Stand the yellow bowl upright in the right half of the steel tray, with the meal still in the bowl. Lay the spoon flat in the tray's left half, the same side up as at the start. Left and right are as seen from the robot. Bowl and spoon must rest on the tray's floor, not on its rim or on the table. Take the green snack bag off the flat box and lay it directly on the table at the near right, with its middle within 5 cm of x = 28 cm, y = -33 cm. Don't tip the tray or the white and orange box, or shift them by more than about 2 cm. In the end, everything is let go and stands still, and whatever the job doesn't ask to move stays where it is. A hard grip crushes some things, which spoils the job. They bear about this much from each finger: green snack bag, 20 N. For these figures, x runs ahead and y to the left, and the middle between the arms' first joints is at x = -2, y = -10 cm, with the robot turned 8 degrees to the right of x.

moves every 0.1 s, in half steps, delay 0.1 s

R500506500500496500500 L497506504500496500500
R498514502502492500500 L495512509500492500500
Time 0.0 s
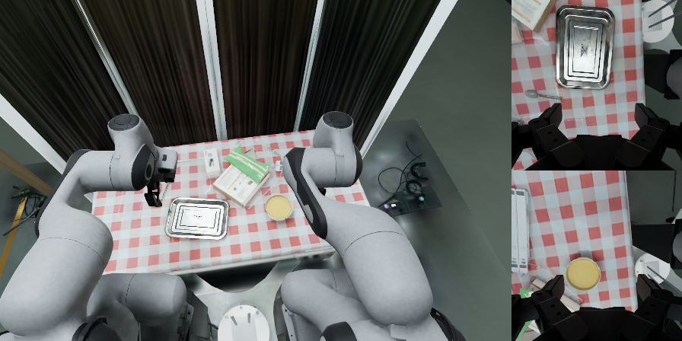C558 R552711364502600497500497400085e553624247 L428711360502600496504495400085e428624244

R495532503504482501494 L489530521500480500495
R492550503506472501494 L483546534500470500495
R490574503506462501489 L475570545500458500491
R488590500508454503493 L472586553498450500495
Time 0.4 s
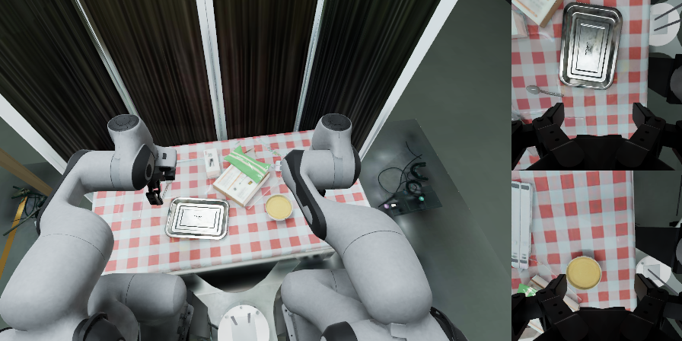C558 R551713365502600499508499400078e553624248 L426713363502600498512497401079e428623247

R490598501508450503489 L472594559498446500491
R490602501508448503494 L473596561496444499495
R492600499508446501489 L475596563496442499490
R490598501508446503494 L475596563496442499495
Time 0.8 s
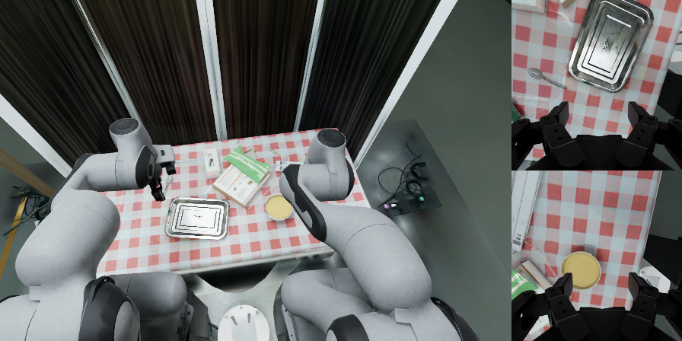C558 R549726366499600503531503405065e556622251 L422724370502600499537498407069e429619259

R490598501510446503489 L477594565498442500491
R490598501508446503494 L476592567498444500495
R490598501508446503488 L476592569498444498491
R488598500507446505493 L476592571498442498494
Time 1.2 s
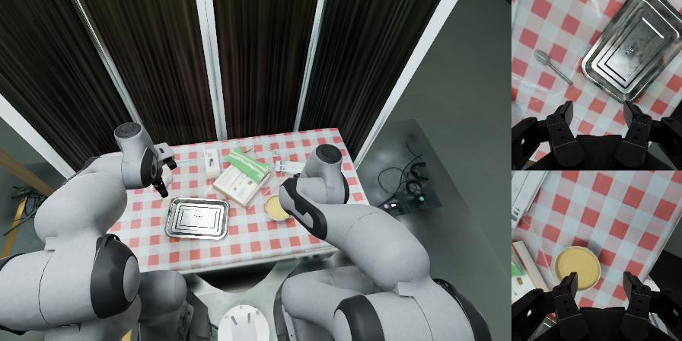C558 R547738366495600507554509416053e559620258 L418736377501600500561499421059e429616274

R488598500505446505481 L474592571498442498491
R488598500505446507487 L474594571496442497495
R490592501503452506490 L476596571496444499482
R490586503503456506500 L476596573498444500485
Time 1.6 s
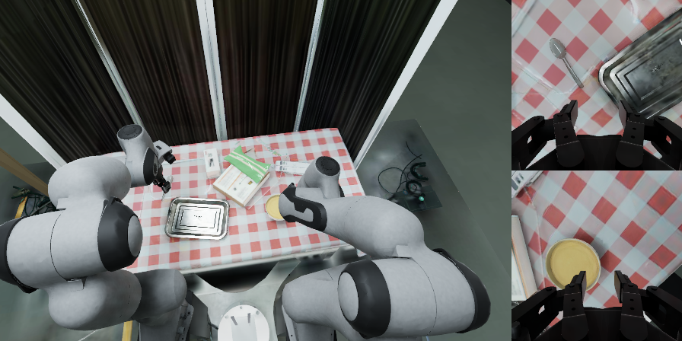C558 R545751367490599509574513434034e562617270 L413747386501600501581499441048e427617290

R494562501501470504500 L482574556498460500488
R498546502502480502500 L481570552498464502500
R500532502502486500500 L479564548498466502500
R499522504502490500500 L479560546498466502500
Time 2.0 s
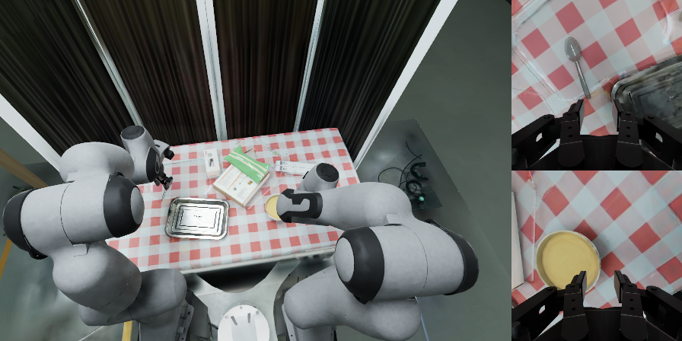C558 R544759367486599508582516446034e562616282 L411757393502600501592499461034e424620304

R501516504502492500500 L481548536498476502500
R502512502 L481546532500478502500
R502508502 L480542527500480502500
R502506502 L480540525499482504500
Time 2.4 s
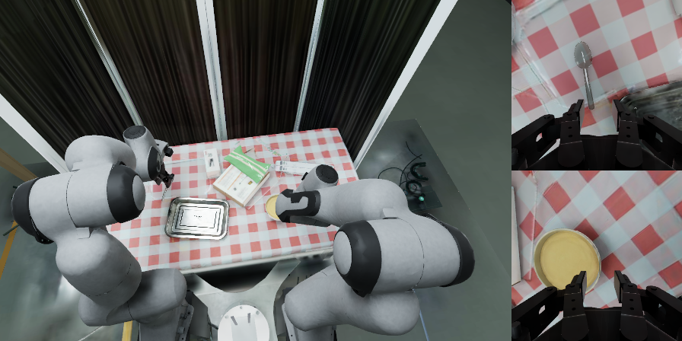C558 R544761367486599508584516449034e562616285 L410761397502600501596498472034e423622311

R501506504 L483538522499484504500
R502506502 L485534522499486504500
R504506503 L487530518500490502500
R502504502 L487530518500490502500
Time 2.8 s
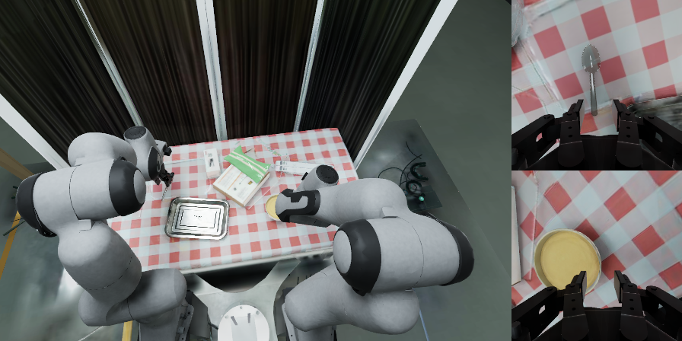C558 R544761367486599509585517449034e562616285 L408765399501600501598499481034e421624315

L487530518500490502500
L488530516500490502500
L490526515498492502500
L492522511
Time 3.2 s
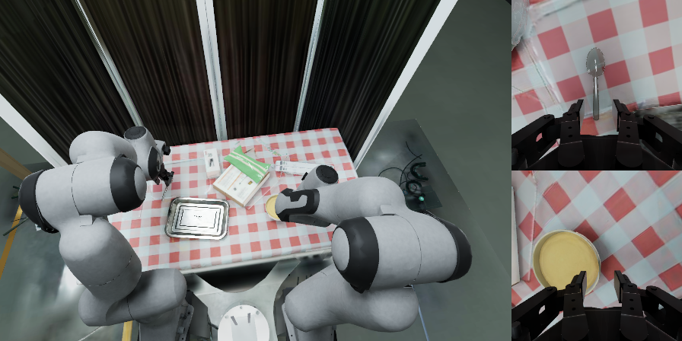C558 R544762367486599509585516449034e561616286 L407767400501600501599499484034e421625317

L495518509
L495516507
L497514506
L497514506
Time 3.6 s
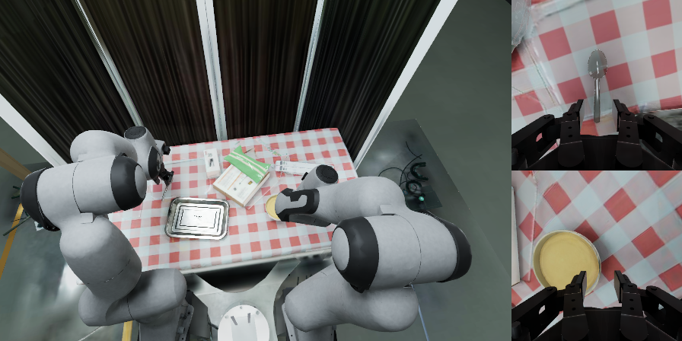C558 R544762367486599509585516450034e561616286 L407768401501600501599499486034e421626318

L497514504
L497510504
L498506502
hold
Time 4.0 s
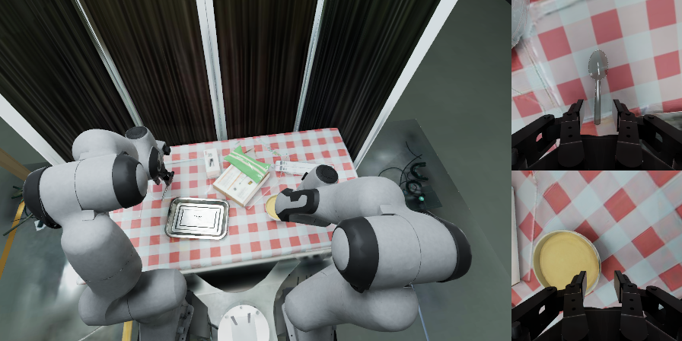C558 R544762367486599509585516450034e561616286 L407769402501600500599499487034e420627320

hold
hold
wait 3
R500512500 L501514496
R499526504498502500500 L503530494502502500500
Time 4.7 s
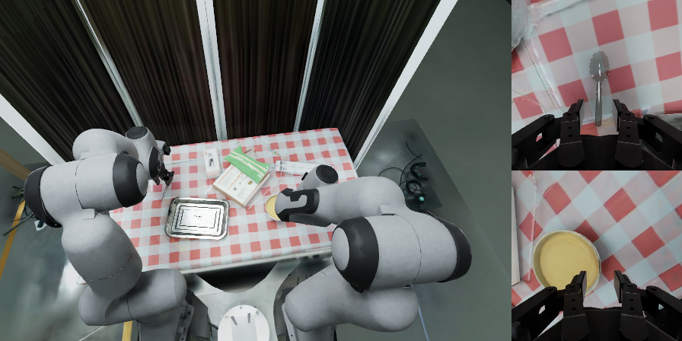C558 R544762367486599509585516449034e561616287 L407770402501600500599499487034e420627321

R497542504 L503550492
R497554506 L503566490
R501554508 L501568492
R503550510499498494500 L501562494
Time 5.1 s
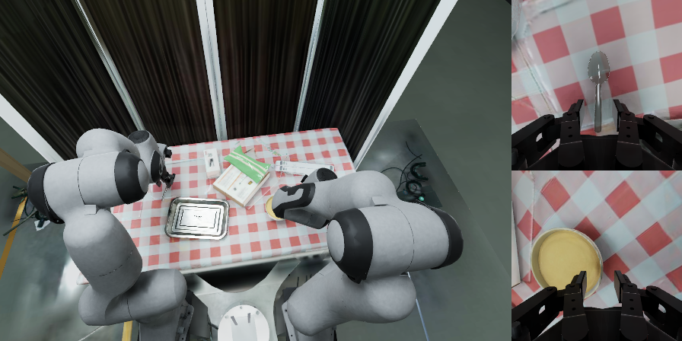C558 R542766367483598509583519448034e559617292 L407775402500600501599500486034e420629324

R506536513499496494500 L498542498
R508522513501496494500 L498522502
R508512513501496494500 L497508504
R509506509 L497502506
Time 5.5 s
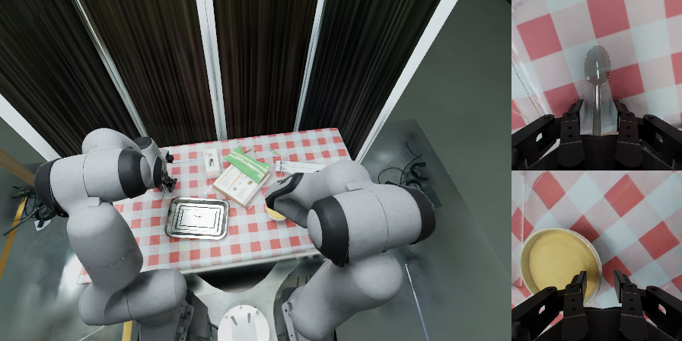C558 R542771367484598508584518448034e552618300 L407781401501600501599500486034e419632328

R505502507 L499500504
R505502505
R503502505
hold
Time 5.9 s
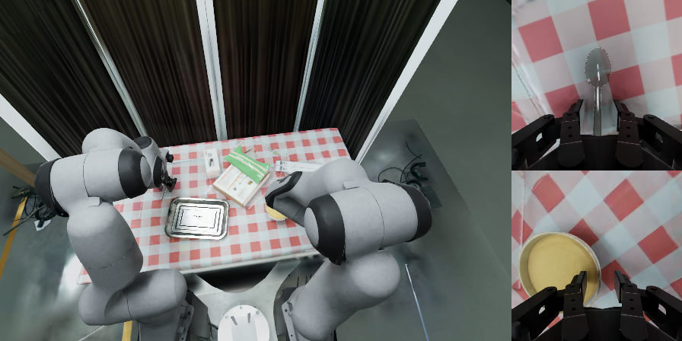C558 R543771368485599508584517449034e551618301 L407781401501600501599500486034e419632328

R500502502500500498466 L498504500498502500466
R500502500500500500466 L498504500498502500466
R500502500500500500470 L500504500498502500469
R500502500500500500479 L500502500498502500479
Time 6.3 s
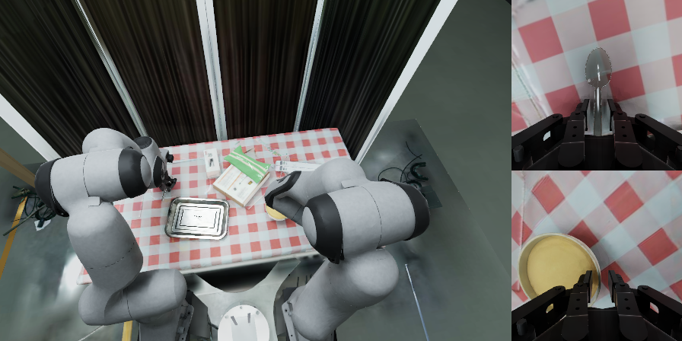C558 R543771368486599508585517449016e551618301 L407781401500600501599500486016e419632328

R500500500500500500489 L500500500500500500488
L500500498500500500492
R500488498 L500490498500500500493
R500478498 L500480498500500500493
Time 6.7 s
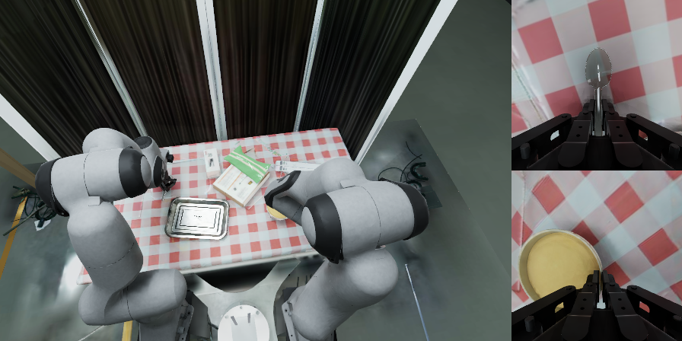C558 R543771368486599509585516449004e551618301 L407782401500600501599500486007e419632328

R500450498 L500456498
R497424494 L500432498
R490416488501504508496 L501424494
R488414488503506510496 L501424492
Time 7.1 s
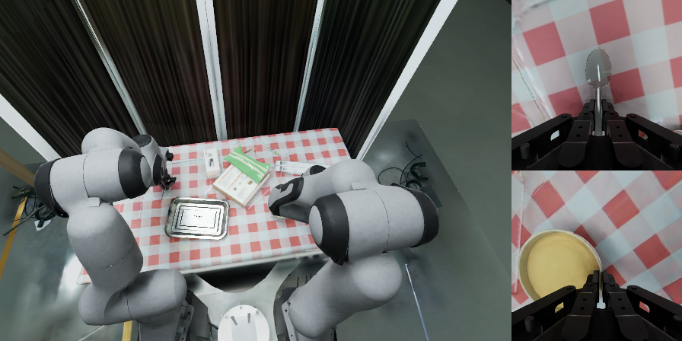C558 R544768370490599506586512450004e555618298 L407779402500600501599500486007e419632327

R490434486505504509496 L502442488
R490456484503502506496 L502462484
R490474482 L504478482
R492484483 L505486480
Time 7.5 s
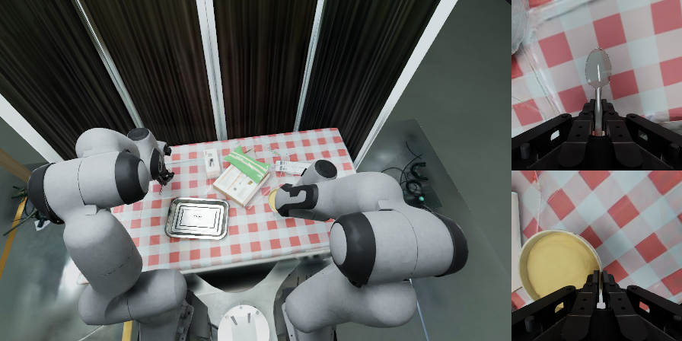C558 R544761370486599508585516449004e561617288 L406772404500600501599500486007e420628322

R494486483 L504488482
R496486485 L504488488
R495484489 L503490494
R497486494 L502494498
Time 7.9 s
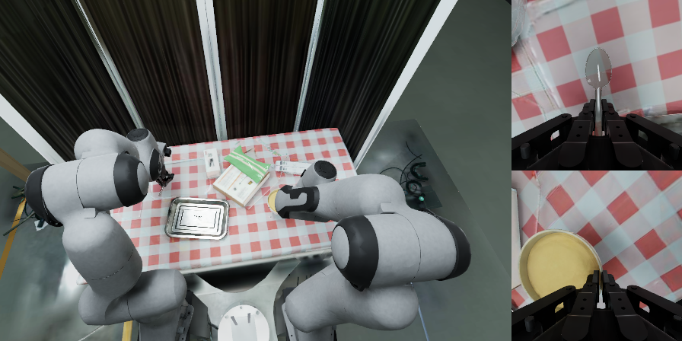C558 R543761369486599507585515449004e562616286 L407771401500600501599500486007e421627321

R499490496
R498494498
L502504502
L502504502
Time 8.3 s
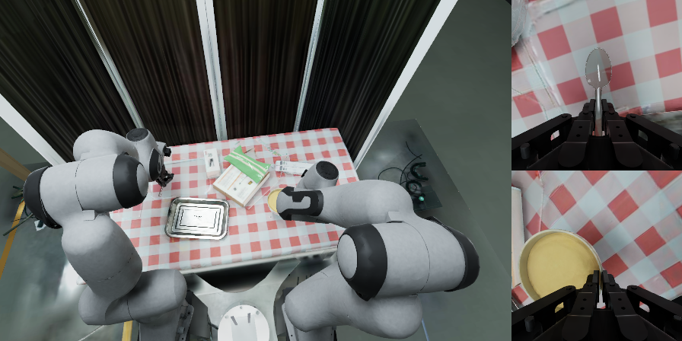C558 R543759368485599508584517449004e563617283 L407770401500600501599500486007e421627320

R502504502 L500504502
R502504502 L500504502
R502504502 L500504502
R502504502 L500504502
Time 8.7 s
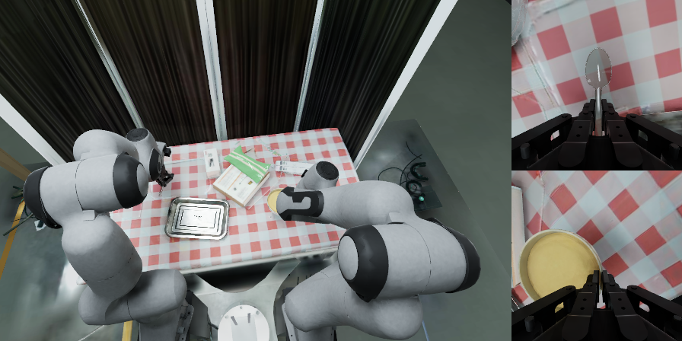C558 R543758368485599508584517449004e564617282 L407770401500600501599500486007e421627320

R502504502 L500504502
R502504502 L500504502
R502504502 L500504502
R502504502 L500504502
R501504504 L500504502
R501502504 L499504504
R499500506 L499502504
R499498506 L499500504
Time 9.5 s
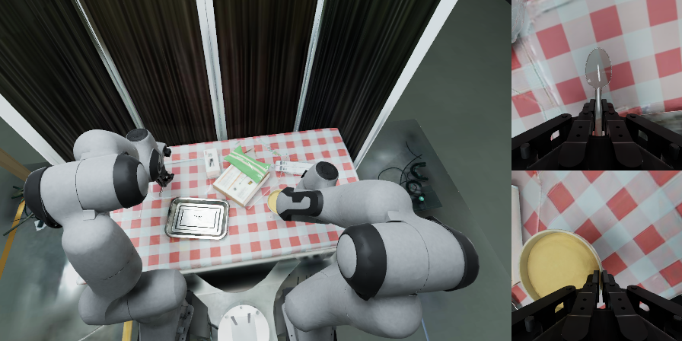C558 R543759367485599507584516449004e563617283 L407770401500600501599500486007e421627320

R499498506 L499500506
R499498506 L499500506
L499500506
L499500504
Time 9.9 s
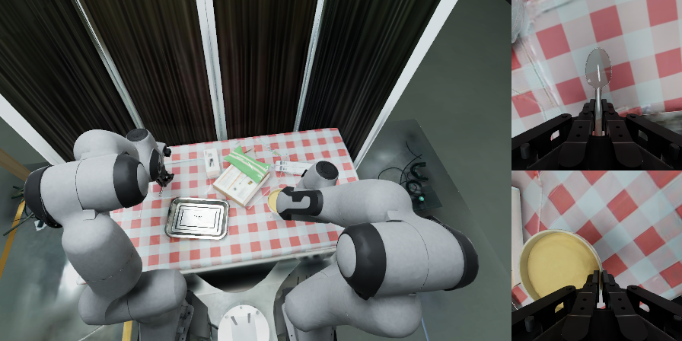C558 R543759368486599508584516449004e563617283 L407770401500600501599500486007e421627320

hold
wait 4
L507498491500502500493
L513498482500504500493
L530498458500508500493
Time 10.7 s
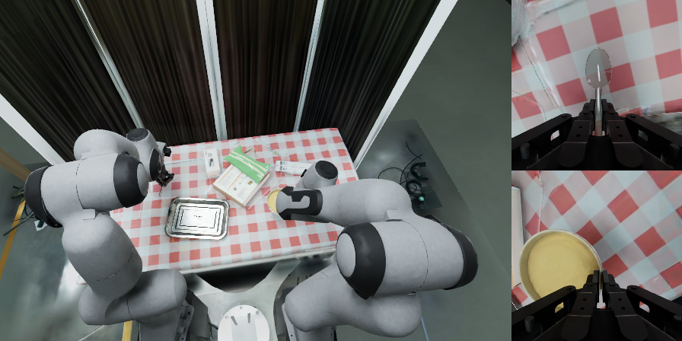C558 R543759368486599508585516449004e563617284 L407770401500600501599500485007e421627320

L546496434500512500493
L541492435500510500493
L549486424502512500493
L552480418504514501493
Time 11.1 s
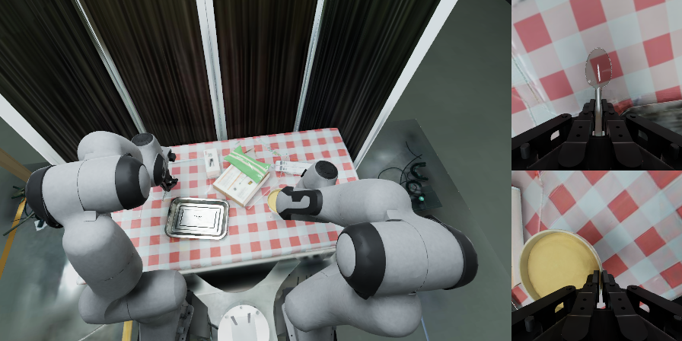C558 R543759368486599508585516449004e563617284 L412773396501600499598499481007e422626319

L557478411504516501493
L560478401504516501493
L561478399504516501493
L558480401504516501493
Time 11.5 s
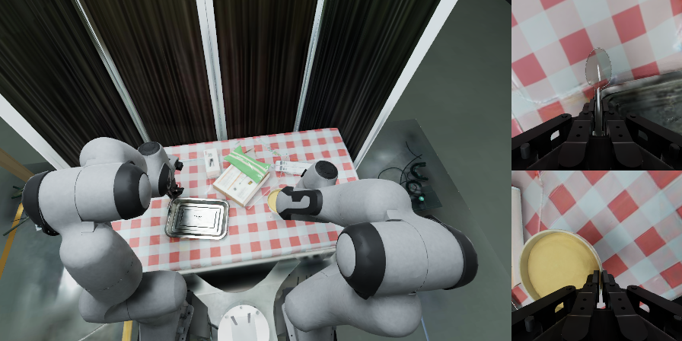C558 R543759368486599508585516449004e563617284 L420772386501600499597499474007e425623313

L558488401504518501493
L558494401504520501493
L541494425504516501493
L528508441504516501493
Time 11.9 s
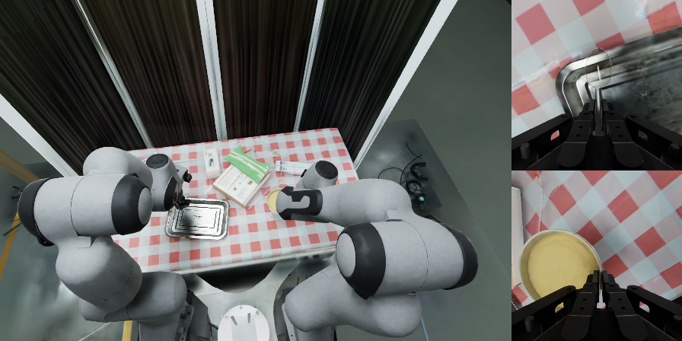C558 R543759368486599508585516449004e563617284 L428773374501600499594499465007e427620307

L518520456504518501493
L510532469502518500493
L507542477502518500493
R492500497500504500496 L504540484500516500493
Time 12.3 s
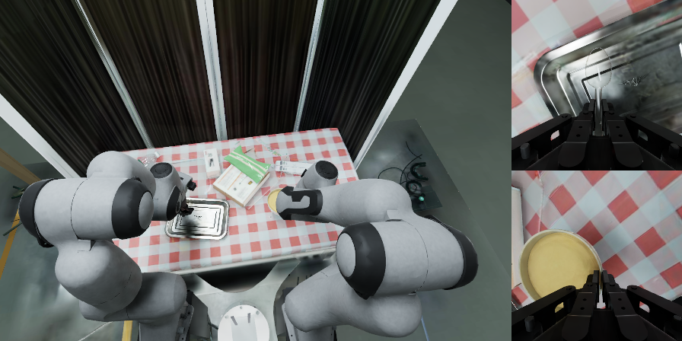C558 R543759368486599508585516449004e563617284 L431775369501600500591499458007e428620306

R484498496 L504536488500514502493
R463492493500510500496 L501526490500510502493
R441488488500516500496 L501514494502506502493
R420482483500520500496 L498508498
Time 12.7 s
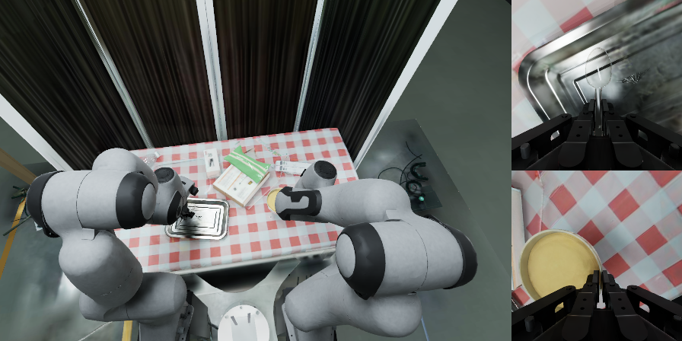C558 R541759368486599508583516447004e562616284 L432780367501600500588499453007e428622311

R406476479502524500496
R428480480502518500496
R427480476502520502496
R425480473502524502496 L501502496
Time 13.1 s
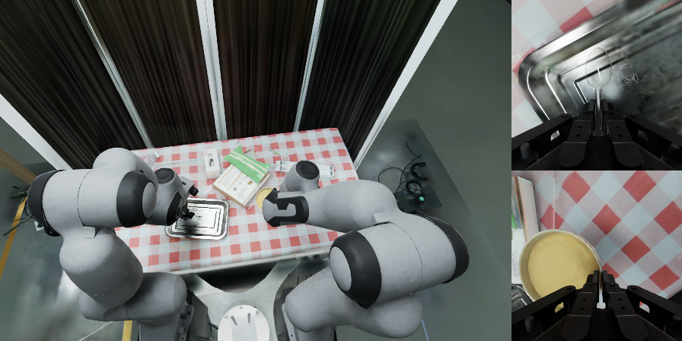C558 R529757367488599509578515439004e560616283 L431780368501600500588500452007e428622311

R443484476502520502496 L503502496
R433486474502520502496 L501502496500498500523
R427490474502522502496 L501500496500500500523
R443492478502518500496 L501500496500500500522
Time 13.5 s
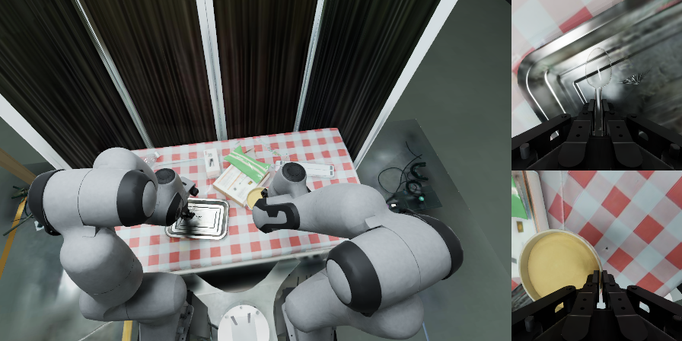C558 R519755365488599510571515432004e557616281 L432780368500600501588500452012e428623312

R432494478502520500496 L501500496500500500513
R426496480502524500496
R441496486502520500496
R432498484500520500496 L500486500
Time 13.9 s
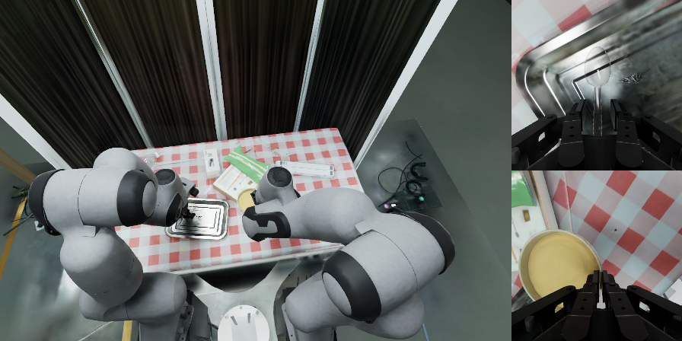C558 R509754362489599512564516425004e555616280 L432781367500600501588500452030e428622312

R425502487500522500496 L500472500
R438502493500518500496 L500472500
R430504492500520500496 L489444494
R428506492498522498496 L480422485
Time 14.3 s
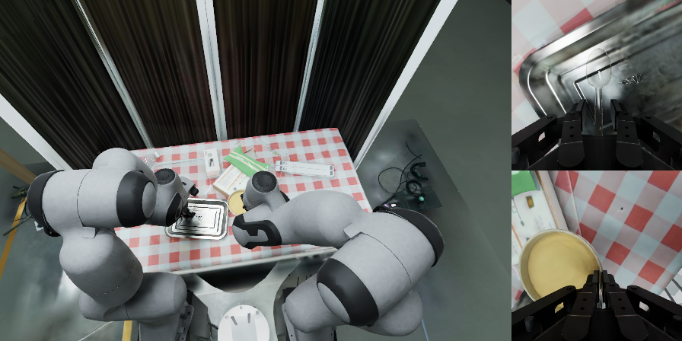C558 R499754360489599513557517420004e552616281 L432779368500600501588500452030e428622310

R438504495500520498496 L478420483
R438506495500518498496 L465412475
R442508498501518496496 L454412467
R443508500501518496496 L447416462
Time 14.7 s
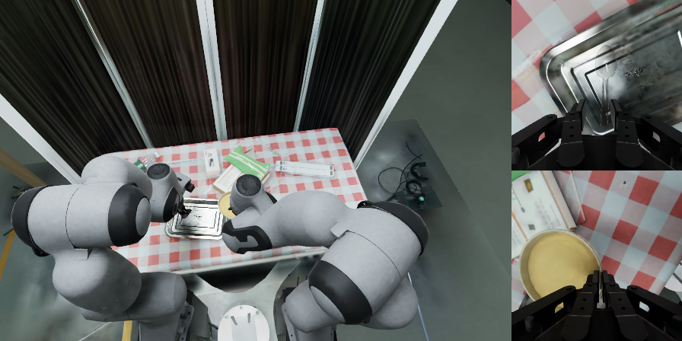C558 R489754357490599514548517414004e548616283 L428771367500600501588501453030e428618299

R439512500501518496496 L439414459498502498506
R437514499501518496496 L435414457498502498506
R439516500499518496496 L437416457
R438520497499518496496 L438416455501502496524
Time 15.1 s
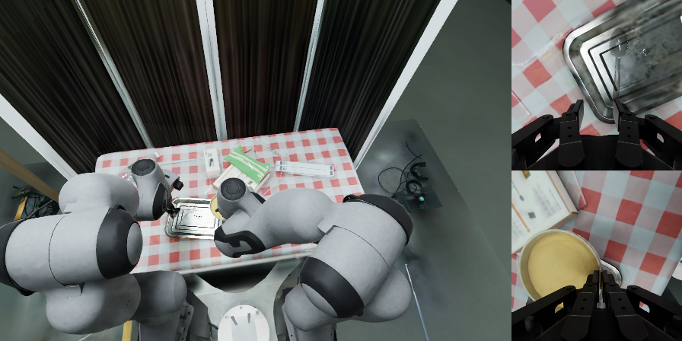C558 R479754356491598515540517410004e543617286 L419761364499600500588501453036e428616284

R438522497499518496496 L438416455501502496524
R440524498499518496496 L440418455500504498521
R442528498499518496496 L440418455500504498537
R447530501499518496496 L442420455500504498528
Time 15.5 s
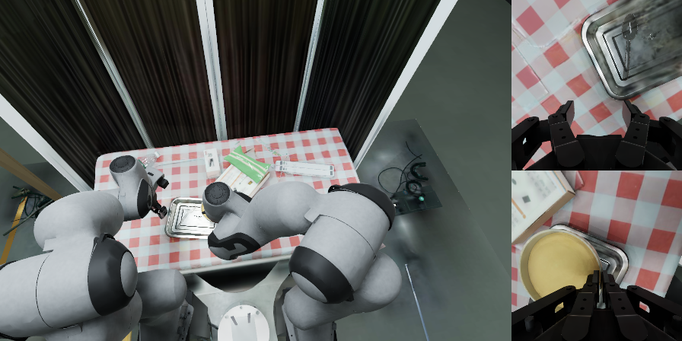C558 R471756354492598516533517407004e539617291 L411752360500600500589500454057e429616271

R455530502499516496496 L447426458500504498525
R471524506499510494496 L464446467500506500518
R479530505499508494496 L472454472500506500509
R485534506501506494496 L479464477498506500500
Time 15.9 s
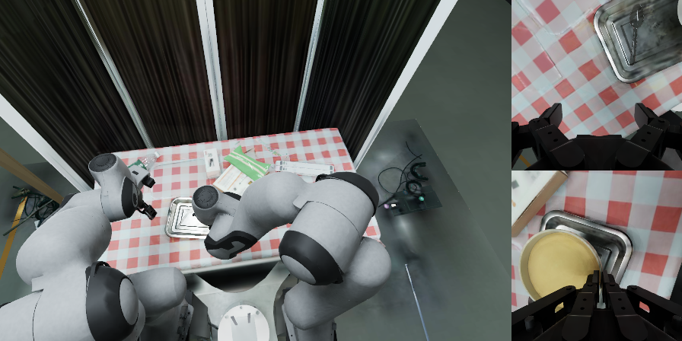C558 R463760353493599515525517405004e535620299 L402742356500600502589501454085e431619258

R487536504501506494496 L481468477498506498500
R493536505501504494496 L487476480
R497534508 L490480484
R499530510 L494484487
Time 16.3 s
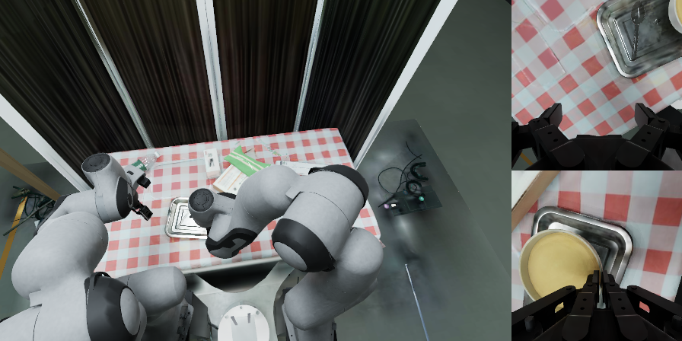C558 R461765353494599515523516404004e533621304 L400739355500600502589501454085e432620255

R499526510 L496486487
R499522508 L498488488
R497520508 L498488488
R497520508 L497488492
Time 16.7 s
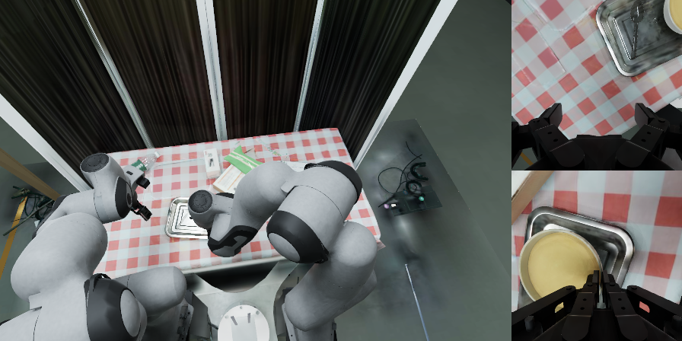C558 R461768353496599515523515404004e531623308 L400739354500600501588500453085e433620254

R497514508 L497490495
R497510508 L500494498
R499504508
R499502508
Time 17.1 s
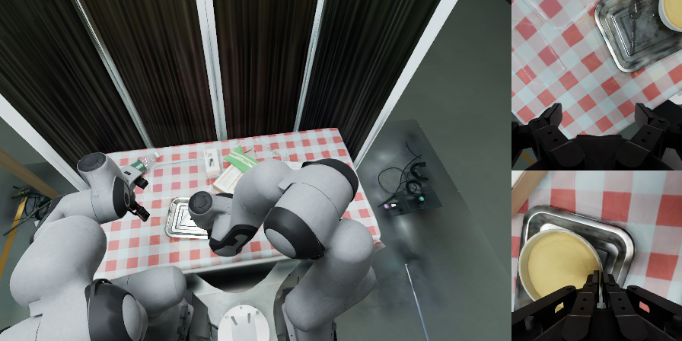C558 R461770353496599514523515404004e530624309 L399737353501600501588500452085e434621252

R499500508 L504502501
R499500506 L504502503
R499500506 L504502503
R501502504 L504502503
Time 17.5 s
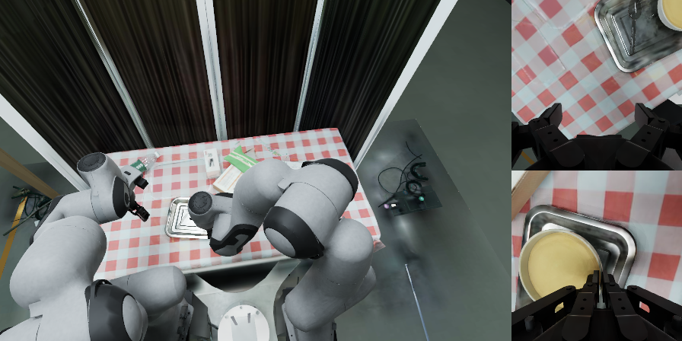C558 R461770354496599515523516404004e530624310 L399737353501600501588500452085e434621252

L504502503
L504502503
L504502503
hold
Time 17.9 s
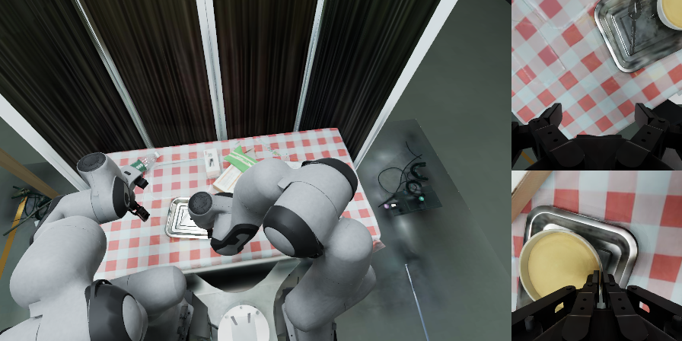C558 R461771354496599516523516404004e530624310 L399737353501600501588500452085e434621252

hold
hold
hold
hold
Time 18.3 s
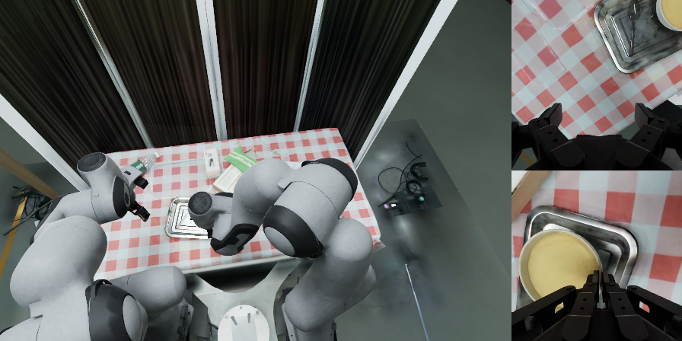C558 R461771354496599516523516404004e530624310 L400737353501600501588500452085e434621252

hold
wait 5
R500500500500500500524
R500500500500500500524
R500500498500500500522
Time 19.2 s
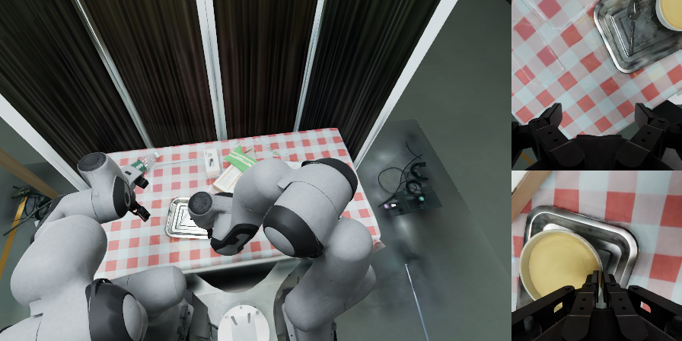C558 R461771354496599516523516404010e530624310 L400738353501600501588499452085e434621252

R502502498500500500513
R503492494
R503484492
R507460491
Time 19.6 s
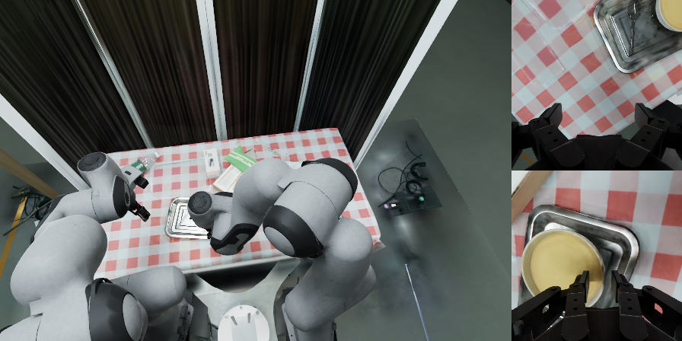C558 R460770354496599516523517404028e530624310 L400738353501600501588499452085e434621252

R509436491
R525422508498508498505
R543418524497514495505
R556438546497520494510
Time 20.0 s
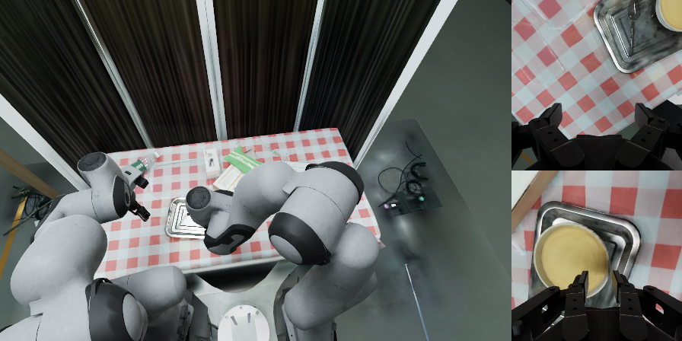C558 R459763356494599515520516403031e532622306 L400738353501600501588499452085e434621252

R564460560495524495507
R560480561493524495500
R555492568490526497508
R548496573488526496508
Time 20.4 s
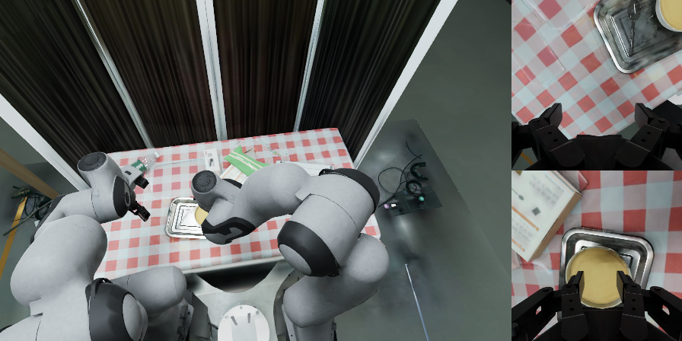C558 R466757366497599516508516402041e536620301 L400737353501600501588500452085e434621252

R542498577488528498505
R537504580486528498507
R535508582486528500507
R533510581486528500506
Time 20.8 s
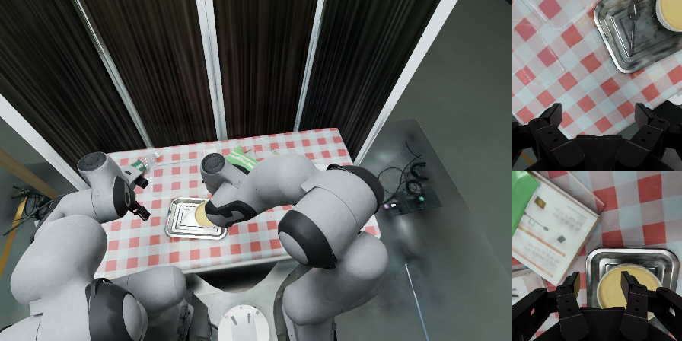C558 R474755379500599515494515401052e537621305 L400737353501600501588500452085e434621253

R531510581486530502507
R529510581484530502507
R529510581484530502506
R527510581486532502508
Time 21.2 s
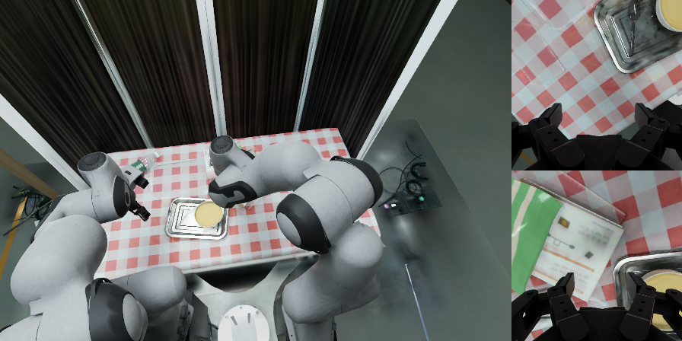C558 R481754392502599511479511403062e538623312 L400738353501600501588500452085e434621253

R527510581485532504508
R525510580485532504507
R525510580485532504515
R523510582485532504515
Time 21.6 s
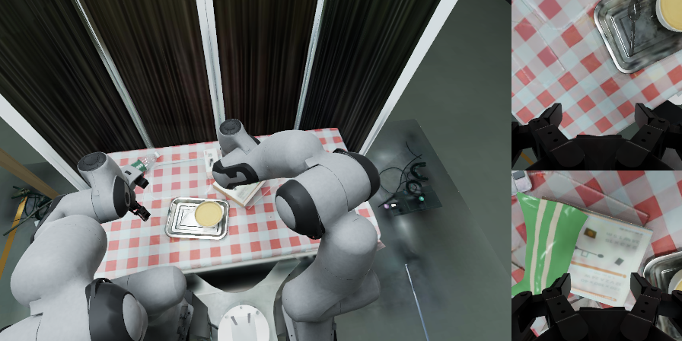C558 R487754406502600508465508407071e539626319 L400738353501600501588500452085e434621253

R519512577487530506512
R508512556487524506500
R506512545487520506500
R501512536489518505500
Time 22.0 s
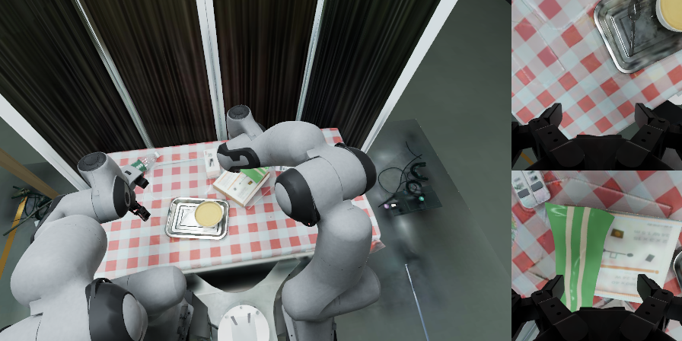C558 R493754418502600505452506412085e539630325 L400738353501600501588500452085e434621253

R500510532489516505500
R498508528489514505500
R497508522489512505500
R496508516489512505500
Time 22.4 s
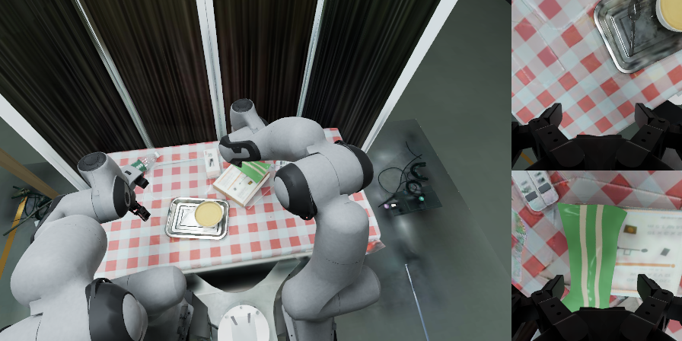C558 R495755423502600504447505416085e539632329 L400738353501600501588500452085e434621253

R492508511491510505500
R493508509491508505500
R493508509491508505500
R493506509491508505500
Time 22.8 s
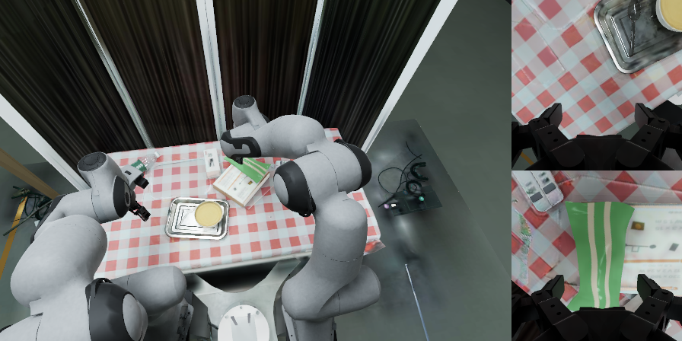C558 R497755427502600504443504418085e539634331 L400738353501600501588500452085e434621253

R492506503491506505500
R488506498491504505500
R487506492491504505500
R487506490491504505500
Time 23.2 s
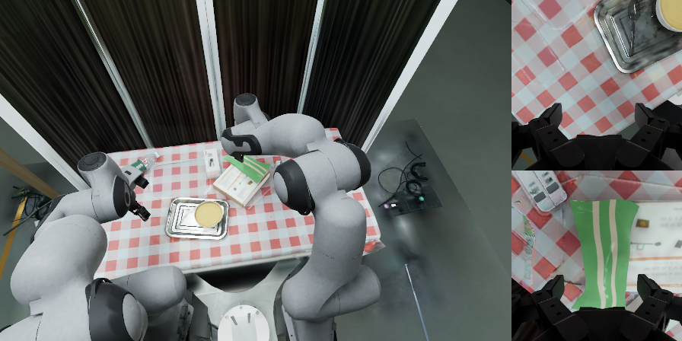C558 R497755429501600503441503419085e539634332 L400738353501600501588500452085e434621253

R487506490491502505500
R487506490491502505500
R487506492494500503500
R489504494
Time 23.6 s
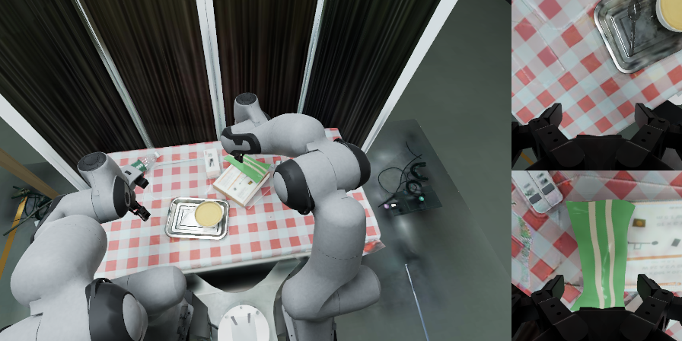C558 R497755428500600501439501421085e539635333 L400738353501600501588500452085e434621253

R490502497
R494500497
hold
hold
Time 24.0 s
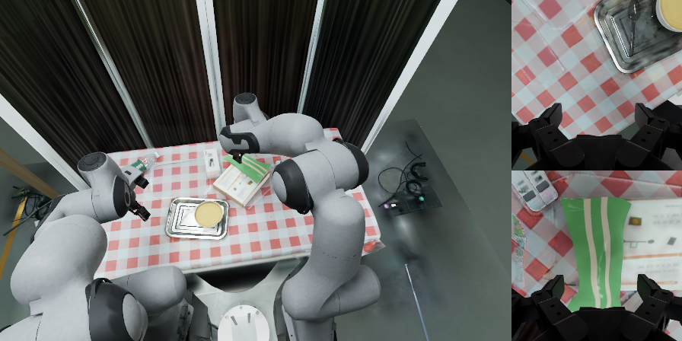C558 R495756428499600499440499420085e539635333 L400738353501600501588500452085e434621253

hold
hold
R502516498
R505532497
R505552497500498500500
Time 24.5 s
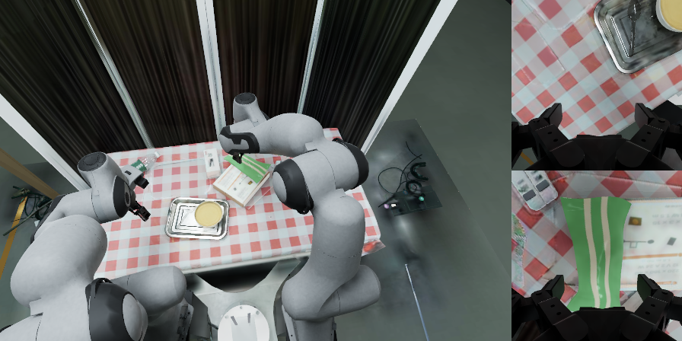C558 R495756428499600499440499420085e539636334 L400738353501600501588500452085e434621253

R504568499
R504574503
R503574505
R503564506
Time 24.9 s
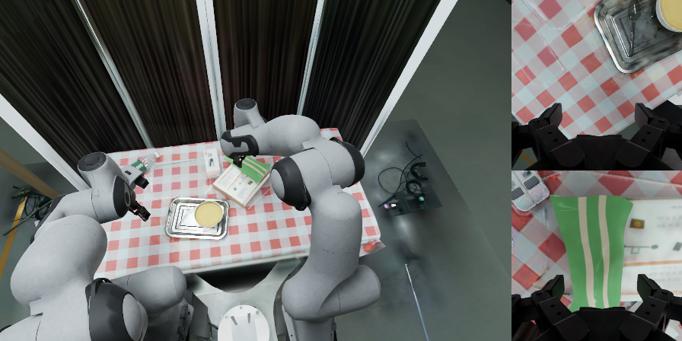C558 R496764427499600497441497420085e538639337 L400738353501600501588500452085e434621253

R503554506506498499500
R503534508506498499500
R503518508506498497500
R503508508506498497500
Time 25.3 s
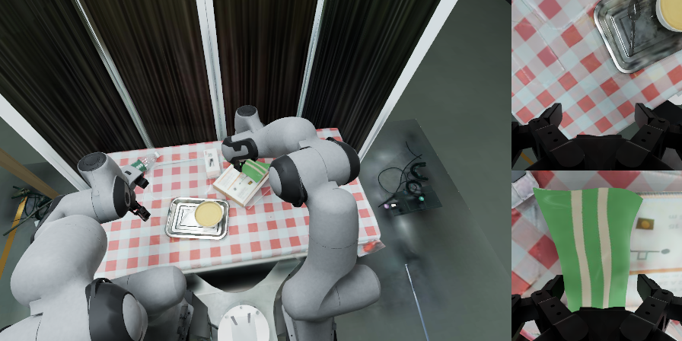C558 R496771426498600497440496420085e537642340 L400738353501600501588500452085e434621253

R503508508506498497500
R503506508506498497500
R503506508506498497500
R503506506
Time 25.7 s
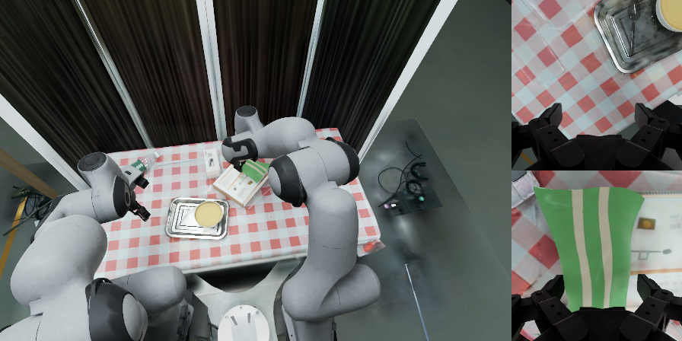C558 R496772427499600497441497420085e537642340 L400738353501600501588500452085e434621253

R502506502
R502504500502502498484
R502500498500502500484
R502498498500502500487
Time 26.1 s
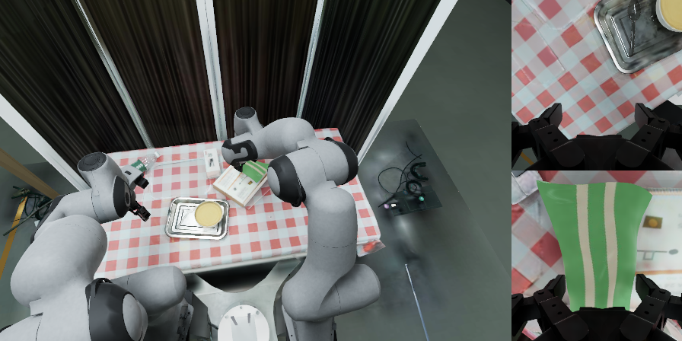C558 R496773428500600499442499419077e537642340 L400738353501600501588500452085e434621253

R503498496
R503490496
R503482496
R503464496
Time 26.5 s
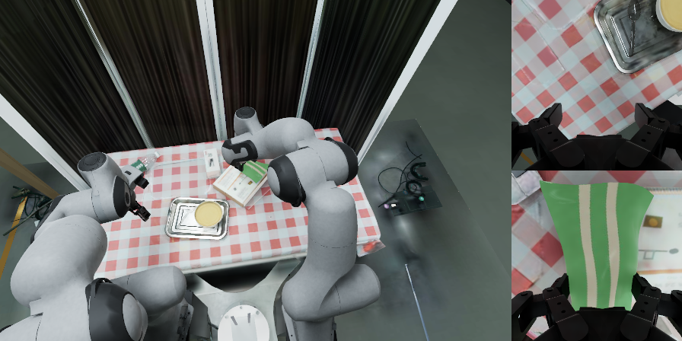C558 R496773428500600499441499419069e537642340 L400738353501600501588500452085e434621253

R503446496
R503440496
R503438492
R504452488
R502466484
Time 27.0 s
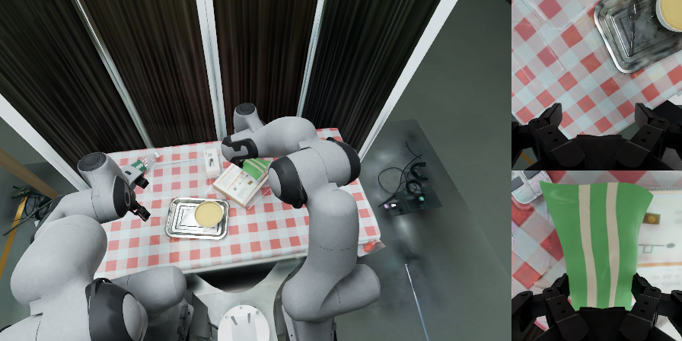C558 R496767429500600501441501419069e537640338 L400738353501600501588500452085e434621253

R502478484
R503484482
R501486482
R501486482
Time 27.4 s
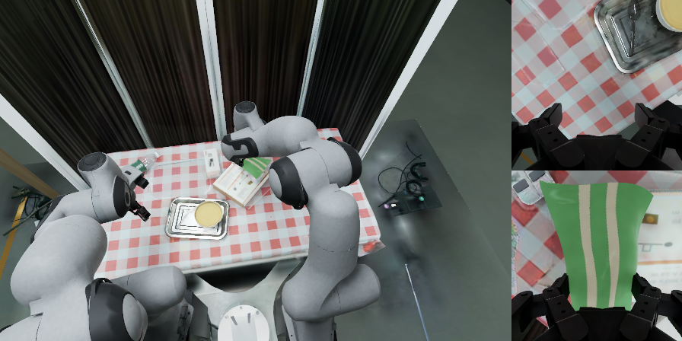C558 R496766429500600501441501419069e537639337 L400738353501600501588500452085e434621253

R500486486
R500486488
R499490492
R501496494
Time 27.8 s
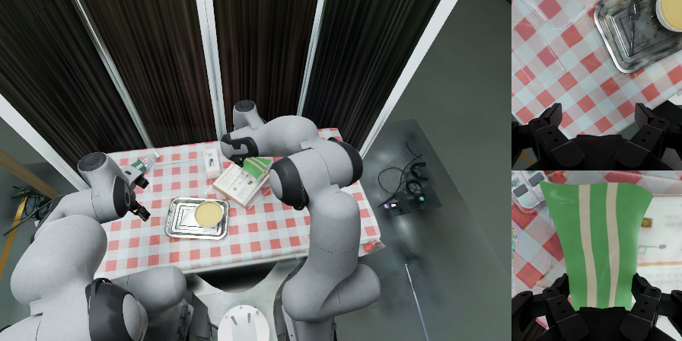C558 R496764428501600500441500419069e538639337 L400738353501600501588500452085e434621253

hold
hold
hold
R497502504
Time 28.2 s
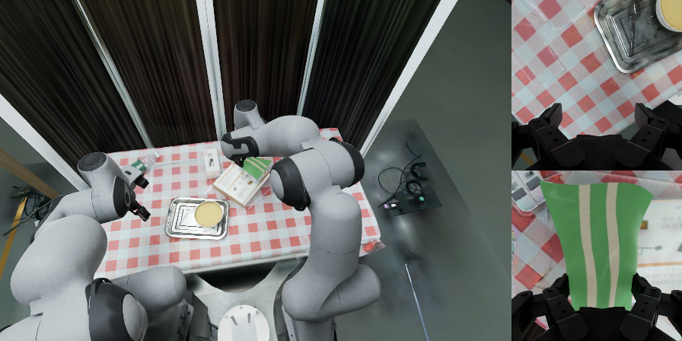C558 R496764427500600499441499420069e538638336 L400738353501600501588500452085e434621253

R497502504
R497500504
R497500504
R497500504
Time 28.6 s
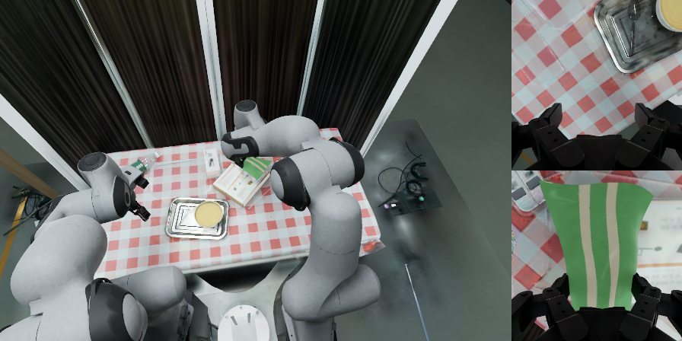C558 R496764427500600499441499419069e538638336 L400738353501600501588500452085e434621253

R497500504
R497500504
R497500504
R499500504
R499500504
R499502504
R499502504
R505502495
R510502483
R526502455
R542502431
R545500427
R550494414
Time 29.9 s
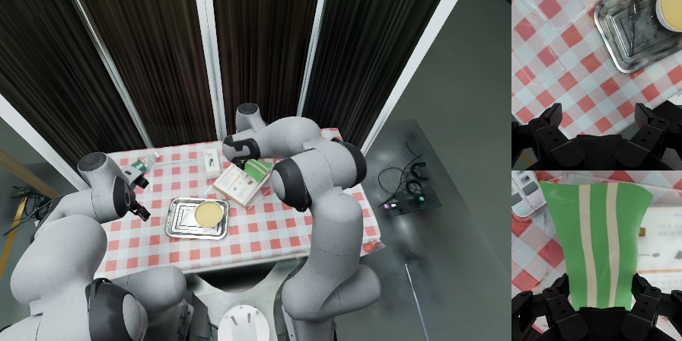C558 R498765424499600499441499419069e539636334 L400738353501600501588500452085e434621253

R553492409
R557492399
R546492418
R546490414
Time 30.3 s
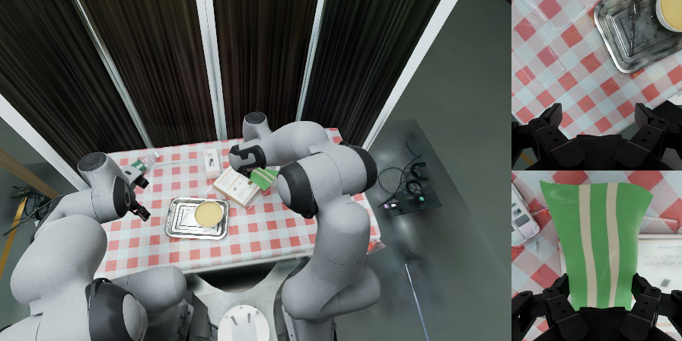C558 R505765413499600499441498419069e541631328 L400738353501600501588500452085e434621253

R547490412
R552492404
R543492421
R546492418
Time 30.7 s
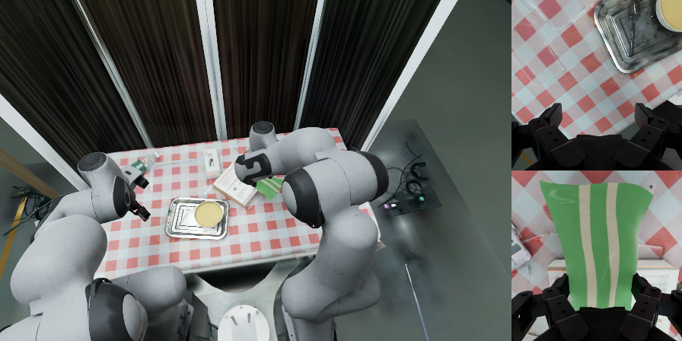C558 R510765404499600498441498419069e543627322 L400738353501600501588500452085e434621253

R546492416
R552492406
R541492423
R543494421
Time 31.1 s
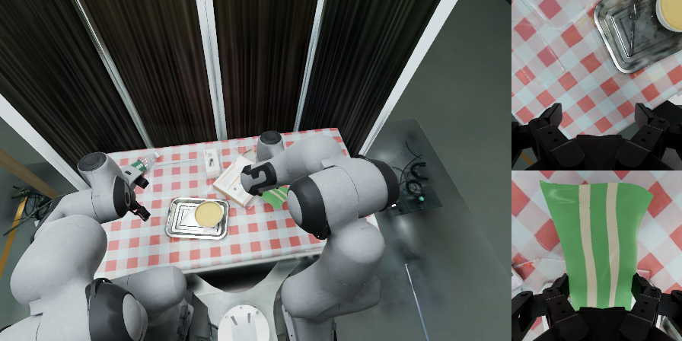C558 R517766392499600498441498419069e545623314 L400738353501600501588500452085e434621253

R544496417
R549502410
R541500427
R543508427
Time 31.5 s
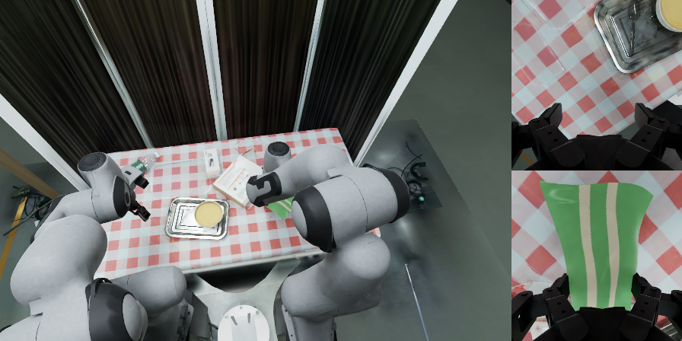C558 R523767382499600498441498419069e546620308 L400738353501600501588500452085e434621253

R543514427
R545522422
R537516439
R532522448
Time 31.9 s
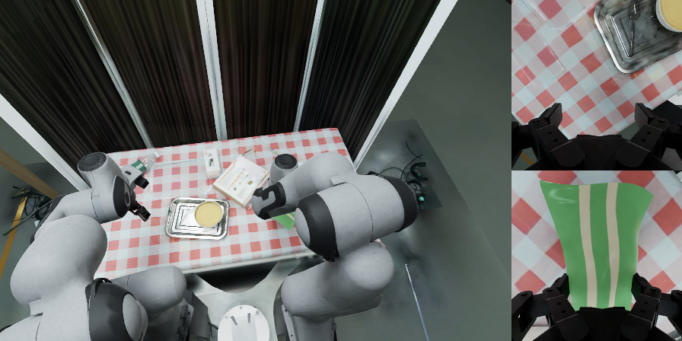C558 R528770372499600498441498419069e547619303 L400738353501600501588500452085e434621253

R528524459
R525528463
R523528467
R517530476
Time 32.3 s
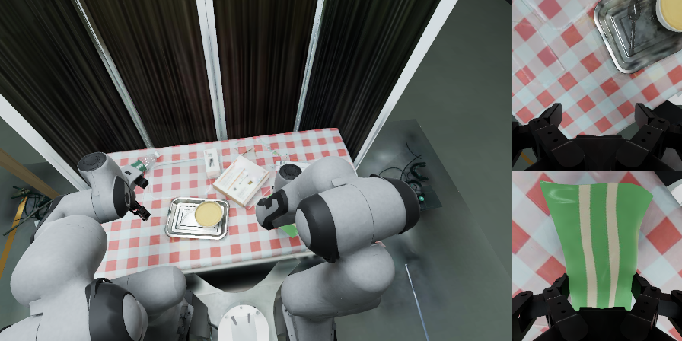C558 R531773366499600499441499420069e548619303 L400738353501600501588500452085e434621253

R514532484
R511532491
R509532493
R507530495
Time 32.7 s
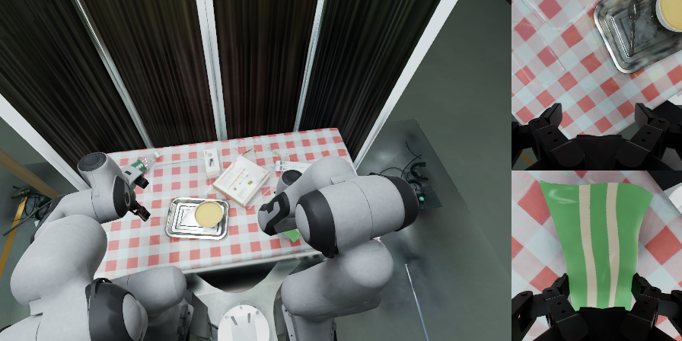C558 R533776364499600500441499419069e548619305 L400738353501600501588500452085e434621253

R505528497
R503528496
R502522498
R500518500
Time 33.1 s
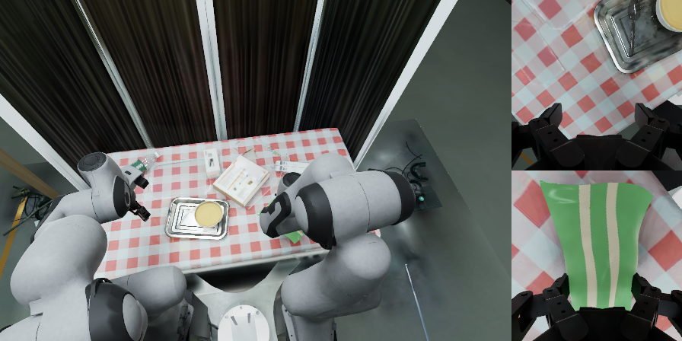C558 R534779363499600499441499419069e548620309 L400738353501600501588500452085e434621253

R498512500
R498510502
R498508502
R498508502
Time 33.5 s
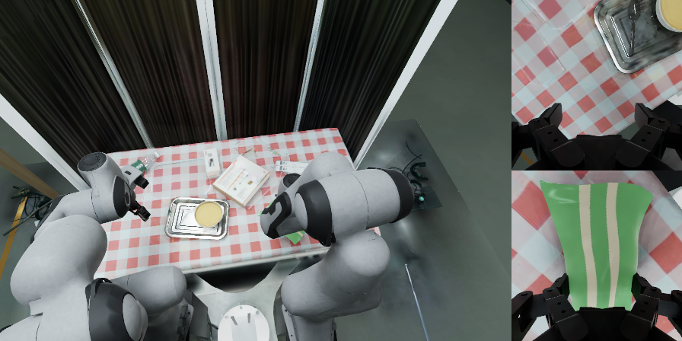C558 R534780363499600499441499419069e548621310 L400738353501600501588500452085e434621253

R498508502
R496506501
R495504503
R497502504
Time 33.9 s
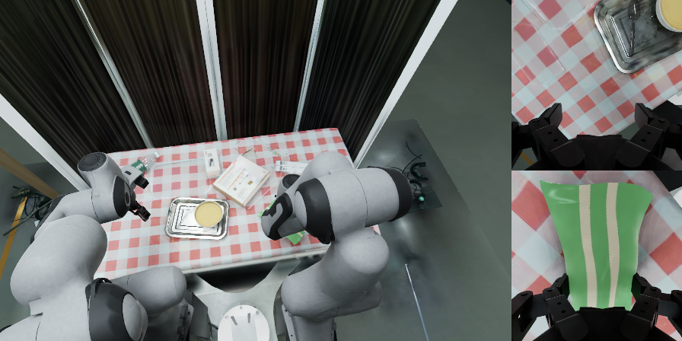C558 R534781363499600499441499419069e548621311 L400738353501600501588500452085e434621253

hold
hold
hold
hold
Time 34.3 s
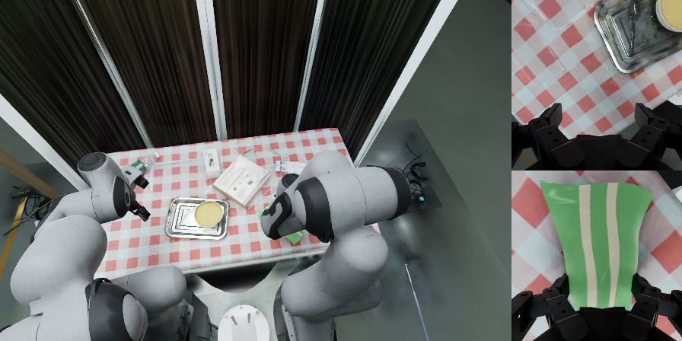C558 R533781363499600499441499419069e548622312 L400738353501600501588500452085e434621253

hold
R500498498500500500516
R500500498500500500516
R500500498500500500513
hold
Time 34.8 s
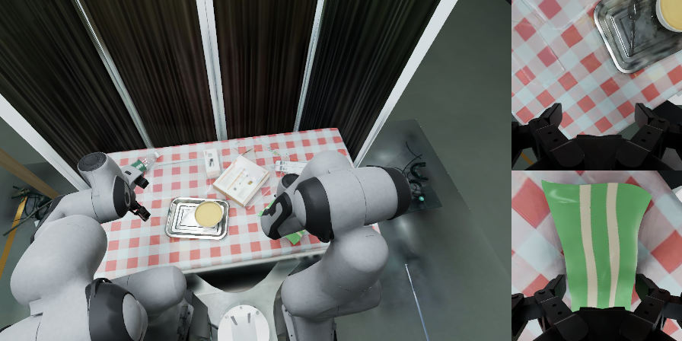C558 R533781363499600499441499419083e548622312 L400738353501600501588500452085e434621253

R500486498
R500474498
R500442498
R502410498
R505378495
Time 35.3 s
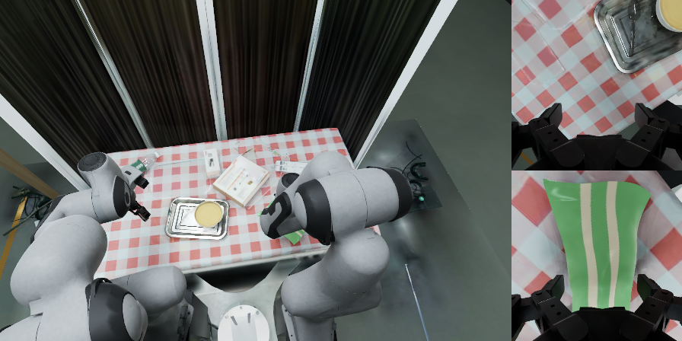C558 R533780364499600500441499419085e548621311 L400738353501600501588500452085e434621253

R505358493
R506348489
R502346484
R499352482
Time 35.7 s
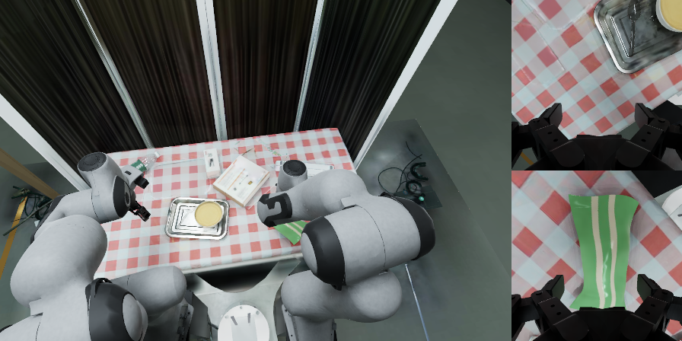C558 R534762366501600499440500420085e549617288 L400738353501600501588500452085e434621253

R495358479
R495386479
R493412481
R493448481499498506500
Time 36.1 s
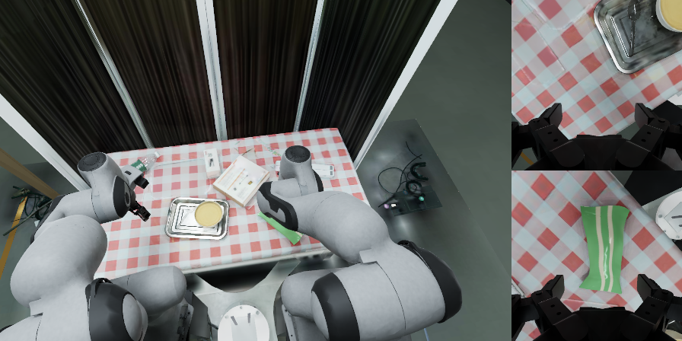C558 R535743366502600500440502420085e551617267 L400738353501600501588500452085e434621252

R491472481497498506500
R490488482495498507500
R490494482495498507500
R490496482495498507500
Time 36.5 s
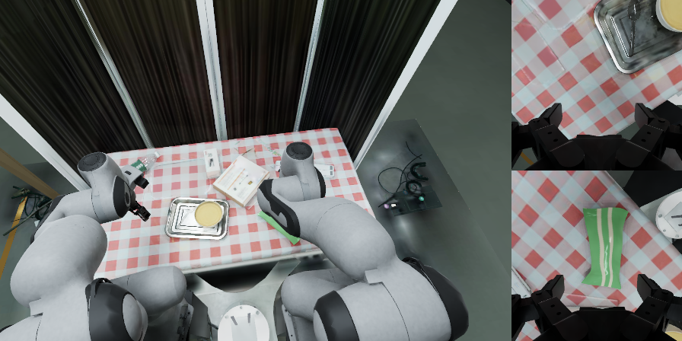C558 R535739365502600502440503420085e551619261 L400738353501600501588500452085e434621252

R490496484495496507500
R492494487497496506500
R495494491
R497494495
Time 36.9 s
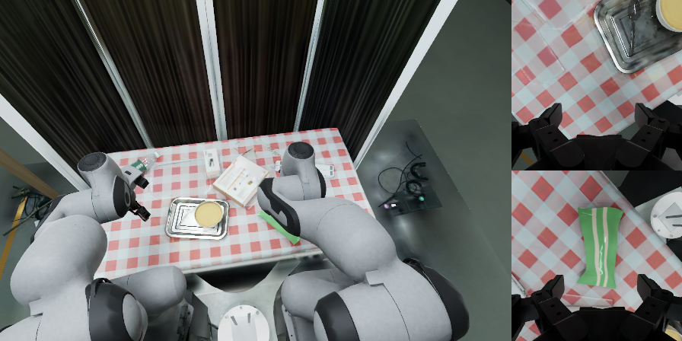C558 R534739364500600499441499419085e552619261 L400738353501600501588500452085e434621252

R501498496
hold
R502504498
R502504498
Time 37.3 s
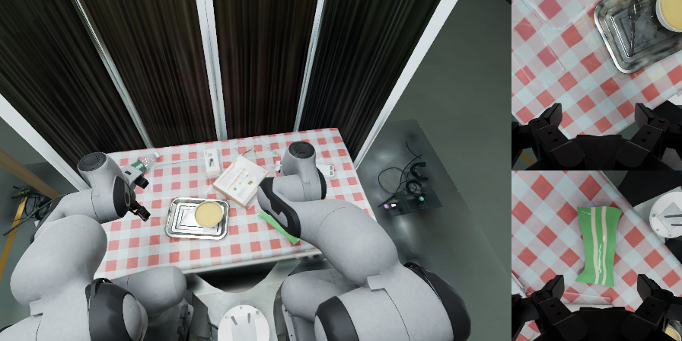C558 R533738363499600500442499419085e552619260 L400738353501600501588500452085e434621252

R502504498
hold
hold
hold
hold
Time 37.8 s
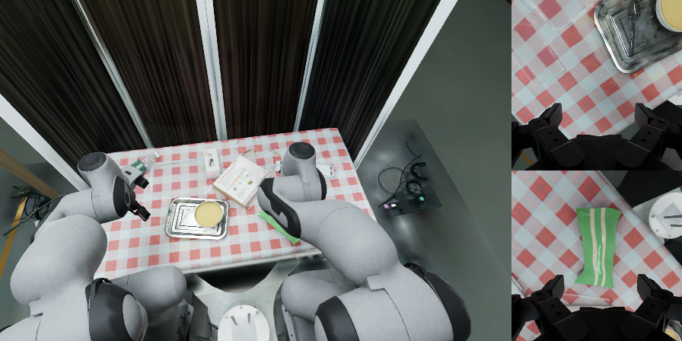C558 R534738363499600499442499419085e552619260 L400738353501600501588500452085e434621252

hold
hold
hold
hold
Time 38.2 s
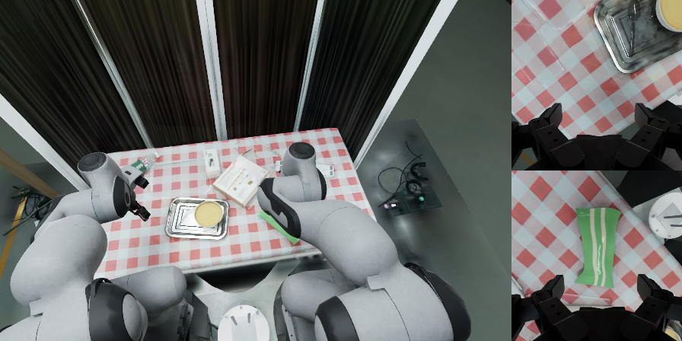C558 R534738363499600499442499419085e552619260 L400738353501600501588500452085e434621252

hold
hold
hold
hold
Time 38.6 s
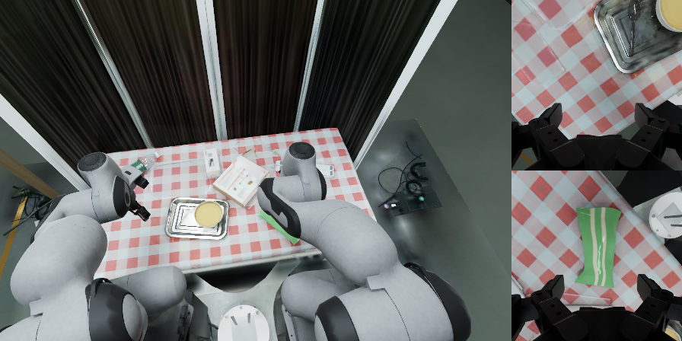C558 R534738363499600499442499419085e552619260 L400738353501600501588500452085e434621252

hold
hold
hold
hold
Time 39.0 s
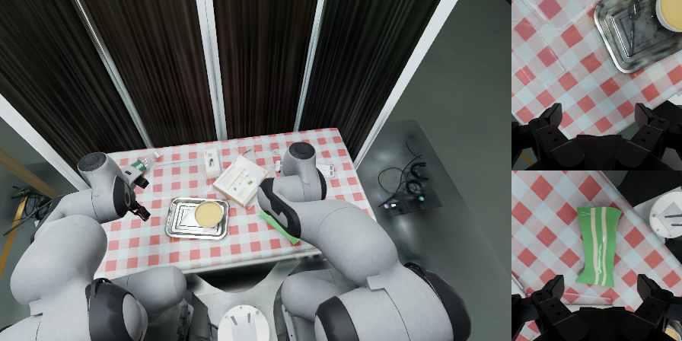C558 R534738363499600500442499419085e552619260 L400738353501600501588500452085e434621252

done
